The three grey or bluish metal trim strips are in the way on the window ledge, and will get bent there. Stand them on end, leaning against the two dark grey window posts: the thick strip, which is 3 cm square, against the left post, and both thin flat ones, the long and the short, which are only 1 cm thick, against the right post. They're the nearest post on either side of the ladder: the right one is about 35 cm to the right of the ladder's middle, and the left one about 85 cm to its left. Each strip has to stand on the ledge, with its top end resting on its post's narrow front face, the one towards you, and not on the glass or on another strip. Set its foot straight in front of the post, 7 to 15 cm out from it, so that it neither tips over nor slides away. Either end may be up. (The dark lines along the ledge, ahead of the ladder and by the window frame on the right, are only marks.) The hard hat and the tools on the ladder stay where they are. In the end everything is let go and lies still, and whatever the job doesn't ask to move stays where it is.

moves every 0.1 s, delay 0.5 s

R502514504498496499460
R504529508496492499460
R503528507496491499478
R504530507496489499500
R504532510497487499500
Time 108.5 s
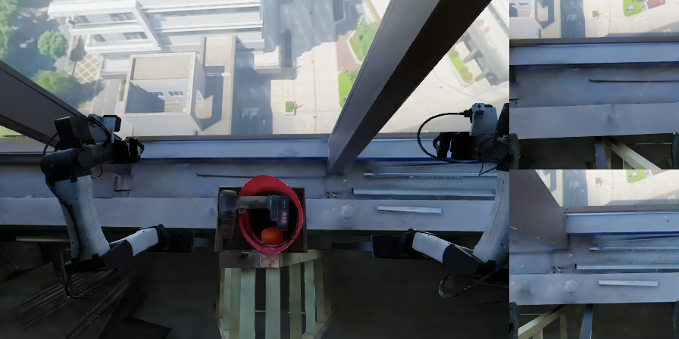C574 R615695317501589546600501496098 L382694324504588547600497496098

R504540511496485499500
R501530507496488500500
R501530506496488500500
R503532508498487500500
R504541509497485500500
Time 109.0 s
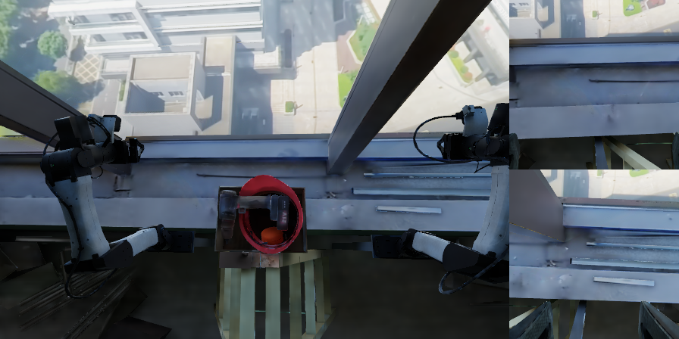C574 R617705319500591542600499504055 L382694324504588547600497496098

R502534506496487500500
R502533505497487500500
R503535506498486500500
R504542506496485500500
R501535504496487501500
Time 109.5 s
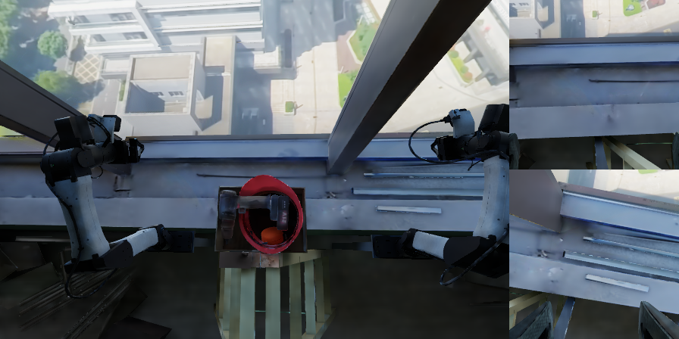C574 R620719322496593537598497518055 L382694324504588547600497496098

R501534503497487501500
R502536504498487500500
R503543504497486500500
R501535501497488501500
R500535500497488501500
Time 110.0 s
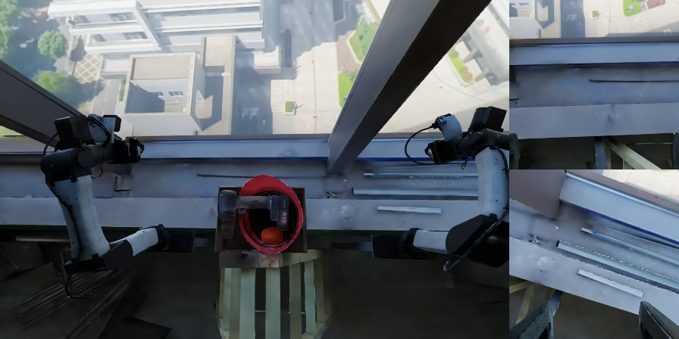C574 R623736324492596529594498534055 L382694324504588547600497496098

R501536502498487501500
R501544502497487501500
R499536499497489502500
R499535498497489501500
R500537500499488501500
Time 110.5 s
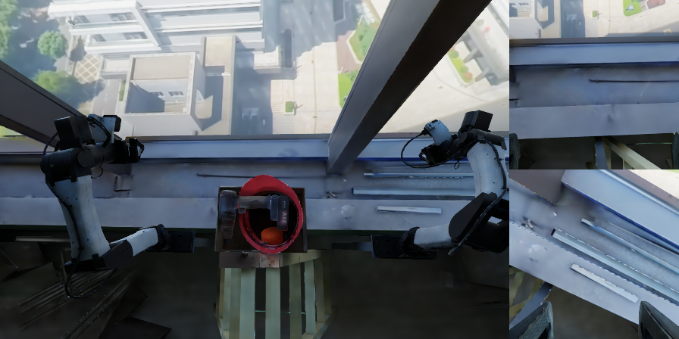C574 R625750326490597524588497547055 L382694324504588547600497496098

R500544499498487501500
R498537495496490501500
R498535495497489501500
R500537498498489500500
R501545496497487500500
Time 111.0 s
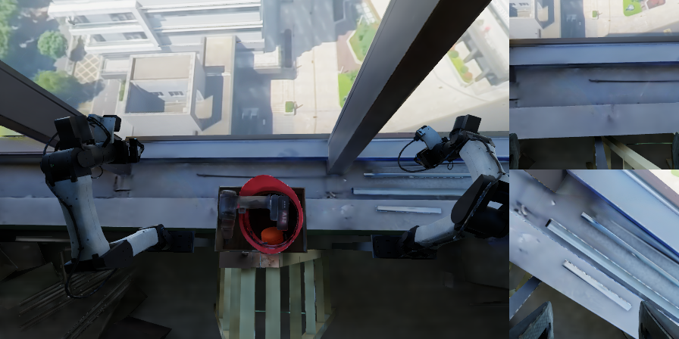C574 R627765328489597520581497558055 L382694324504588547600497496098

R500537493497490500500
R501536492497489500500
R503537495498488499500
R504545494497487499500
R503536493497489499500
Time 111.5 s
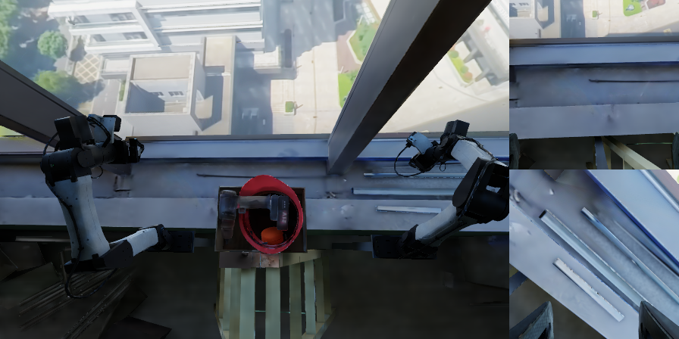C574 R628781328487598515573499569055 L382694324504588547600497496098

R504534494498489498500
R506536498500488497500
R507543495498487498500
R506534495498489498500
R509532499500488498500
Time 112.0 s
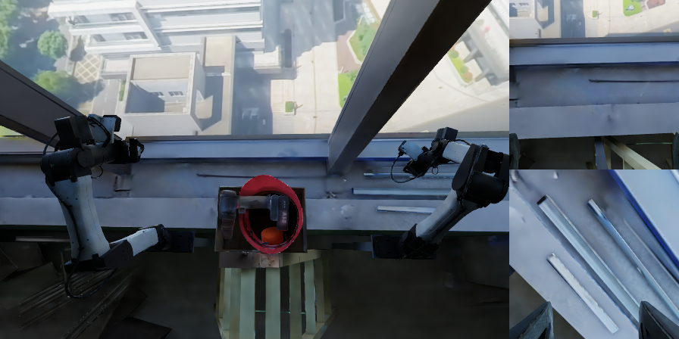C574 R629795326485598510564502577055 L382694324504588547600497496098

R511533505502486497500
R512541502501485497500
R508533498500488498500
R509532498500487498500
R511534501502486497500
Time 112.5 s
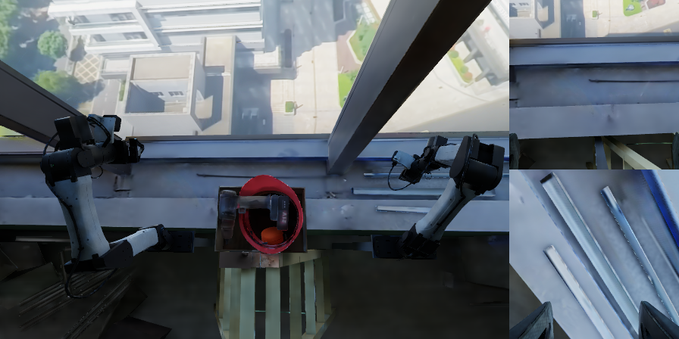C574 R630811322485599505552504585055 L382694324504588547600497496098

R512541500502485497500
R508533495500487498500
R507534494500487498500
R509536497501486497500
R510542495501485497500
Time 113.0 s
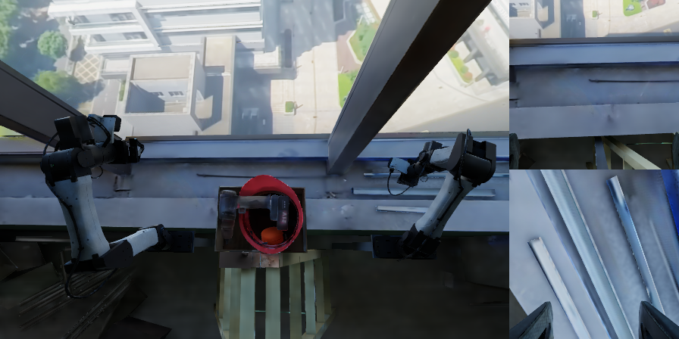C574 R632825322486599503540503592055 L382694324504588547600497496098

R507533492500488498500
R506532491500488498500
R507530495501489498500
R507531496501489498500
R505527493500491499500
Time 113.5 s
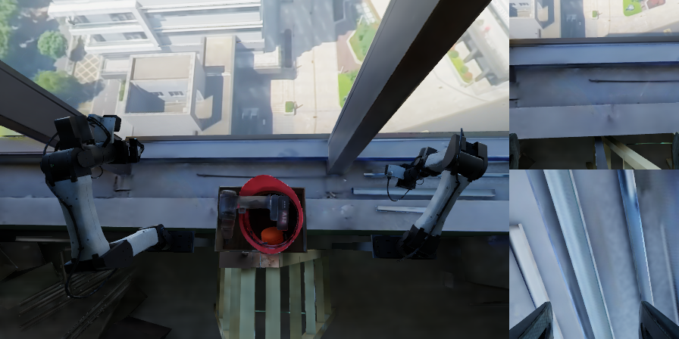C574 R635842320488599502523501597055 L382694324504588547600497496098

R504517496500493499500
R504514498501495499500
R504514501501496498500
R503515499501497499500
R501514497
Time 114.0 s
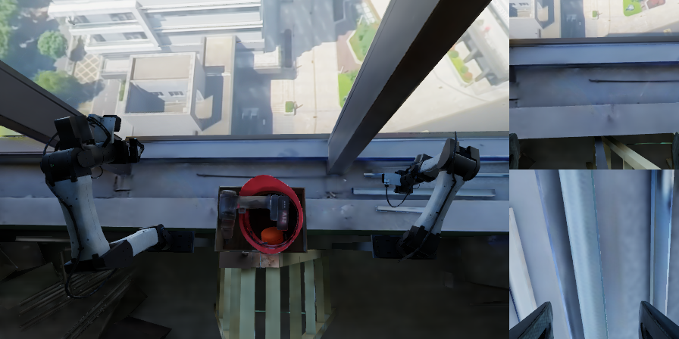C574 R637854316488599500511502599055 L382694324504588547600497496098

R502513497500498499500
R502512499
R503512499501498499500
R502511499
R502509498
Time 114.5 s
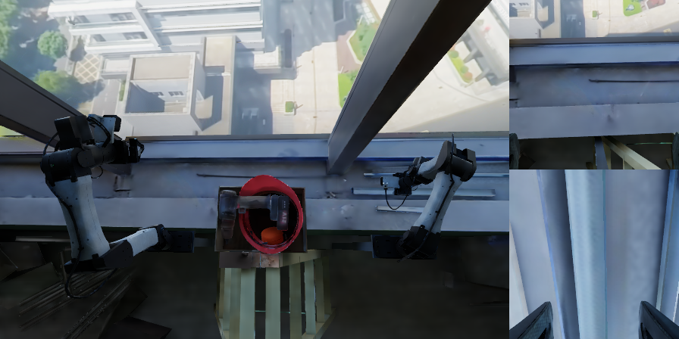C574 R637859315489599500506501600055 L382694324504588547600497496098

R502506499
R502504500
R503503501
R503504500
R502504500
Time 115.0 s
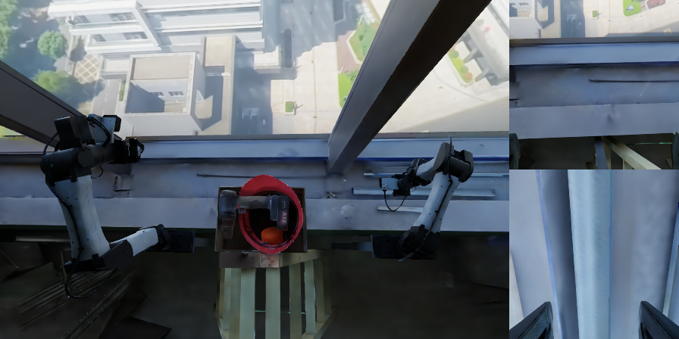C574 R637862315489599500505501600055 L382694324504588547600497496098

R502503499
R500502499
hold
hold
hold
hold
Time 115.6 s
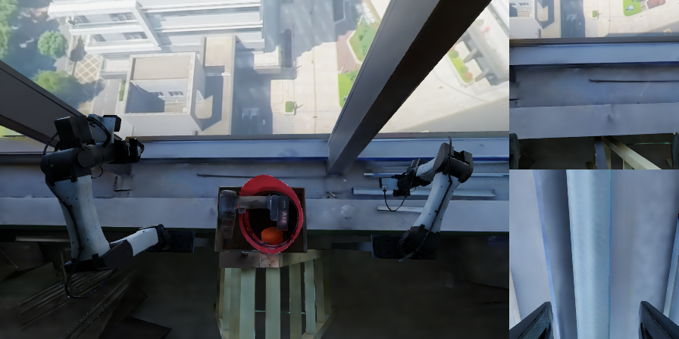C574 R638863315489599500504500600055 L382694324504588547600497496098

hold
R499511500
R498520500
R497518499
R496516497
R498514501
R499513503
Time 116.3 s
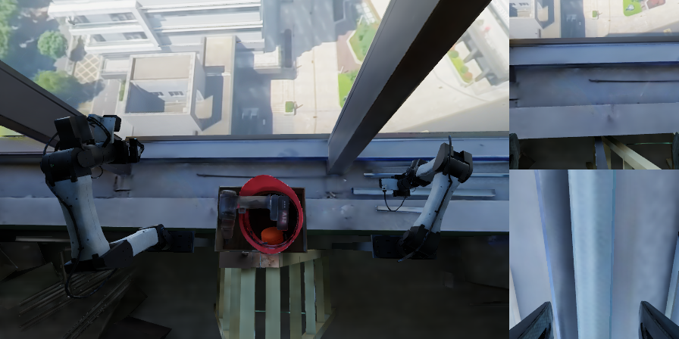C574 R638864315490599501504500600055 L382694324504588547600497496098

R498512501
R498507500
R498506500
R498506501
R498507501
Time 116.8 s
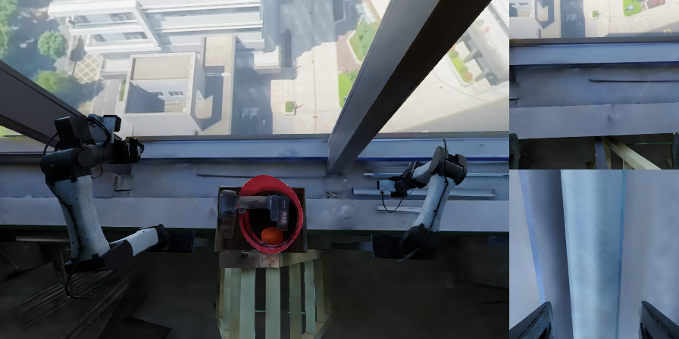C574 R638871315490599500504500600055 L382694324504588547600497496098

R497508500
R496507500
R496504500
R497501500
R497500501
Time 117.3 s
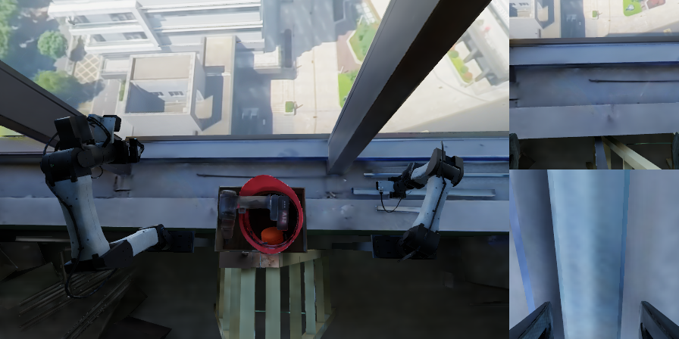C574 R638875315490600501504499600055 L382694324504588547600497496098

R497500501
R497500501
R497500500
R498500499
R499500498
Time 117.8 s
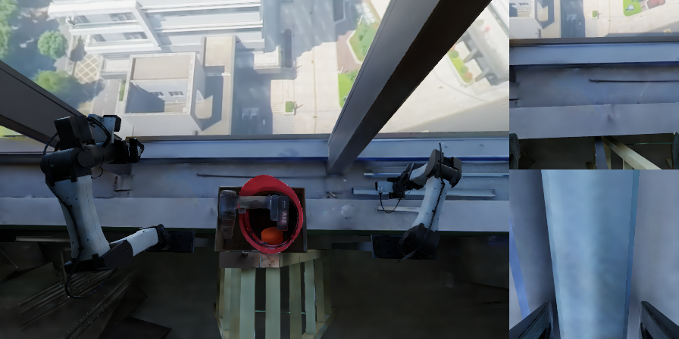C574 R638877315490600501504499600055 L382694324504588547600497496098

hold
hold
R499500499499499500460
R500500499499499500460
R500500501500499500466
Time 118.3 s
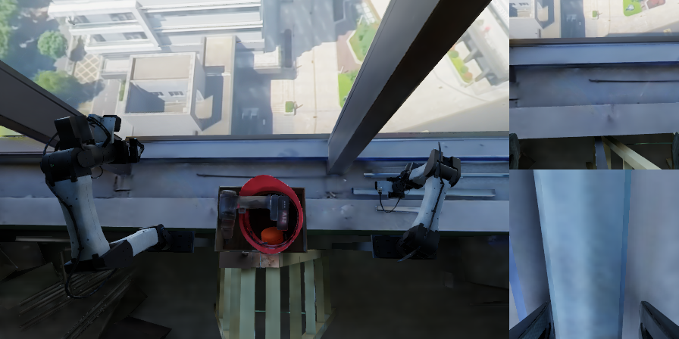C574 R637877315490600501505499600055 L382694324504588547600497496098

R500500502500500500470
R501500502500500500469
R500500501500500500469
R500487501
R500473501
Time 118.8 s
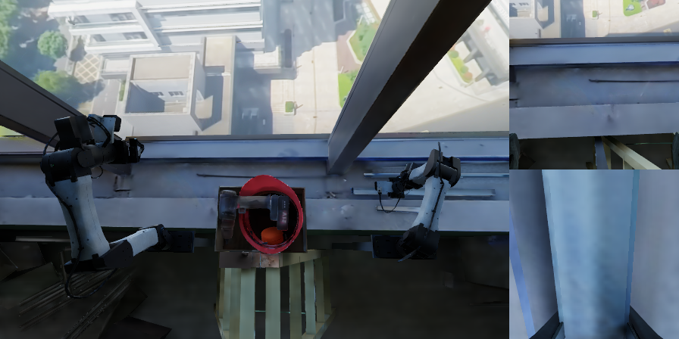C574 R637877315490599500505500600031 L382694324504588547600497496098

R494461503
R492451513504500500490
R494453523506501499490
R489457526506502500490
R481461522506503500490
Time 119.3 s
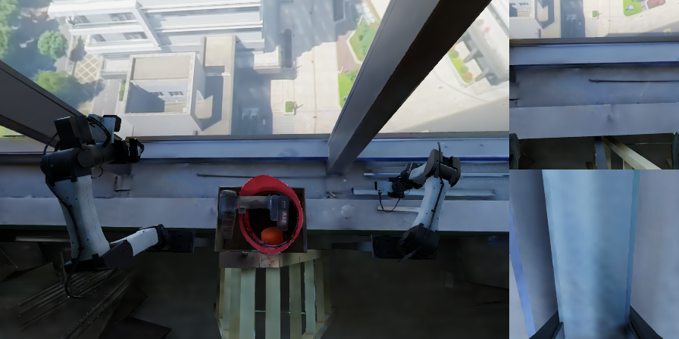C574 R636877313490599499504502600031 L382694324504588547600497496098

R472462515504503502490
R477469511503504502490
R478470512504505502490
R476468513505505502490
R470465511504505503490
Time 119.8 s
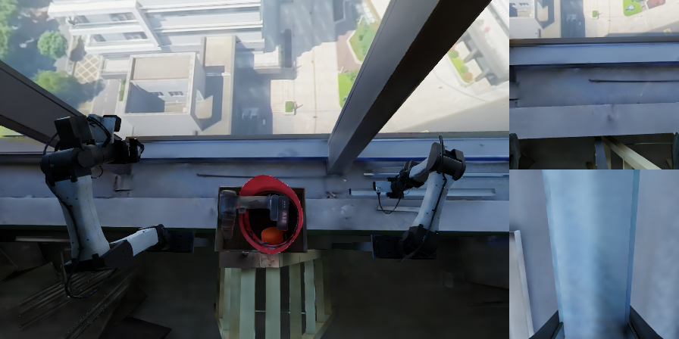C574 R629864312487599497503503600031 L382694324504588547600497496098

R476470512504504502490
R476470511504505502490
R473469508503505503490
R467467505503505503490
R473472507504504503490
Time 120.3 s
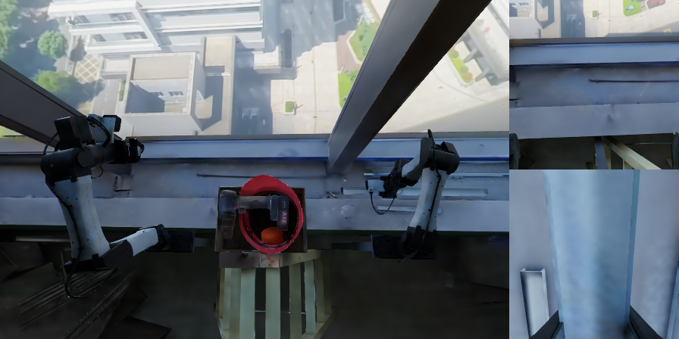C574 R617855311484599497503504600031 L382694324504588547600497496098

R473472505503505503490
R471471503502505504490
R466468501502505504490
R472472504503504504490
R471472504503505504490
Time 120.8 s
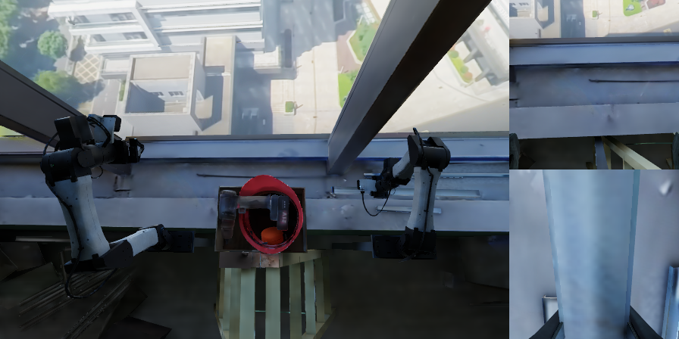C574 R603846310481598497504503600031 L382694324504588547600497496098

R469472502502505504490
R463469500502504505490
R470473502502504505490
R469474504502505505490
R466474504502505505490
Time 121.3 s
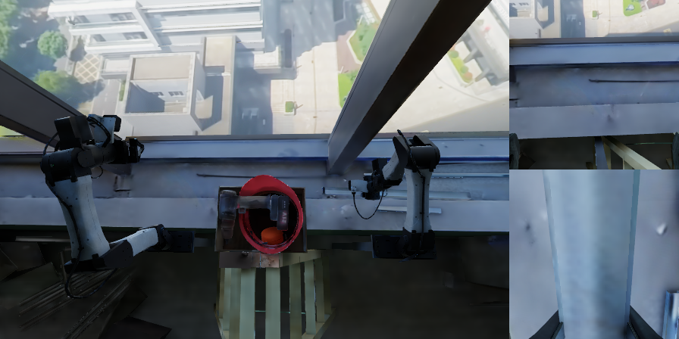C574 R592839308478598497505504600031 L382694324504588547600497496098

R459471503502504506490
R467474504502505506490
R467475506502505506490
R465475507501505506490
R458473507501504507490
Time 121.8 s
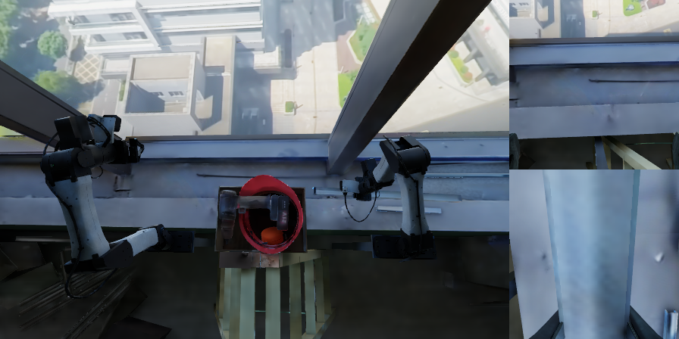C574 R578832305475597497505505600031 L382694324504588547600497496098

R465476507501504507490
R464476512501505507490
R460475517501505507490
R453472520502505509490
R459473520503504509490
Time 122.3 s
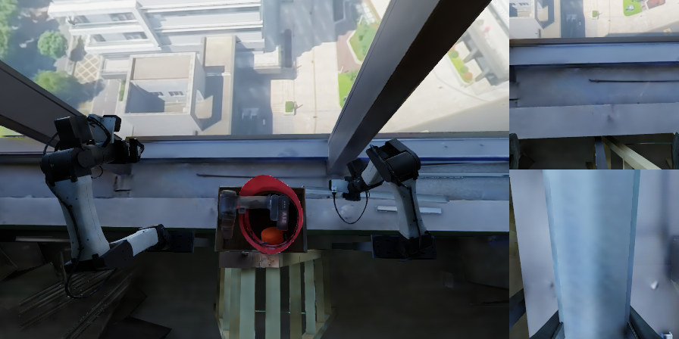C574 R564826305471596497505504600031 L382694324504588547600497496098

R460473520502505509490
R459473519500505509490
R453471521500504510490
R459472520501504510490
R460470521501504510490 L507505504501499498470
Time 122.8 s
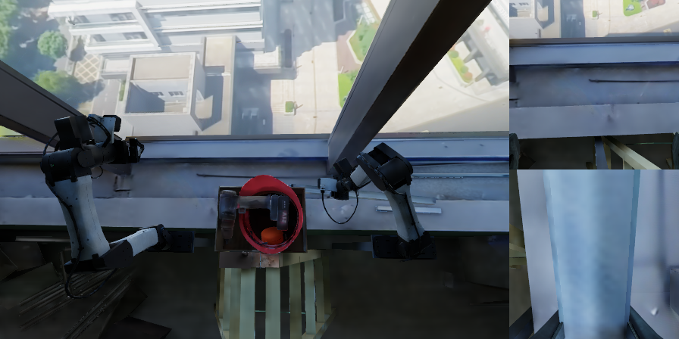C574 R552822307466594497507505600031 L382694324504588547600497496098

R459469521500504510490 L514509508502499497470
R453466524500504511490 L520513510502498495486
R459468522501503511490 L517508506502498496500
R461468521499503511490 L520509507503496495500
R461468520498504510490 L525512510505495494500
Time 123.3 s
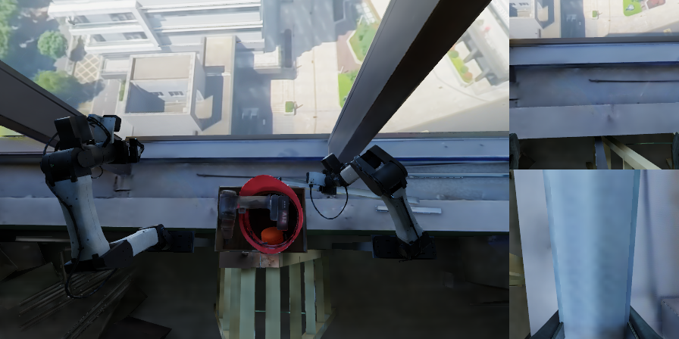C574 R538818312460592497510508599031 L382695324504588547600497497082

R456467523497504511490 L529517511504495493500
R462471518498503510490 L522514507502495494500
R465473516497503510490 L522514508502494493500
R467476514495503509490 L526515511504494493500
R463475518495503510490 L531519511504494492500
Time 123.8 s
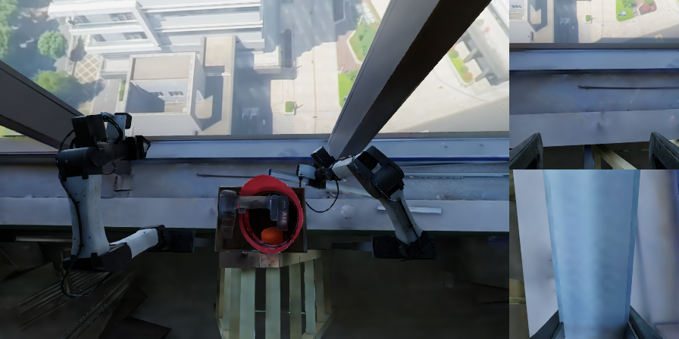C574 R526812318454589497513510599031 L390700329509586550600492496069

R468478515496503510490 L523515507502494494500
R468476514495503510490 L522515506503493493500
R467475513494503510490 L525515509505493492500
R463471516494503511490 L530520509504493491500
R468473513495502510490 L522516505502494493500
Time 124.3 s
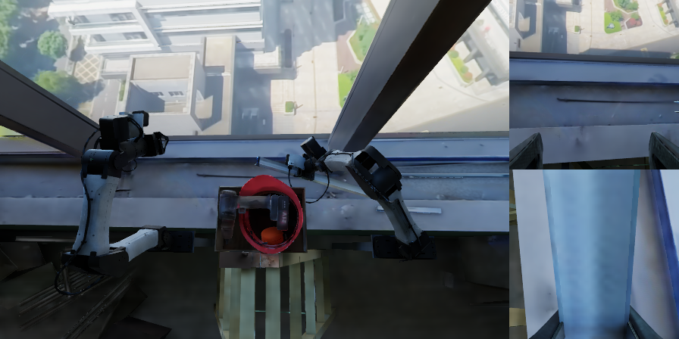C574 R513803326446584498515512598031 L401707335515583554599483499069

R468471512495503511490 L522516506502493493500
R467471512494503512490 L525519509503493493500
R464468514493503512490 L531524510503494492500
R470472510494502511490 L522524507500494495500
R469469509494502512490 L521525506500493495500
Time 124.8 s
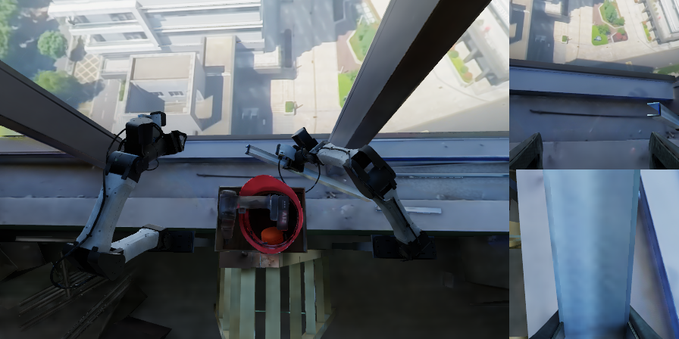C574 R499795334438578498518517597031 L414716339521577560596472502069

R467467508493502513490 L525524509502493494500
R462464509492503514490 L530528509503493493500
R470468506493502512490 L521525505500494495500
R471469502493501511490 L521526504500493495500
R470469501493501512490 L525524506503493494500
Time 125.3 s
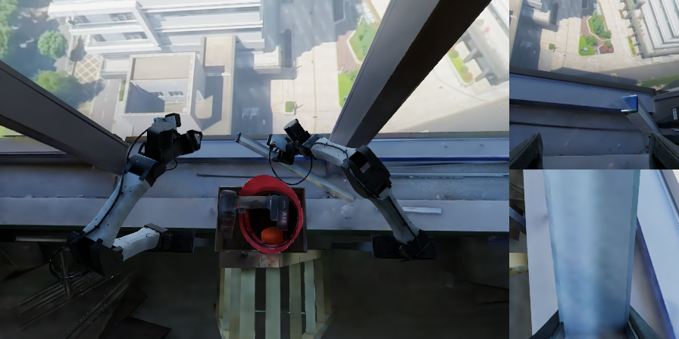C574 R489788340430571498520523595031 L425722343526571566593462504069

R467467501493501513490 L531529505503493493500
R473471500493501511490 L520527502500494496500
R474471498494500511490 L518527504500493496500
R474470497494500512490 L521526508503493495500
R474469497494500512490 L525530508502494495500
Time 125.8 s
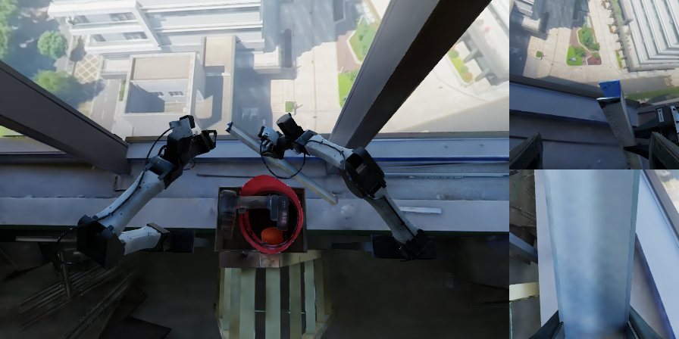C574 R477779344422562498521530593031 L438729347530563572588452505069

R481474496495500509490 L516532511499495498500
R488479497496499507490 L509526515499496500500
R493483499498499506490 L506518517500497501500
R495484501499499505490 L506509518
R495484501499498505490 L506498517503498499500
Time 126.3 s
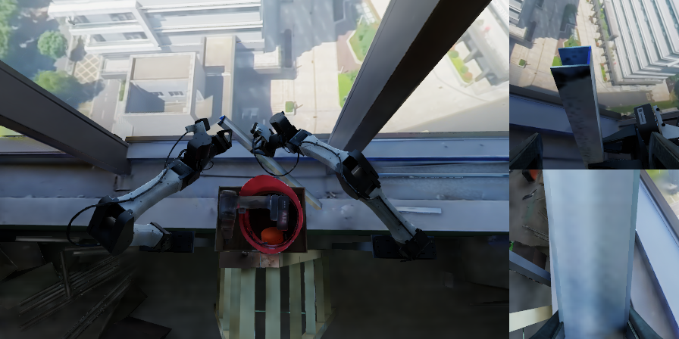C574 R468774344416554497520536591031 L448737350532557576583444507069

R496486500499498504490 L506494517504498498500
R497487500499498504490 L506494516503498499500
R499491500 L505497516502498499500
R499493501 L504497516502498499500
R500494503 L504498516503498499500
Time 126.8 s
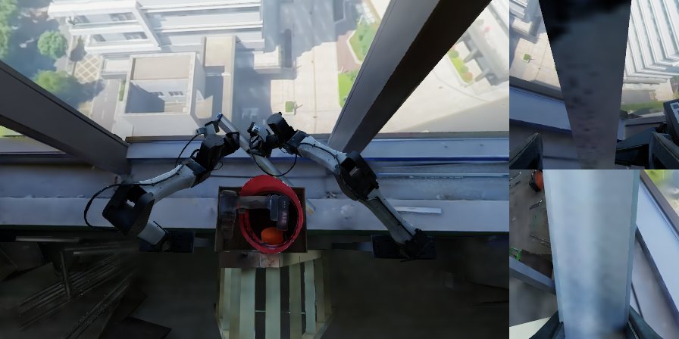C574 R465771344414551497520540590031 L452750353530560574583445511069

R500495503 L503498517503498499500
R501497503 L503496516503499499500
R501498502 L501494514
R500499501 L502492512
L502492510
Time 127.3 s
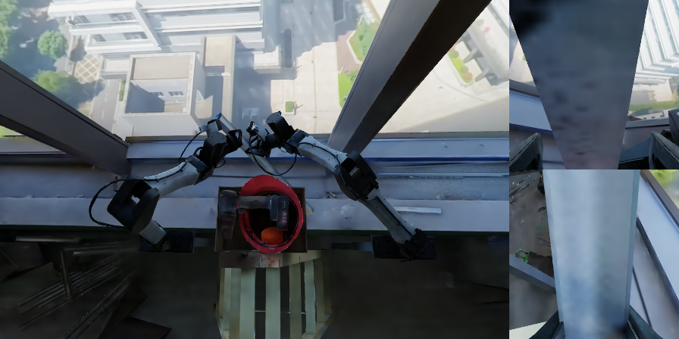C574 R464769343412548494517542589031 L454751356530559575583445510069

L503492510
L503493510
L502495508
L500498504
hold
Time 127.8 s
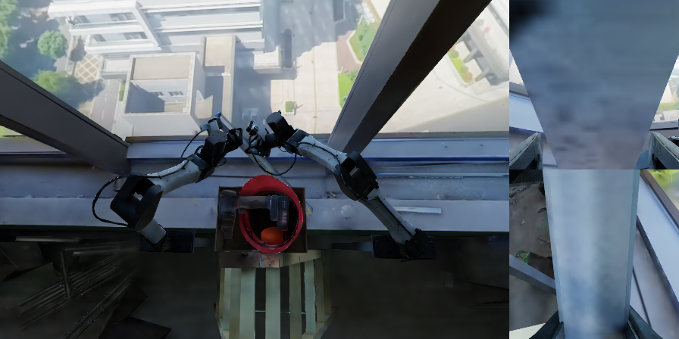C574 R464769343412548494517542589031 L454752357530559575583445511069

hold
hold
hold
L500500500500500500460
L500500500500499500460
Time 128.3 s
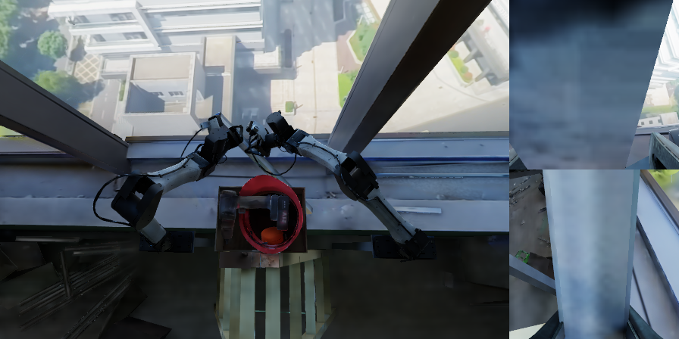C574 R464769343412548494516541589031 L455750360530557576582444510069

L500500500500500500460
L503498499500501499470
L503498499500501499471
L503498499500501499471
R500500500500501499537 L503498499
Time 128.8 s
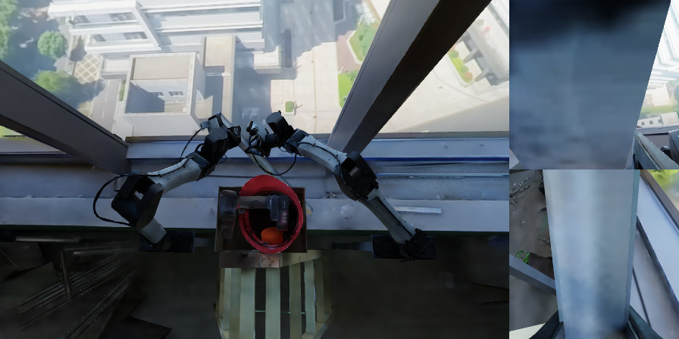C574 R464768343412547494517541590031 L454751360529557577582444511030

R500500500500501499537 L502498499
R500500500500501500528 L501498500
L501498500
L501498500
L501498500
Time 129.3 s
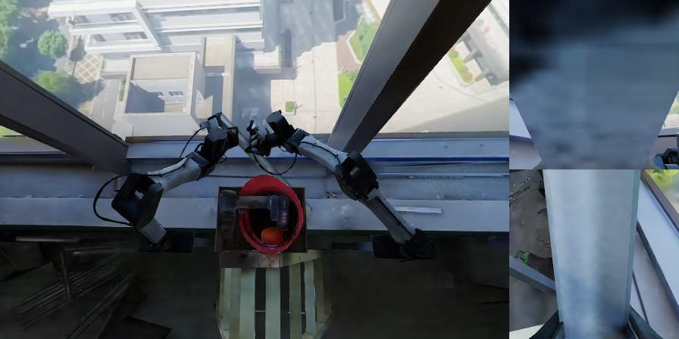C574 R464768344412547494517541590038 L454751360529557577583445510030

L501498500
R512495501 L486494500500499500490
R524489501 L471491501500499502490
R521487501 L473491500
R525483505503499500500 L466487498501501503490
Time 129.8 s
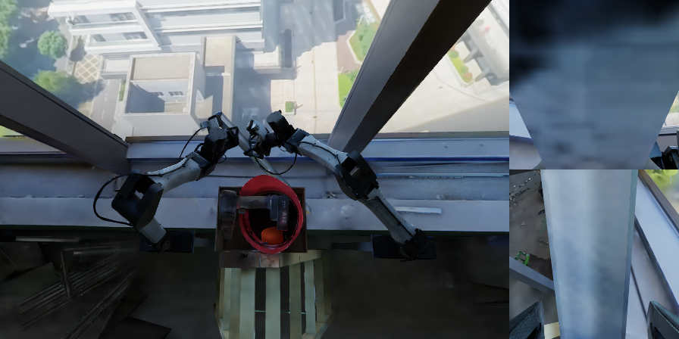C574 R464768344412547495517542589066 L454751360529557577583445510030

R532486504504498499500 L462489494500502504490
R537492501504498498500 L456491492500503505490
R538504498504497496500 L456490493501503505490
R536515494505497494500 L457491492500504505490
R535524491506496492500 L458492490500504506490
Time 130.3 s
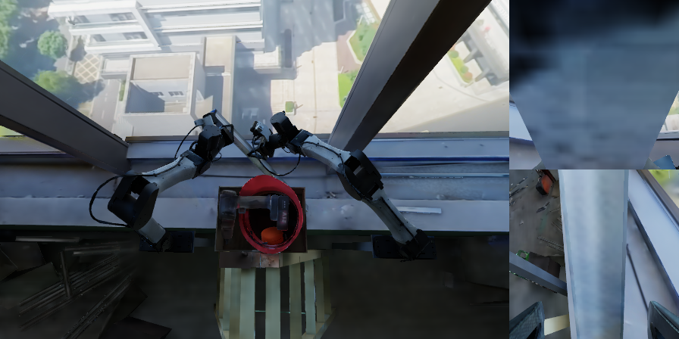C574 R469767343413549496519542589066 L448748362528557577583445511030

R527521493506497493500 L469495490500504505490
R527520494507497493500 L470495489500504505490
R530521493507498492500 L467496489500505504490
R533524492507498491500 L460495488500504505490
R526519495507498492500 L469496489500504504490
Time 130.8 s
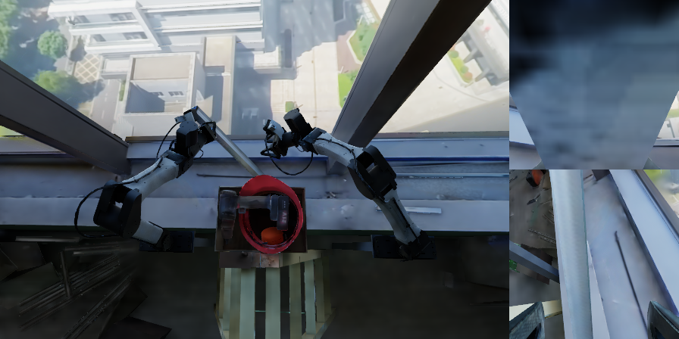C574 R484770342417556497522538590066 L430743363525558578585448511030

R526521494507497492500 L471496488500505505490
R528522491507497492500 L469497487500505505490
R532526488506497491500 L463496486500504505490
R527521492505497492500 L472497487501504504490
R527521491505497492500 L473497486501505504490
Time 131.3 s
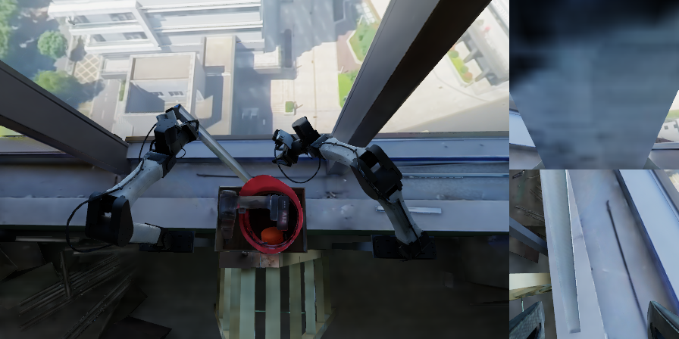C574 R493779337423564497524532592066 L417739364524557579587451510030

R528522488505496492500 L471499485500505504490
R532527484505496491500 L464498484500504505490
R526522488504497492500 L474498486500504505490
R526521488504497492500 L475497485501505505490
R528521487505497492500 L473495485501505504490
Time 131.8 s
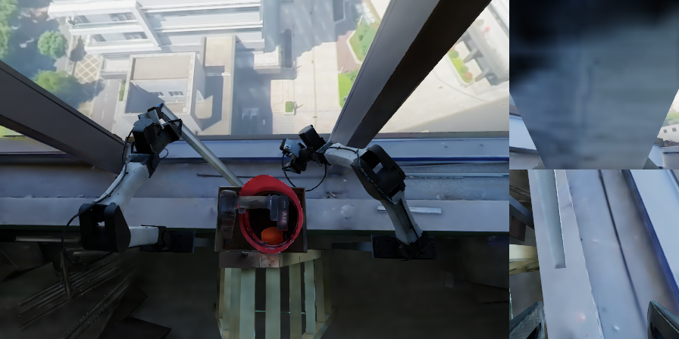C574 R504790332432573499524525594066 L402734363522556580589454507030

R533526483504496491500 L465492485502504505490
R528521486503497492500 L475491488503505505490
R528521487503497492500 L476488490504506505490
R531523486504497492500 L473486489504506505490
R536527482503496490500 L466484488505504505490
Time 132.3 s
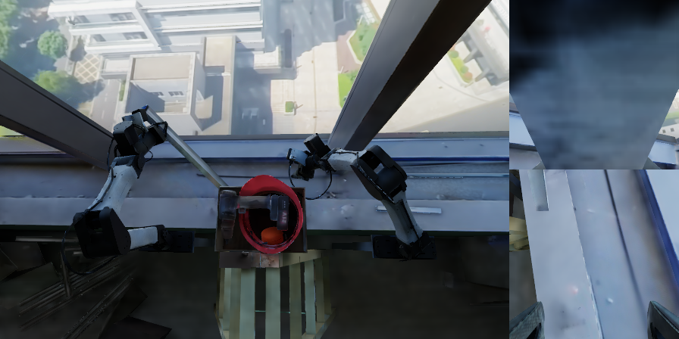C574 R514800325440580499523518595066 L387733360520558579590458508030

R531523485502497491500 L475484492505505505490
R532522486502497492500 L477484491505505505490
R536525484502497491500 L474485489505505505490
R543530480501497489500 L467487487505504505490
R537526483500497490500 L475489490504505505490
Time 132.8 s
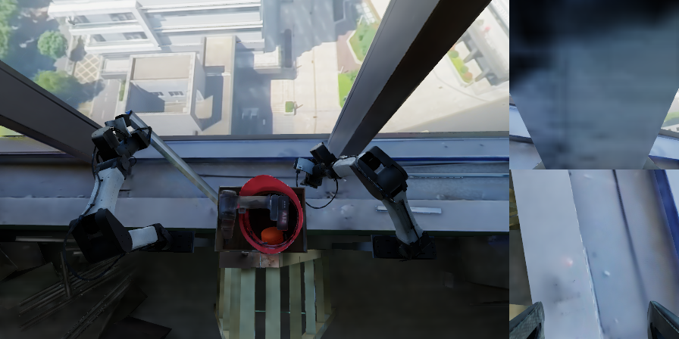C574 R525808319449586500522513597066 L372732355517558580592461508030

R539527482500497490500 L476490490504506505490
R543529481499497490500 L474493489503505504490
R550533477498497488500 L467494487503504504490
R543530478497497489500 L476495490503504504490
R544529477497496489500 L476494491504505504490
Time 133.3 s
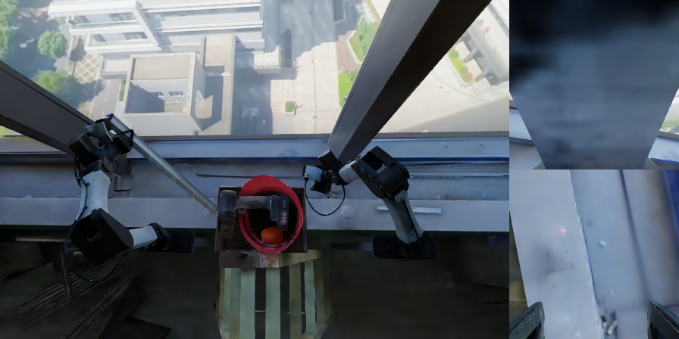C574 R534813315456590503521507598066 L359728352515555582593464507030

R545527478498496489500 L474494490504505504490
R551529476497496488500 L468493487504504504490
R544526477496496489500 L476494490504504504490
R544524477496496490500 L476493491504504504490
R545523478497496490500 L474492490504504504490
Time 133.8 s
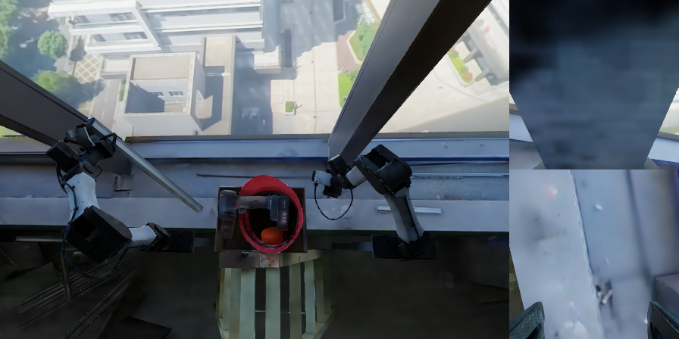C574 R547819312464593505520502598066 L346725348512553584595468506030

R551524475496496489500 L468491488505504504490
R543522475495496490500 L475493490504504504490
R542521475495495490500 L476492492505504505490
R544521474495495490500 L474491492505504505490
R550523470494495489500 L468490490505503505490
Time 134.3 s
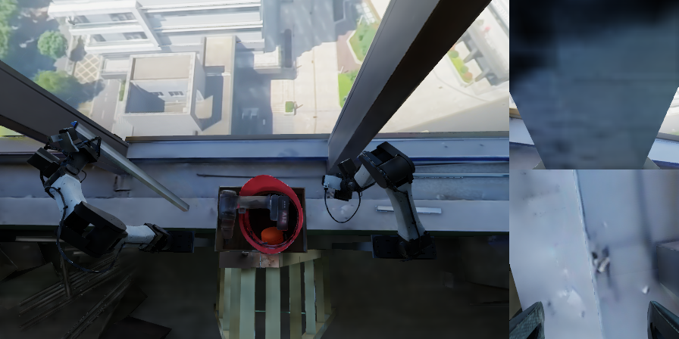C574 R563825309474596506519499598066 L331721343510550586596472505030

R542520470494495490500 L474493491504503504490
R541520472494494490500 L475493493505504504490
R543520474495494490500 L473492494505504504490
R547523473494495489500 L467491493506504505490
R540519472494495490500 L474492494505503505490
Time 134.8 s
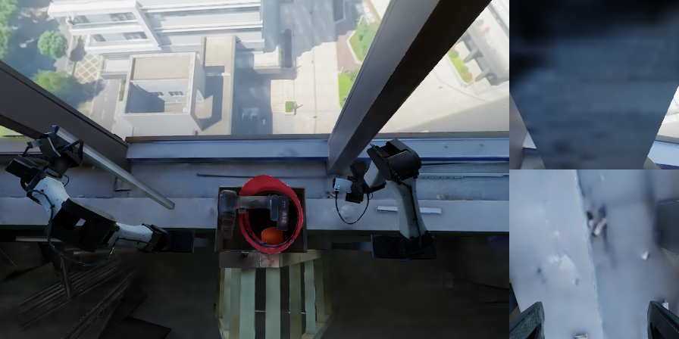C574 R576830307483598506518497598066 L319718340507546588597476505030

R538520473494494490500 L474493495505504505490
R540522475494494490500 L472492497505504505490
R545525473493494489500 L465492496505504506490
R537521478494494490500 L473495496504503505490
R534521481495493490500 L474496498504504506490
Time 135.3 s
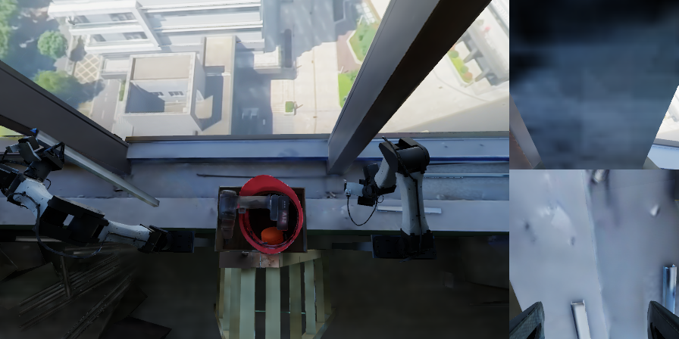C574 R592836304494600505516496599066 L304714337504542591598481504030

R536523482496494490500 L472496501504504506490
R540527479494494489500 L466497501505504507490
R533523476493495491500 L474500499504504505490
R531523477493494491500 L475505503503504505490
R532526477493495490500 L474508508503504505490
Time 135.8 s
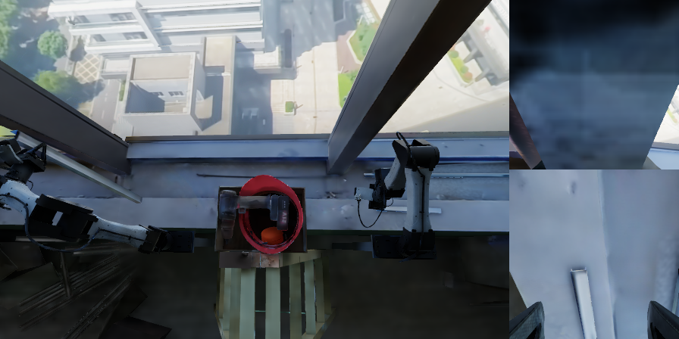C574 R608842301506600504513495599066 L290711336502538592599488503030

R532527476493495490500 L473509510503505506490
R526526474492495492500 L484518511501504504490
R518524476492495495500 L494522511501504502490
R513523478493496496500 L499521511500503502490
R509520479494497497500 L501521510
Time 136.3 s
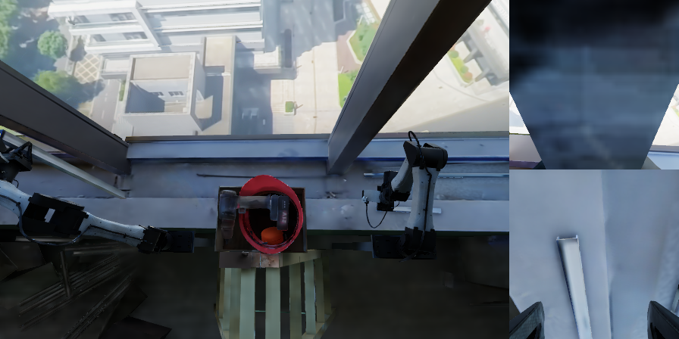C574 R622851299518598504511494599066 L276710339501534594600495501030

R505515479494497498500 L504520509
R501511479494498499500 L506523509498502498490
R499508481494498500500 L507527509497502496490
R498508481494499500500 L506528509497502496490
R498507481494499501500 L506528509497502497490
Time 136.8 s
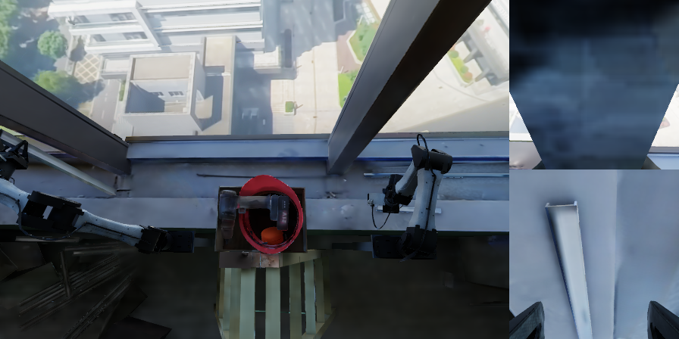C574 R630858297526597503508495600066 L270714341500533594600501500030

R498507480494499501500 L506528509498502497490
R498506482495499501500 L506527509498502497490
R498504488497499500500 L506525507498502496490
R499501494 L507523506497502496490
R499500497 L506521505498502496490
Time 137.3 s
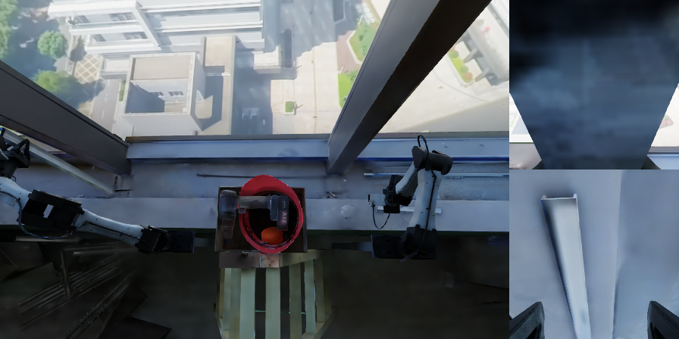C574 R631859297527596503507495600066 L270716343500534594600502500030

R499500498 L507519505498502497490
L507518504498502497490
R499500498 L507518504498502497490
R499500498 L506515504498502497490
R499500498 L504511502
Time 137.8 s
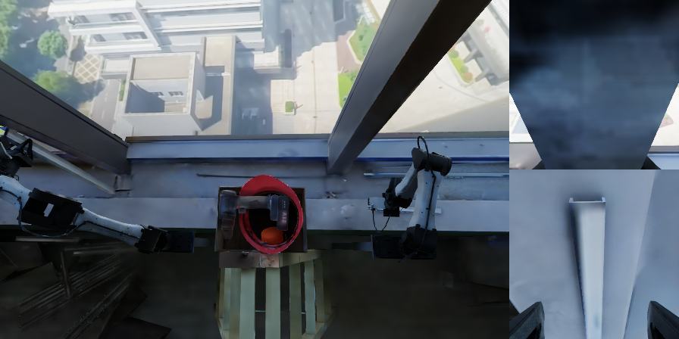C574 R631861293526596499506499600066 L269719344500534594600502500030

R499500498 L502506500
R499500498
R499500498
hold
hold
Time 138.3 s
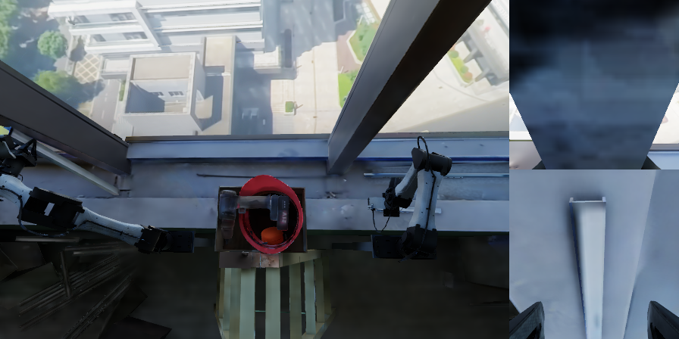C574 R631861293526596499506499600066 L271723345502536593600499498030

hold
hold
hold
hold
L499503501
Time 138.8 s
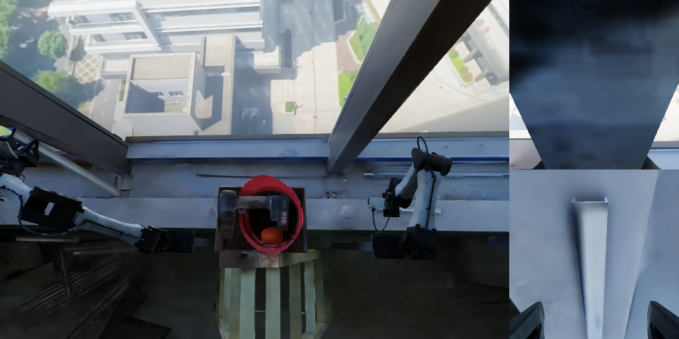C574 R631861293526596499506500600066 L271724345503536593600499498030

L499508503
L499511504
L499512504
L500509504
L500507504
L500505504500500500539
L500504504501499500539
L500504503500499499529
L502504502
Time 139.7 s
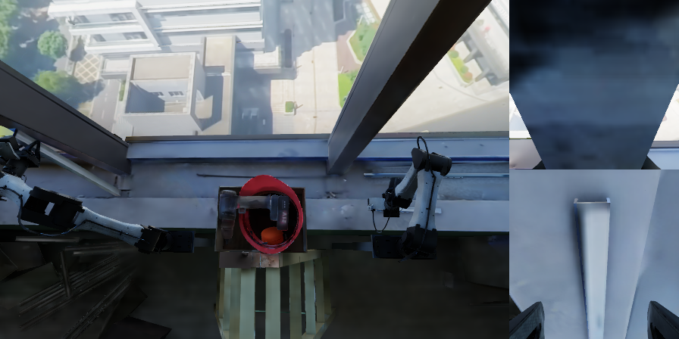C574 R631861292526596498506500600066 L271726346502536593600499498030

L501500502
hold
hold
R504511500 L498495488
R507522500 L498491476
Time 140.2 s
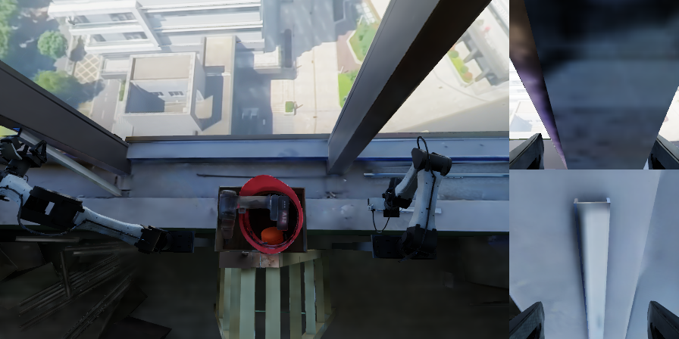C574 R631861292526596498506500600066 L271728346502536593600499498067

R509528503 L497484466
R510524509 L495477462502500506500
R510519513502498500500 L494470462503500508500
R508514513502497500500 L496466471504501510500
R507511511502497500500 L497463478505502511500
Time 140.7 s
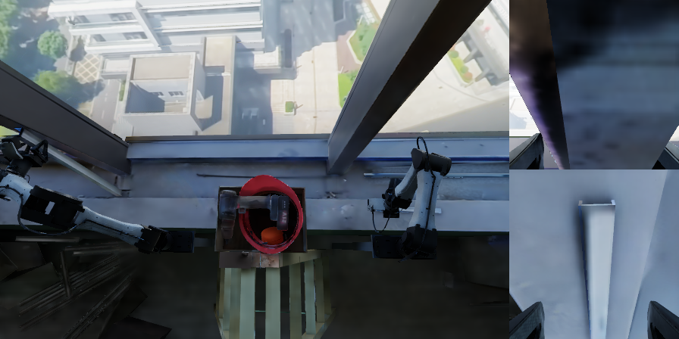C574 R631864290526597497507501600066 L273729346505538593600494498067

R505509509502497500500 L497462482505502511500
R505508509 L496463482505502511500
R505507511 L496463483505501511500
R505507512 L495465484505501511500
R505506512 L496466485504501510500
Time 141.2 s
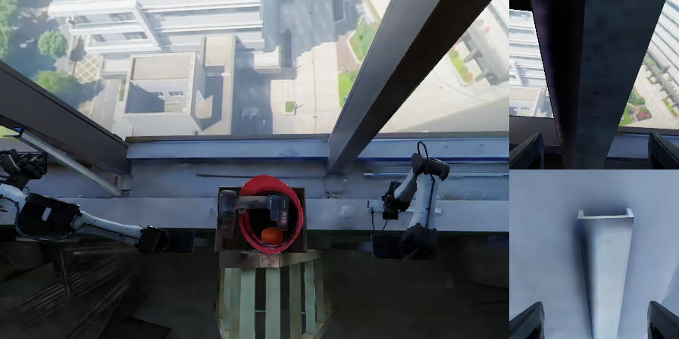C574 R633871290526596497508501600066 L272730334505540592599489499067

R504506511 L497465485504501510500
R504506510 L496466486504501510500
R504505510 L496470488504500510500
R503503510 L495471491504500510500
R503502510 L496473492504500509500
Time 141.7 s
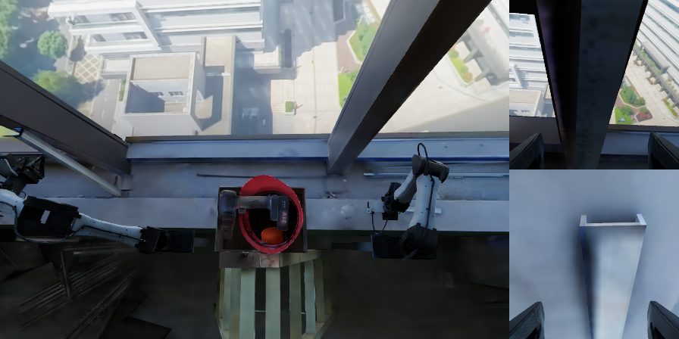C574 R634874290526596497507501600066 L272728330506539592599490498067

R503502510 L497473493504500508500
R503502511 L497473492504500508500
R502501508 L497473492504500508500
R501501505 L497476494503500508500
R500500503 L498483497502500506500
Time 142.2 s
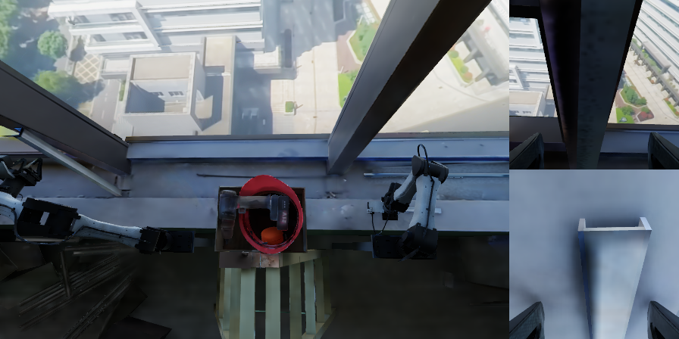C574 R634875290526596497507501600066 L272726328505539592600491498067

R500500502 L499492500501501503500
hold
L499502500
L500506500
L500507500
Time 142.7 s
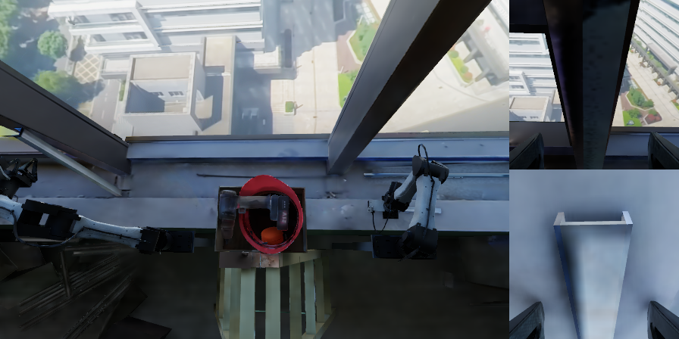C574 R635875292527596499506499600066 L271720326503536593600498498067

L499507500
L499507500
L499507500
L499507500
L499507500
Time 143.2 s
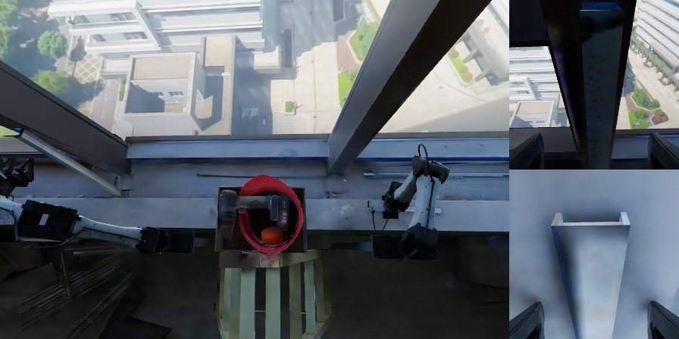C574 R635876292527596499505499600066 L271718326503535594600501497067

R500500501500501500460 L499507500
R500499501500501500460 L499507500
R500499501500500500460 L499506500
R501499502500500500472 L499504500
R501499502500500500476 L500502500
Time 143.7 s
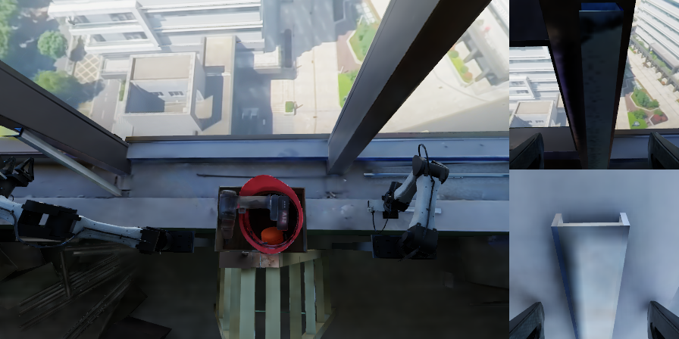C574 R635876292527596499505499600066 L271718326503535594600500497067

R501499502500500500476
R501499502500500500476
R501486502
R501473502
R495457504503503501490
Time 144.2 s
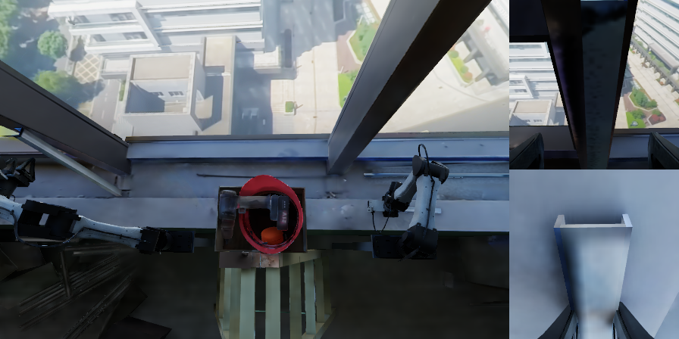C574 R635876292526596499505500600024 L271719327503535593600499497067

R490449508506505501490
R478452513510511504490
R467458517514515507490
R460465518515519510490
R458469515515522512490
R458470516515523513490
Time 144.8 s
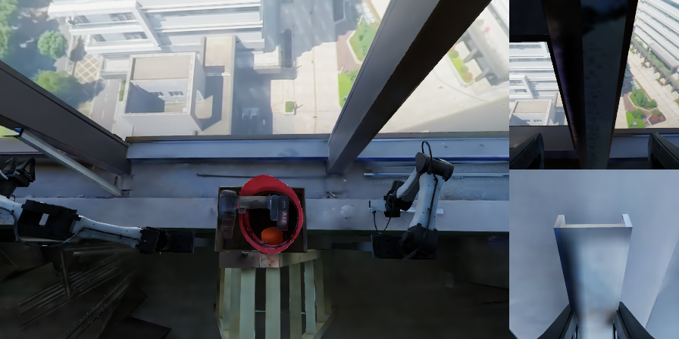C574 R634867291525597498507501600024 L271719327503535593600499497067

R458470517516524513490
R459468517516524513490
R459468516515525513490
R461467515514525514490
R462466516515525514490
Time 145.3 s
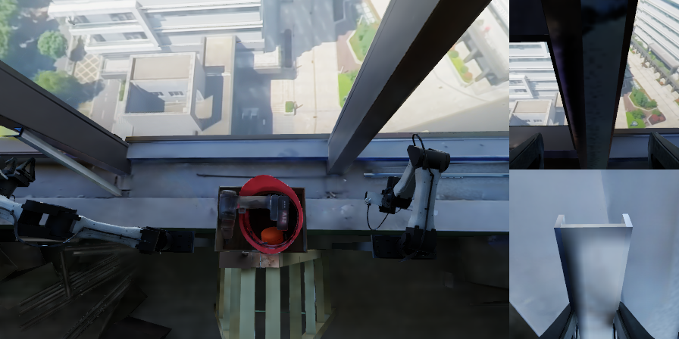C574 R621852297517598510524486596024 L271719326503535593600499497067

R463465516515525515490
R463465515514524515490
R465464514513524515490
R467464515514524516490
R469463516515524515490
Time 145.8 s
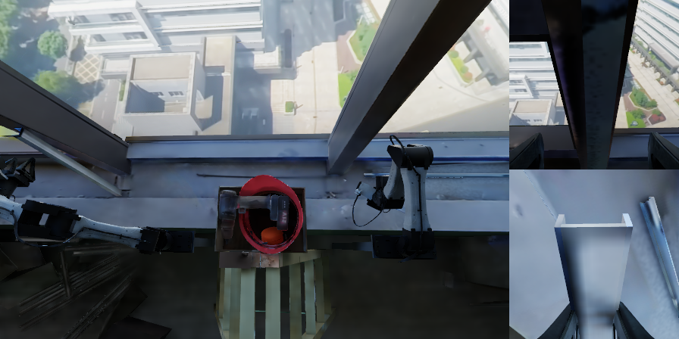C574 R603839306507595530552471581024 L271719326503536593600499497067

R472464515514525515490
R474465515514524515490
R476465517515525515490
R479467516516524515490
R481468516517524515490
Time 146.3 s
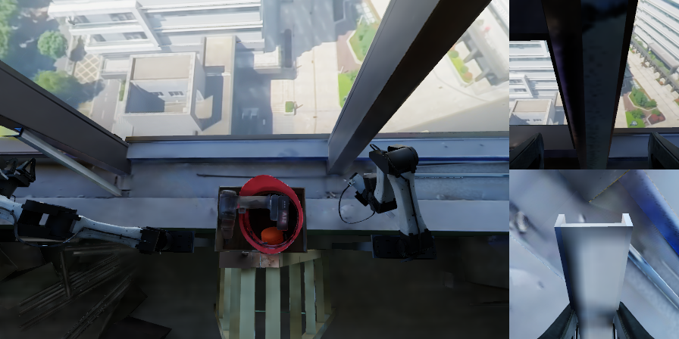C574 R587826312497589546574471560024 L271720326503536593600499497067

R485470516517523514490
R487471516518523514490
R487471518519522515490
R487473519519522515490
R489481520518521515490
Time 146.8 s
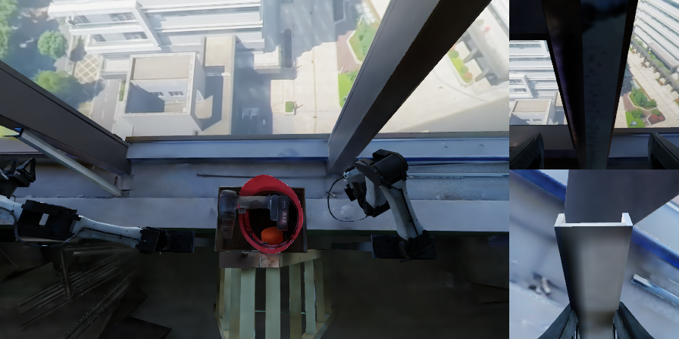C574 R574815319494578562591478536024 L271720326503536593600499497067

R490487521519520515490
R497504518513516510490
R505517511507512504490
R507519509504508502490
R506515509504506501490
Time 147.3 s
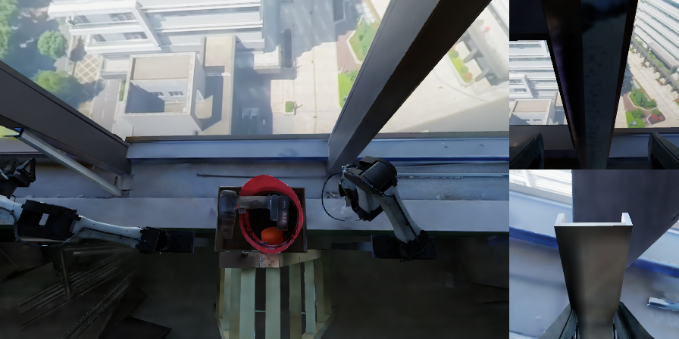C574 R566807325496562578599491512024 L271720326503536593600499497067

R505509506503505501490
R506508505503504500490
R507507505502504500490
R507508504502504499490
R507508504502503499490
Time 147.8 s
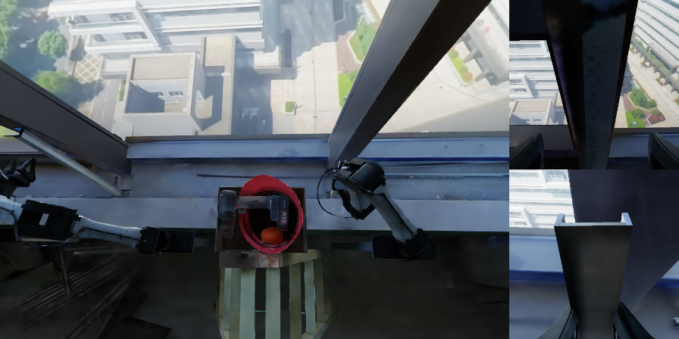C574 R563811331499554584600499502024 L271720326503536593600499497067

R506509503502503499490
R506510503501503499490
R505507503
R505504502
R506503500
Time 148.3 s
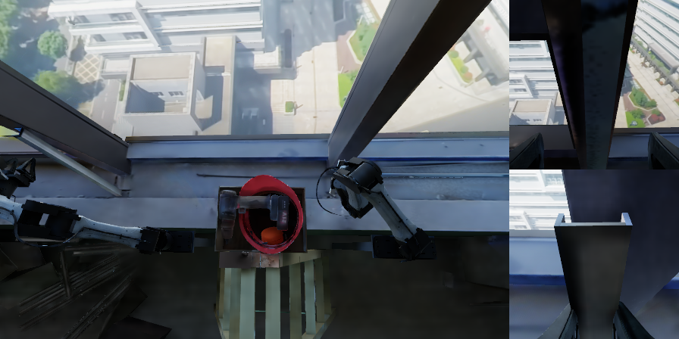C574 R562814333500553585600500500024 L271720326503536593600499497067

R506503499
R505503499
R504502499
R503500500
R502499501
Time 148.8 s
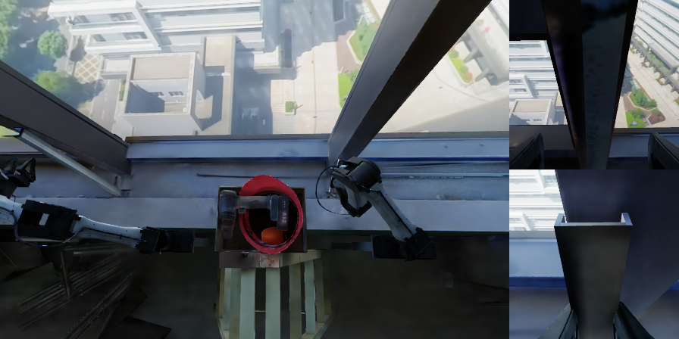C574 R563816334501553585600501499024 L271720326503536593600499497067

R501498501
hold
hold
hold
hold
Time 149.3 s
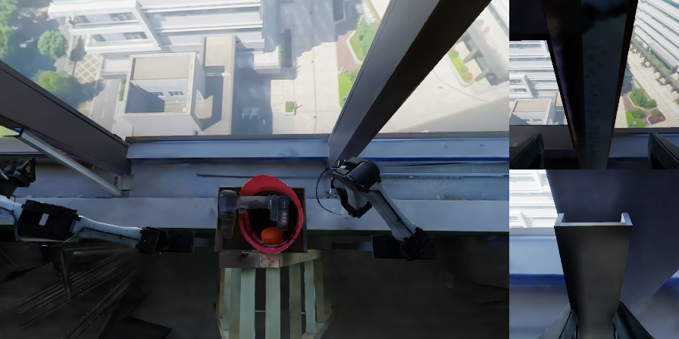C574 R564817334502553585600499498024 L271720326503536593600499497067

hold
R500503503
R500506505
R499509507
R500509506
R500507503
R500505500
R499505499499498500540
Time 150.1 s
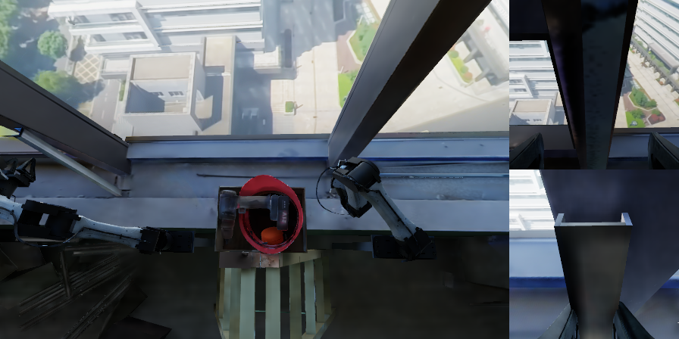C574 R564817335503552586600500497024 L271720326503536593600499497067

R499504499499498500540
R499504499499498500533
R499504499498498500505
R499503499
R498502499
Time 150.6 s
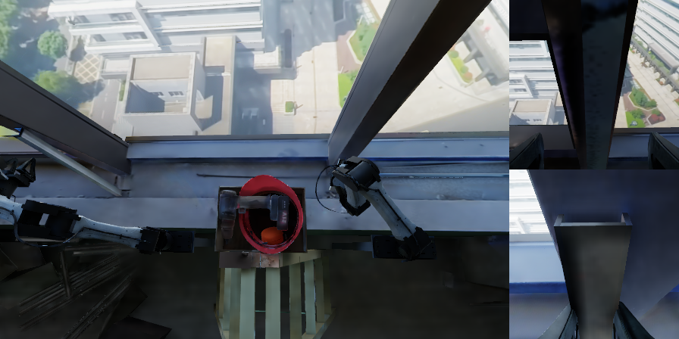C574 R564819337504551586600500496034 L271720326503536593600499497067

R499502499
R499502499
R500495487500500499491
R501488476500500499491
R504483467497499497495
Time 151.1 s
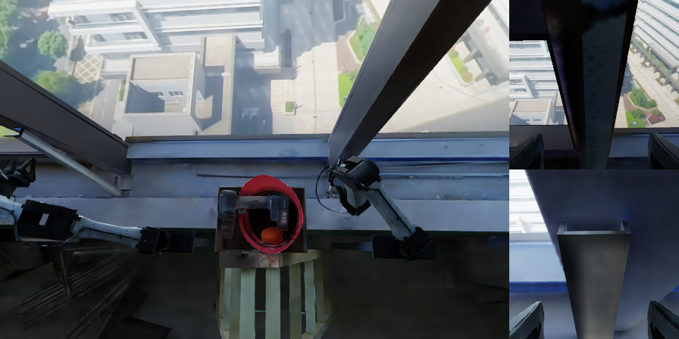C574 R564819337503551586600500497066 L271720326503536593600499497067

R504478464496498496500
R506477478494496495500
R508483488491494493500
R512491492488491491500
R514496493486488490500
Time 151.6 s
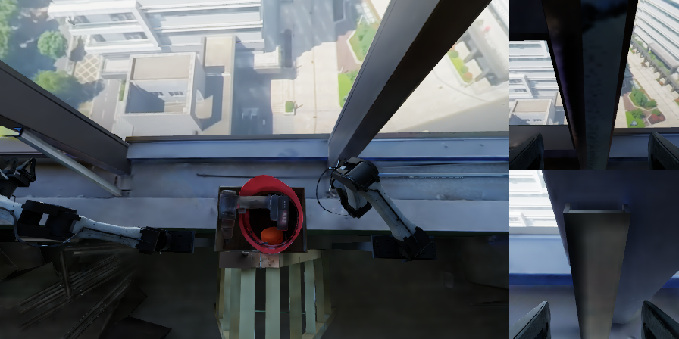C574 R565819332501554584600498500058 L271720326503536593600499497067

R515499493486486490500
R515501493485484490500
R518503495485482490500
R520504497486481490500
R524507500488479490500
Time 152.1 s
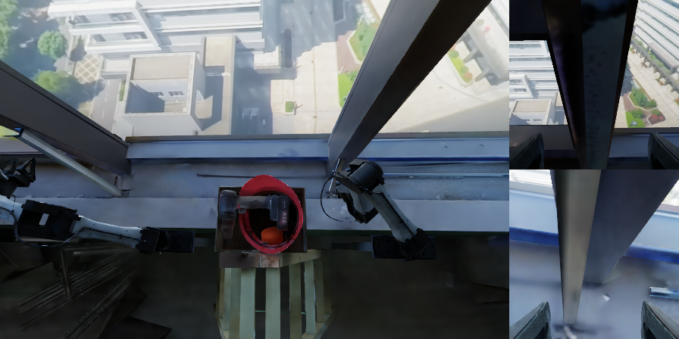C574 R570817321503567574599486508058 L271720326503536593600499497067

R526510501488477490500
R515505503493481493500
R514507508494480494500
R517512509494480493500
R520513508494483494500
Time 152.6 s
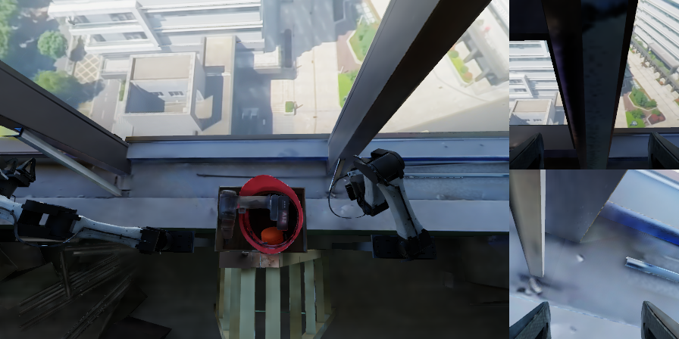C574 R582822317505583556593476527058 L271720326503536593600499497067

R523516507494482493500
R524520506493480493500
R524520504493481493500
R525519508493480493500
R525519511492479493500
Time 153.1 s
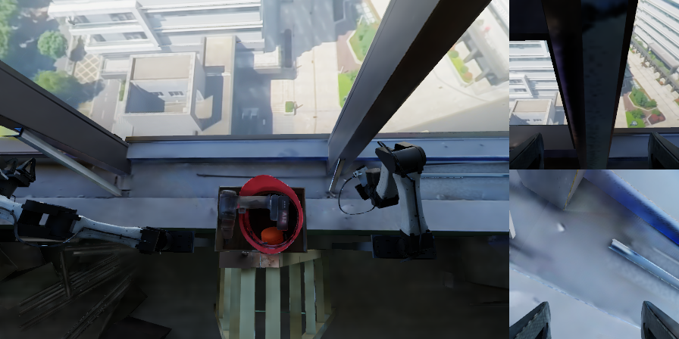C574 R596828318505589544583471549058 L271720326503536593600499497067

R524517513494481494500
R525517515494481495500
R526518514492480495500
R525516513493481495500
R527514516494480495500
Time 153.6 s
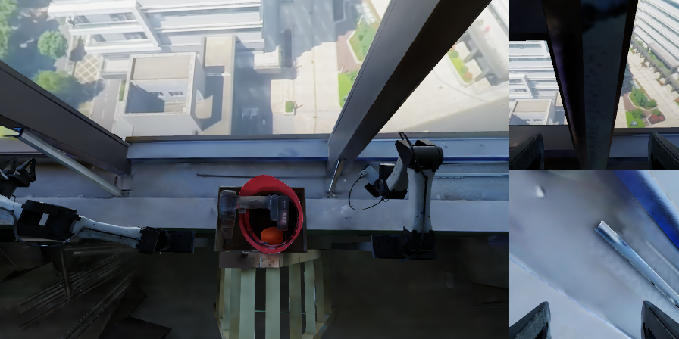C574 R609837320505594533569473567058 L271720326503536593600499497067

R528515515493480495500
R527514515494482496500
R529513515494481495500
R531514515492481495500
R529513513493482495500
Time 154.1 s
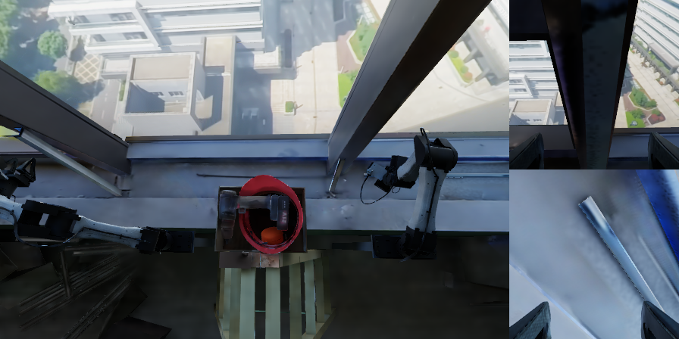C574 R621844325506597523553478582058 L271720326503536593600499497067

R533513514493482493500
R536514512492481492500
R533513510493483492500
R532512507493484493500
R527512505493486494500
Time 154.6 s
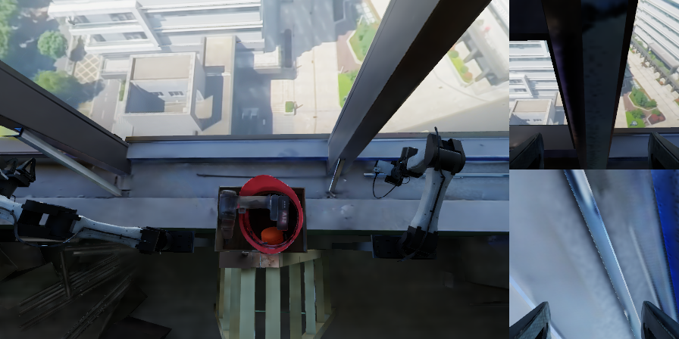C574 R634850331506599514535485593058 L271720326503536593600499497067

R525512504494487494500
R520510503495489494500
R515510500495492495500
R511510499496494497500
R509510498497496497500
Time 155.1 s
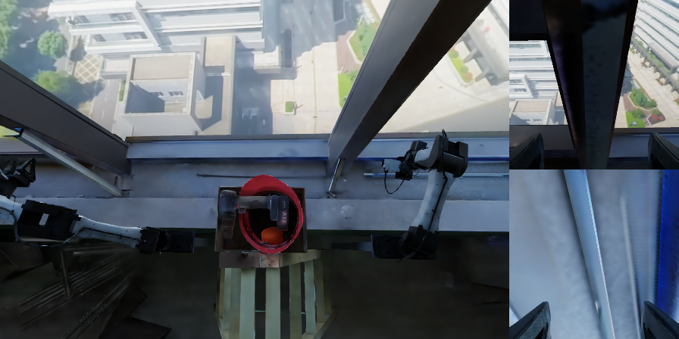C574 R646855336509599507517492598058 L271720326503536593600499497067

R508509498497497498500
R507508498497498498500
R507508499497498498500
R507508499498498497500
R506506498498498497500
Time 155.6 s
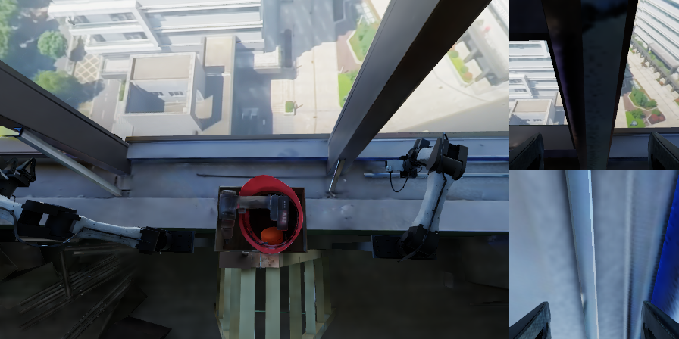C574 R652859338512599504506495600058 L271720326503536593600499497067

R504503497498499498500
R504501498
R504501498
R503501498
R502501498
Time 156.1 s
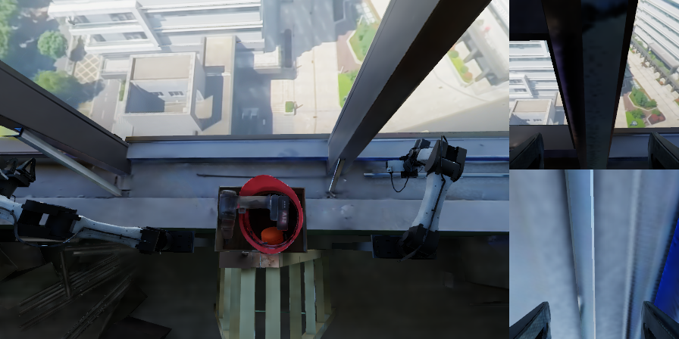C574 R654862338513599502503497600058 L271720326503536593600499497067

R502501498
R501501498
hold
hold
hold
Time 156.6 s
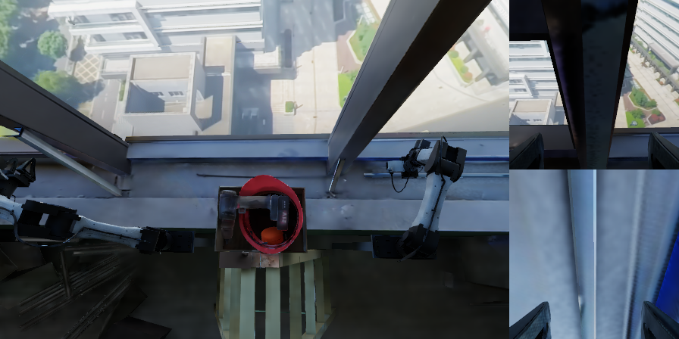C574 R655862338514599502502498600058 L271720326503536593600499497067

hold
R501511500
R503521500
R502523497
R501521495
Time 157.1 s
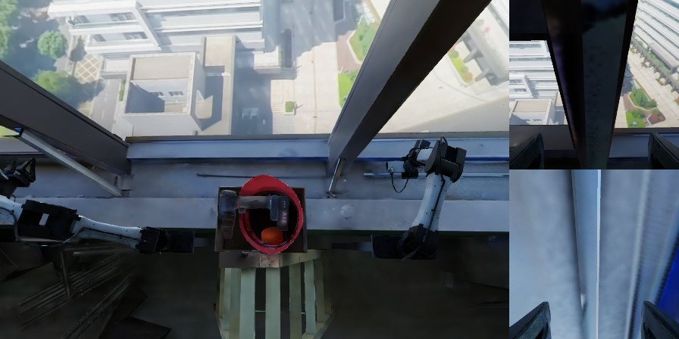C574 R655863337514599501503499600058 L271720326503536593600499497067

R503516499
R504513504
R504510503
R502507502
R501507501
R502507501
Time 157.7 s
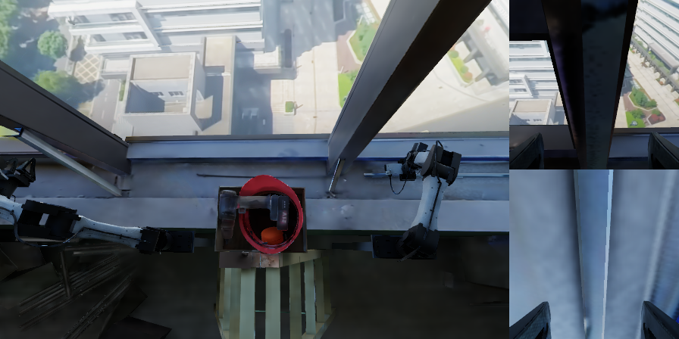C574 R656871336514599500503500600058 L271720326503536593600499497067

R502508501
R502508500
R501505500
R501502501
R501500502
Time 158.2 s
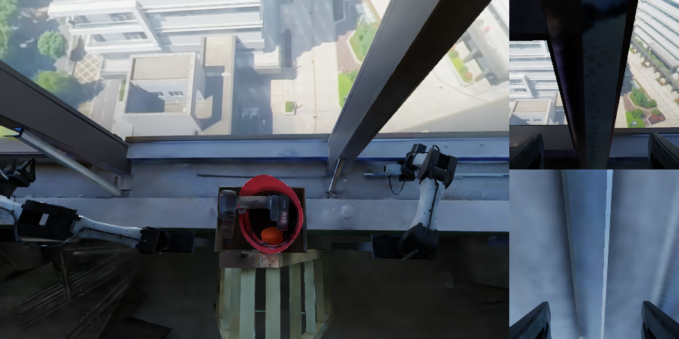C574 R657875337514599501502499600058 L271720326503536593600499497067

R501499503
hold
hold
hold
R500500501500500500460
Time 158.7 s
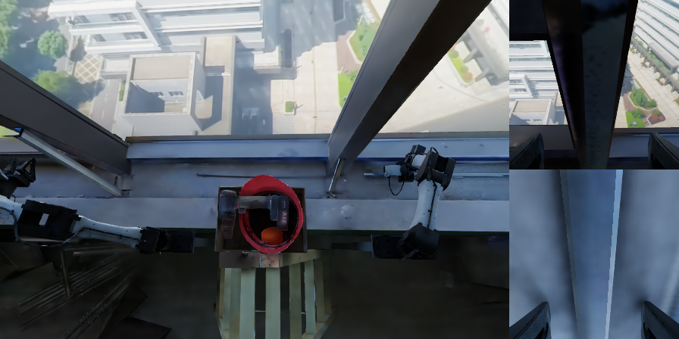C574 R657878337514599500502499600058 L271720326503536593600499497067

R500500501500500500460
R500500501500500500463
R500500500500500500480
R500500500501500500481
R500500500500500500482
R499500499500500500482
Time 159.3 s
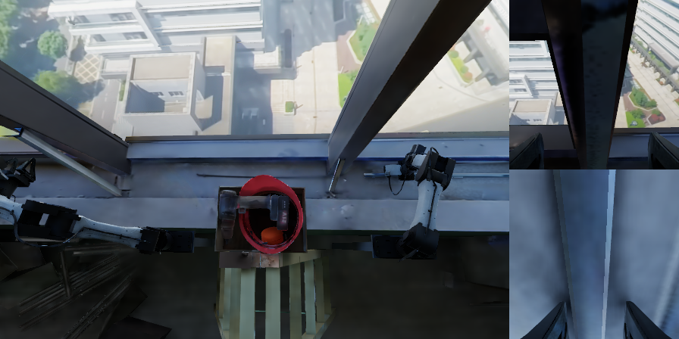C574 R657877337514599500502499600028 L271720326503536593600499497067

R499489500
R499479499
R496461497
R498444506502501501490
R493431512505503502490
R489426514508504502490
R479427505509506503490
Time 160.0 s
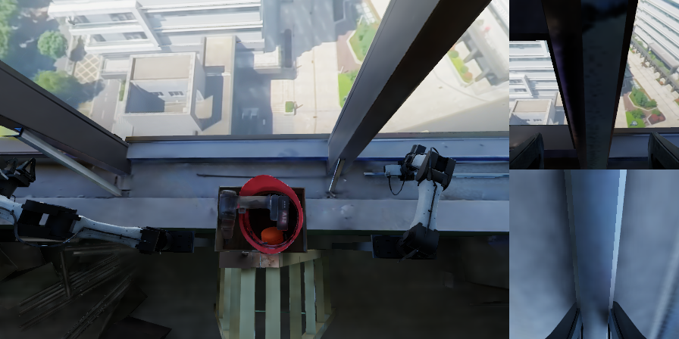C574 R656877334514599498502501600018 L271720326503536593600499497067

R469431496508507505490
R461435490507507507490
R459436490509508508490
R461434493511509508490
R461433494513510509490
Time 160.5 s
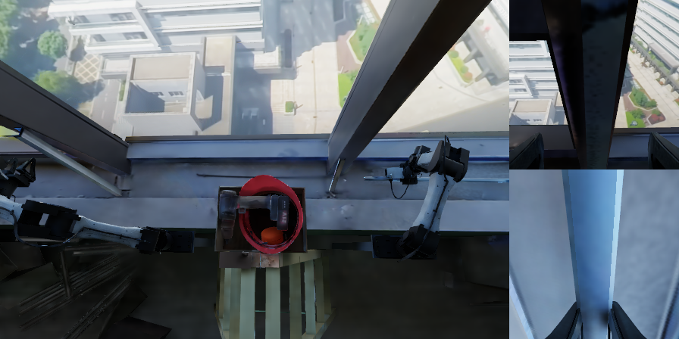C574 R651857327510599497505503600019 L271720326503536593600499497067

R460433497514511509490
R458433497515512510490
R456433499516512511490
R455433500517513512490
R453434503518513512490
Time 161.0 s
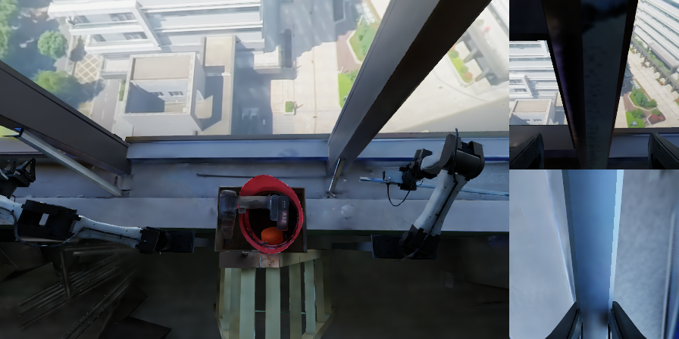C574 R635834316500600503513497599019 L271720326503536593600499497067

R452435505519513513490
R449436506519512513490
R448437506519513514490
R447438506519513515490
R447439505519514516490
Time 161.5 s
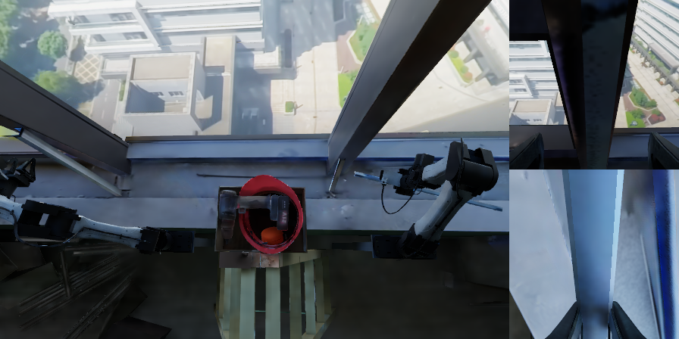C574 R618809312492597521527482594019 L271720326503536593600499497067

R449442502518515518490
R452445499516516519490
R461450497514518520490
R467454497513520521490
R475458498512521521490
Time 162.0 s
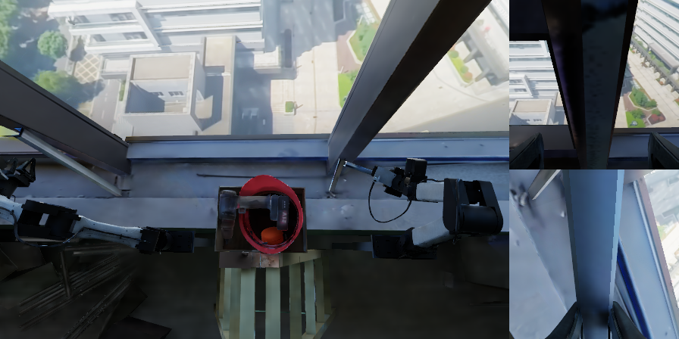C574 R598784315483586548540462583019 L271720326503536593600499497067

R480461498511521522490
R487464500510522522490
R491465502510522522490
R496466505510522522490
R500466506511523522490
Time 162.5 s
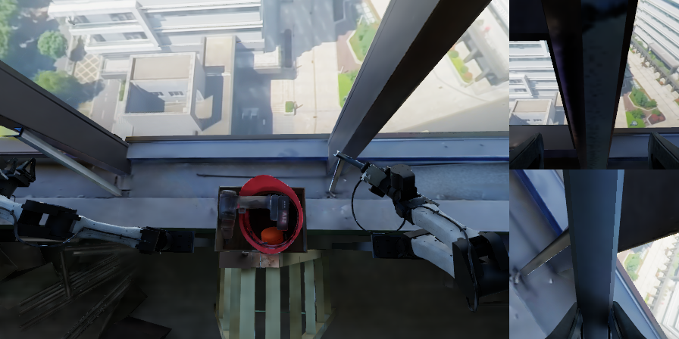C574 R579765316473569567557455569019 L271720326503536593600499497067

R503468507511523522490
R505469508511523522490
R508471509510523522490
R509473509510523521490
R510476511510523521490
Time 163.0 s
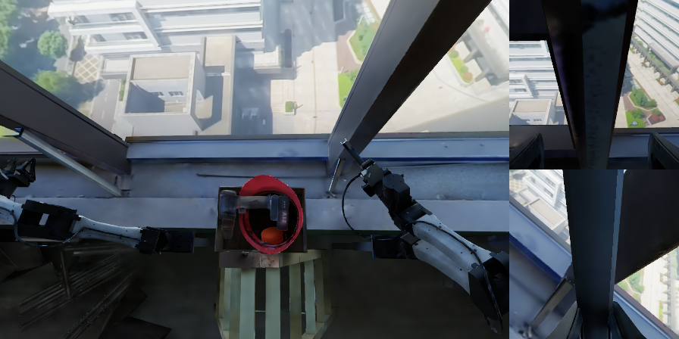C574 R571750317475551582582465546019 L271720326503536593600499497067

R511477513510524521490
R511487516509522519490
R510495520508520518490
R506503518506514513490
R505507514503509509490
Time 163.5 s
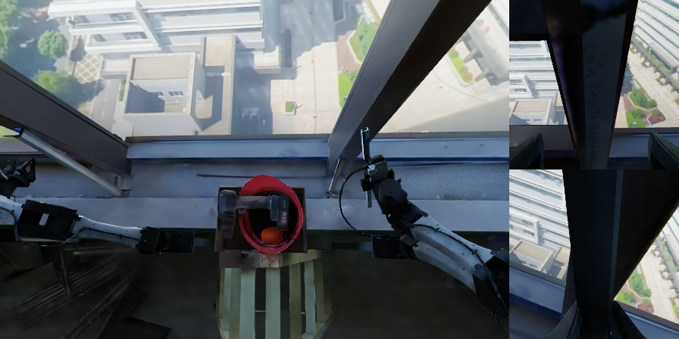C574 R571741321487535593596482520019 L271720326503536593600499497067

R504504510502505506490
R503501509503503505490
R500497507503502505490
R499499505502501504490
R498498505502501504490
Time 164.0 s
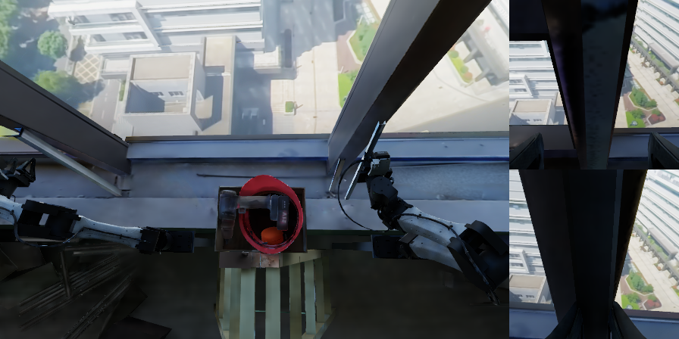C574 R573744328501529596600495501019 L271720326503536593600499497067

R498497506503500505490
R497497506503500505490
R497498506503500505490
R497497505502500504490
R497494504502500504490
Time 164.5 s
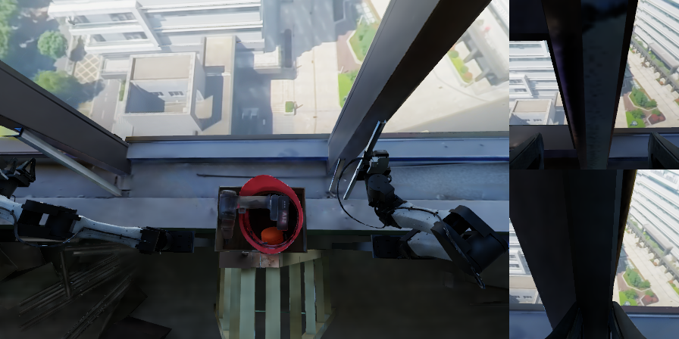C574 R574748330504530595600495498019 L271720326503536593600499497067

R496491503503499505490
R496491503503499505490
R496491503503499505490
R496491503503499504490
R496491503503500504490
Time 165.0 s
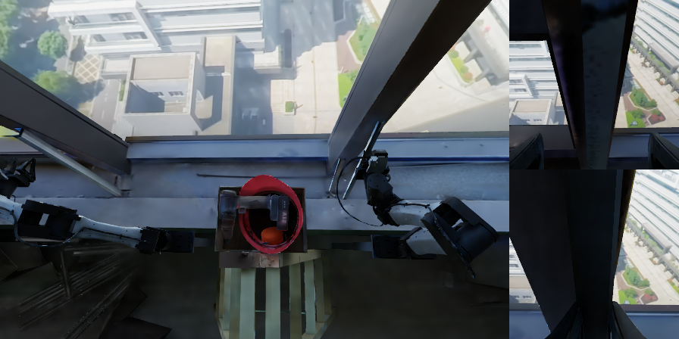C574 R575751331504530595600496497019 L271720326503536593600499497067

R497492502503500503490
R498493502502500503490
R499495501
R499496501
R500497501
hold
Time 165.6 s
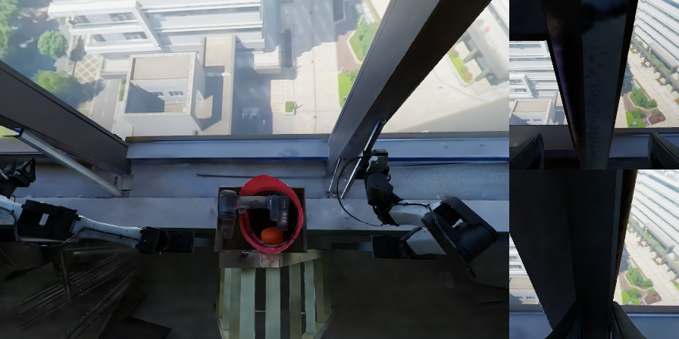C574 R574750331503529596600498497019 L271720326503536593600499497067

hold
hold
hold
R501504501
R502508502
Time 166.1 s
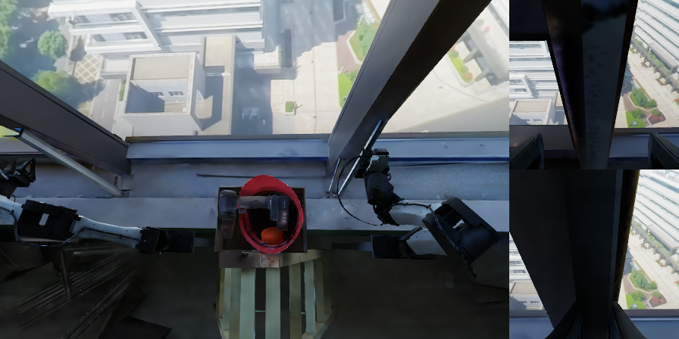C574 R574748332502528596600500498019 L271720326503536593600499497067

R502511502
R502518501498500497490
R502515499498500497490
R502513498497499497490
R502509497498500497540
R502508497498500497540
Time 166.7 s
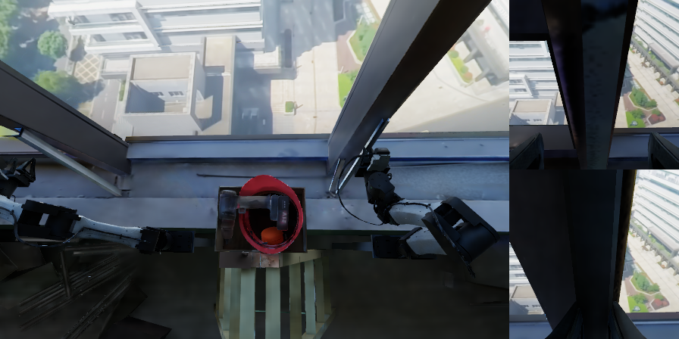C574 R574748333502526597600502497019 L271720326503536593600499497067

R502509497498500497538
R502509497498500497511
R502509497498500497505
R502507497498500497500
R502505497
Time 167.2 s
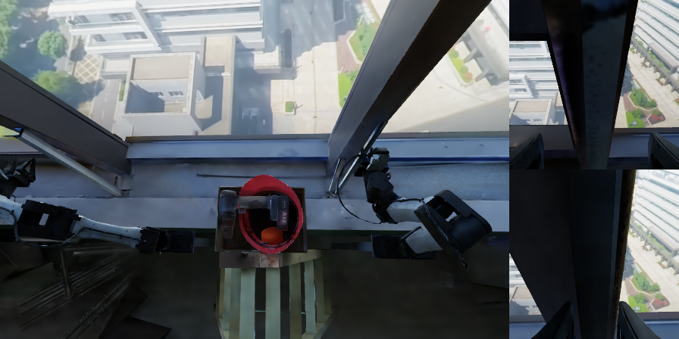C574 R574749334502526597600503497056 L271720326503536593600499497067

R503504497
R503501485
R502497474
R501489464
R500480463503501504500
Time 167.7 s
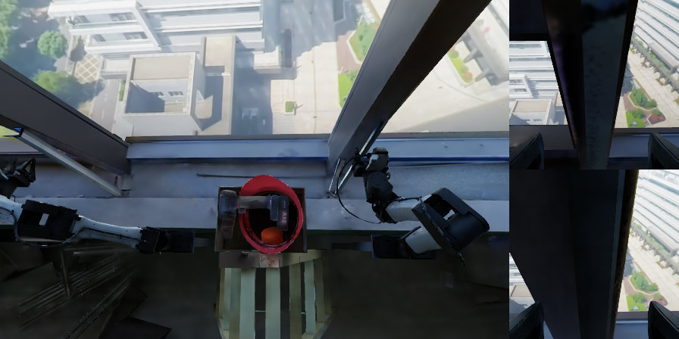C574 R574751334502527596600501497067 L271720326503536593600499497067

R502484475503503505500
R503482479503504505500
R503485479502504504500
R502482482504503506500
R503481485504504506500
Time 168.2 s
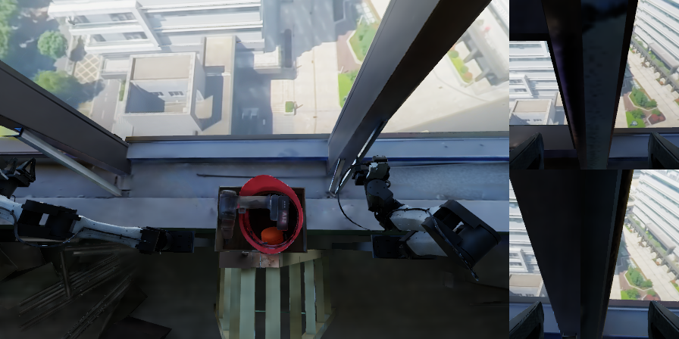C574 R574751324501531595600496500067 L271720326503536593600499497067

R505483484502504504500
R503474489503504505500
R501466495504504507500
R497468501505503508500
R495474502505502508500
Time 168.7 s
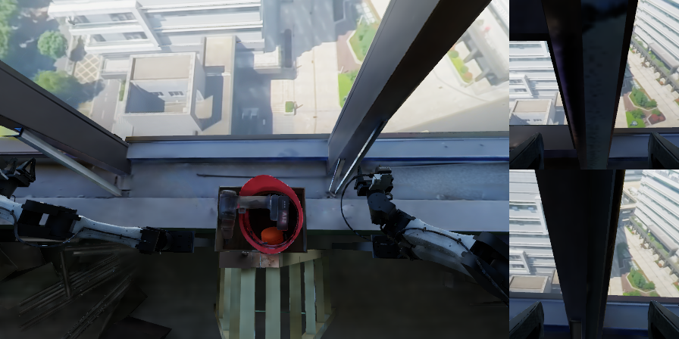C574 R574746314501530595600496500067 L271720326503536593600499497067

R496484502503501505500
R496486502503501505500
R496486502503501505500
R496486502503501505500
R497488501502501504500
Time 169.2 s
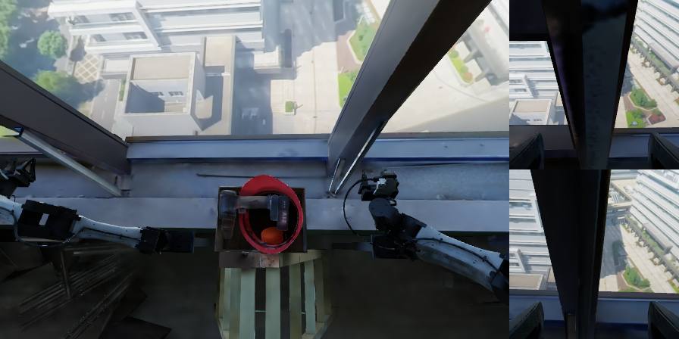C574 R575741311503530595600496498067 L271720326503536593600499497067

R498493501501501503500
R499497500
hold
hold
hold
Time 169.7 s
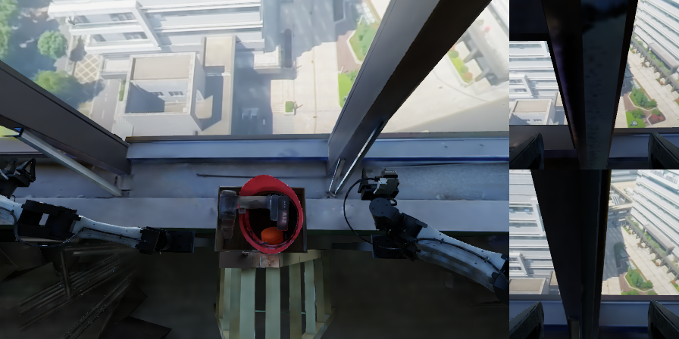C574 R575739311503529596600498497067 L271720326503536593600499497067

hold
hold
hold
hold
hold
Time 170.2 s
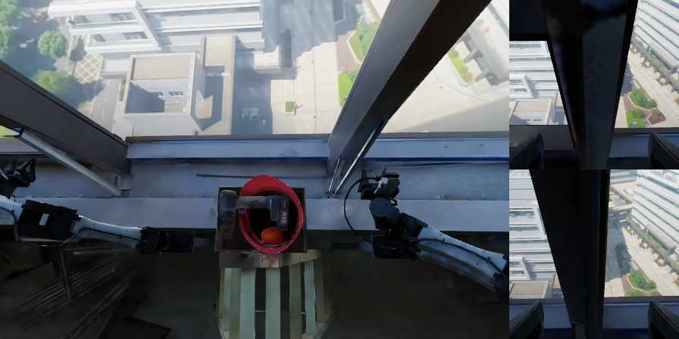C574 R574737311503528596600501496067 L271720326503536593600499497067

hold
hold
hold
hold
hold
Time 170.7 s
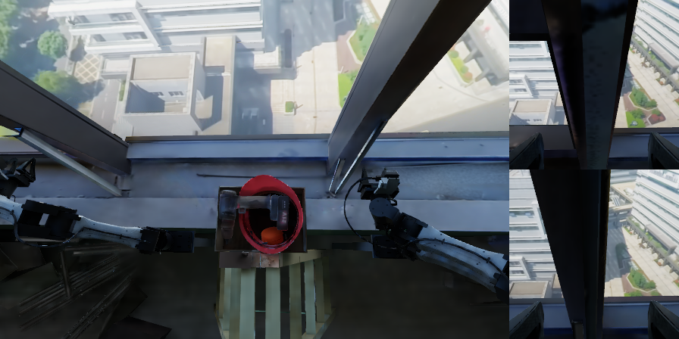C574 R574737311503528596600500496067 L271720326503536593600499497067

done
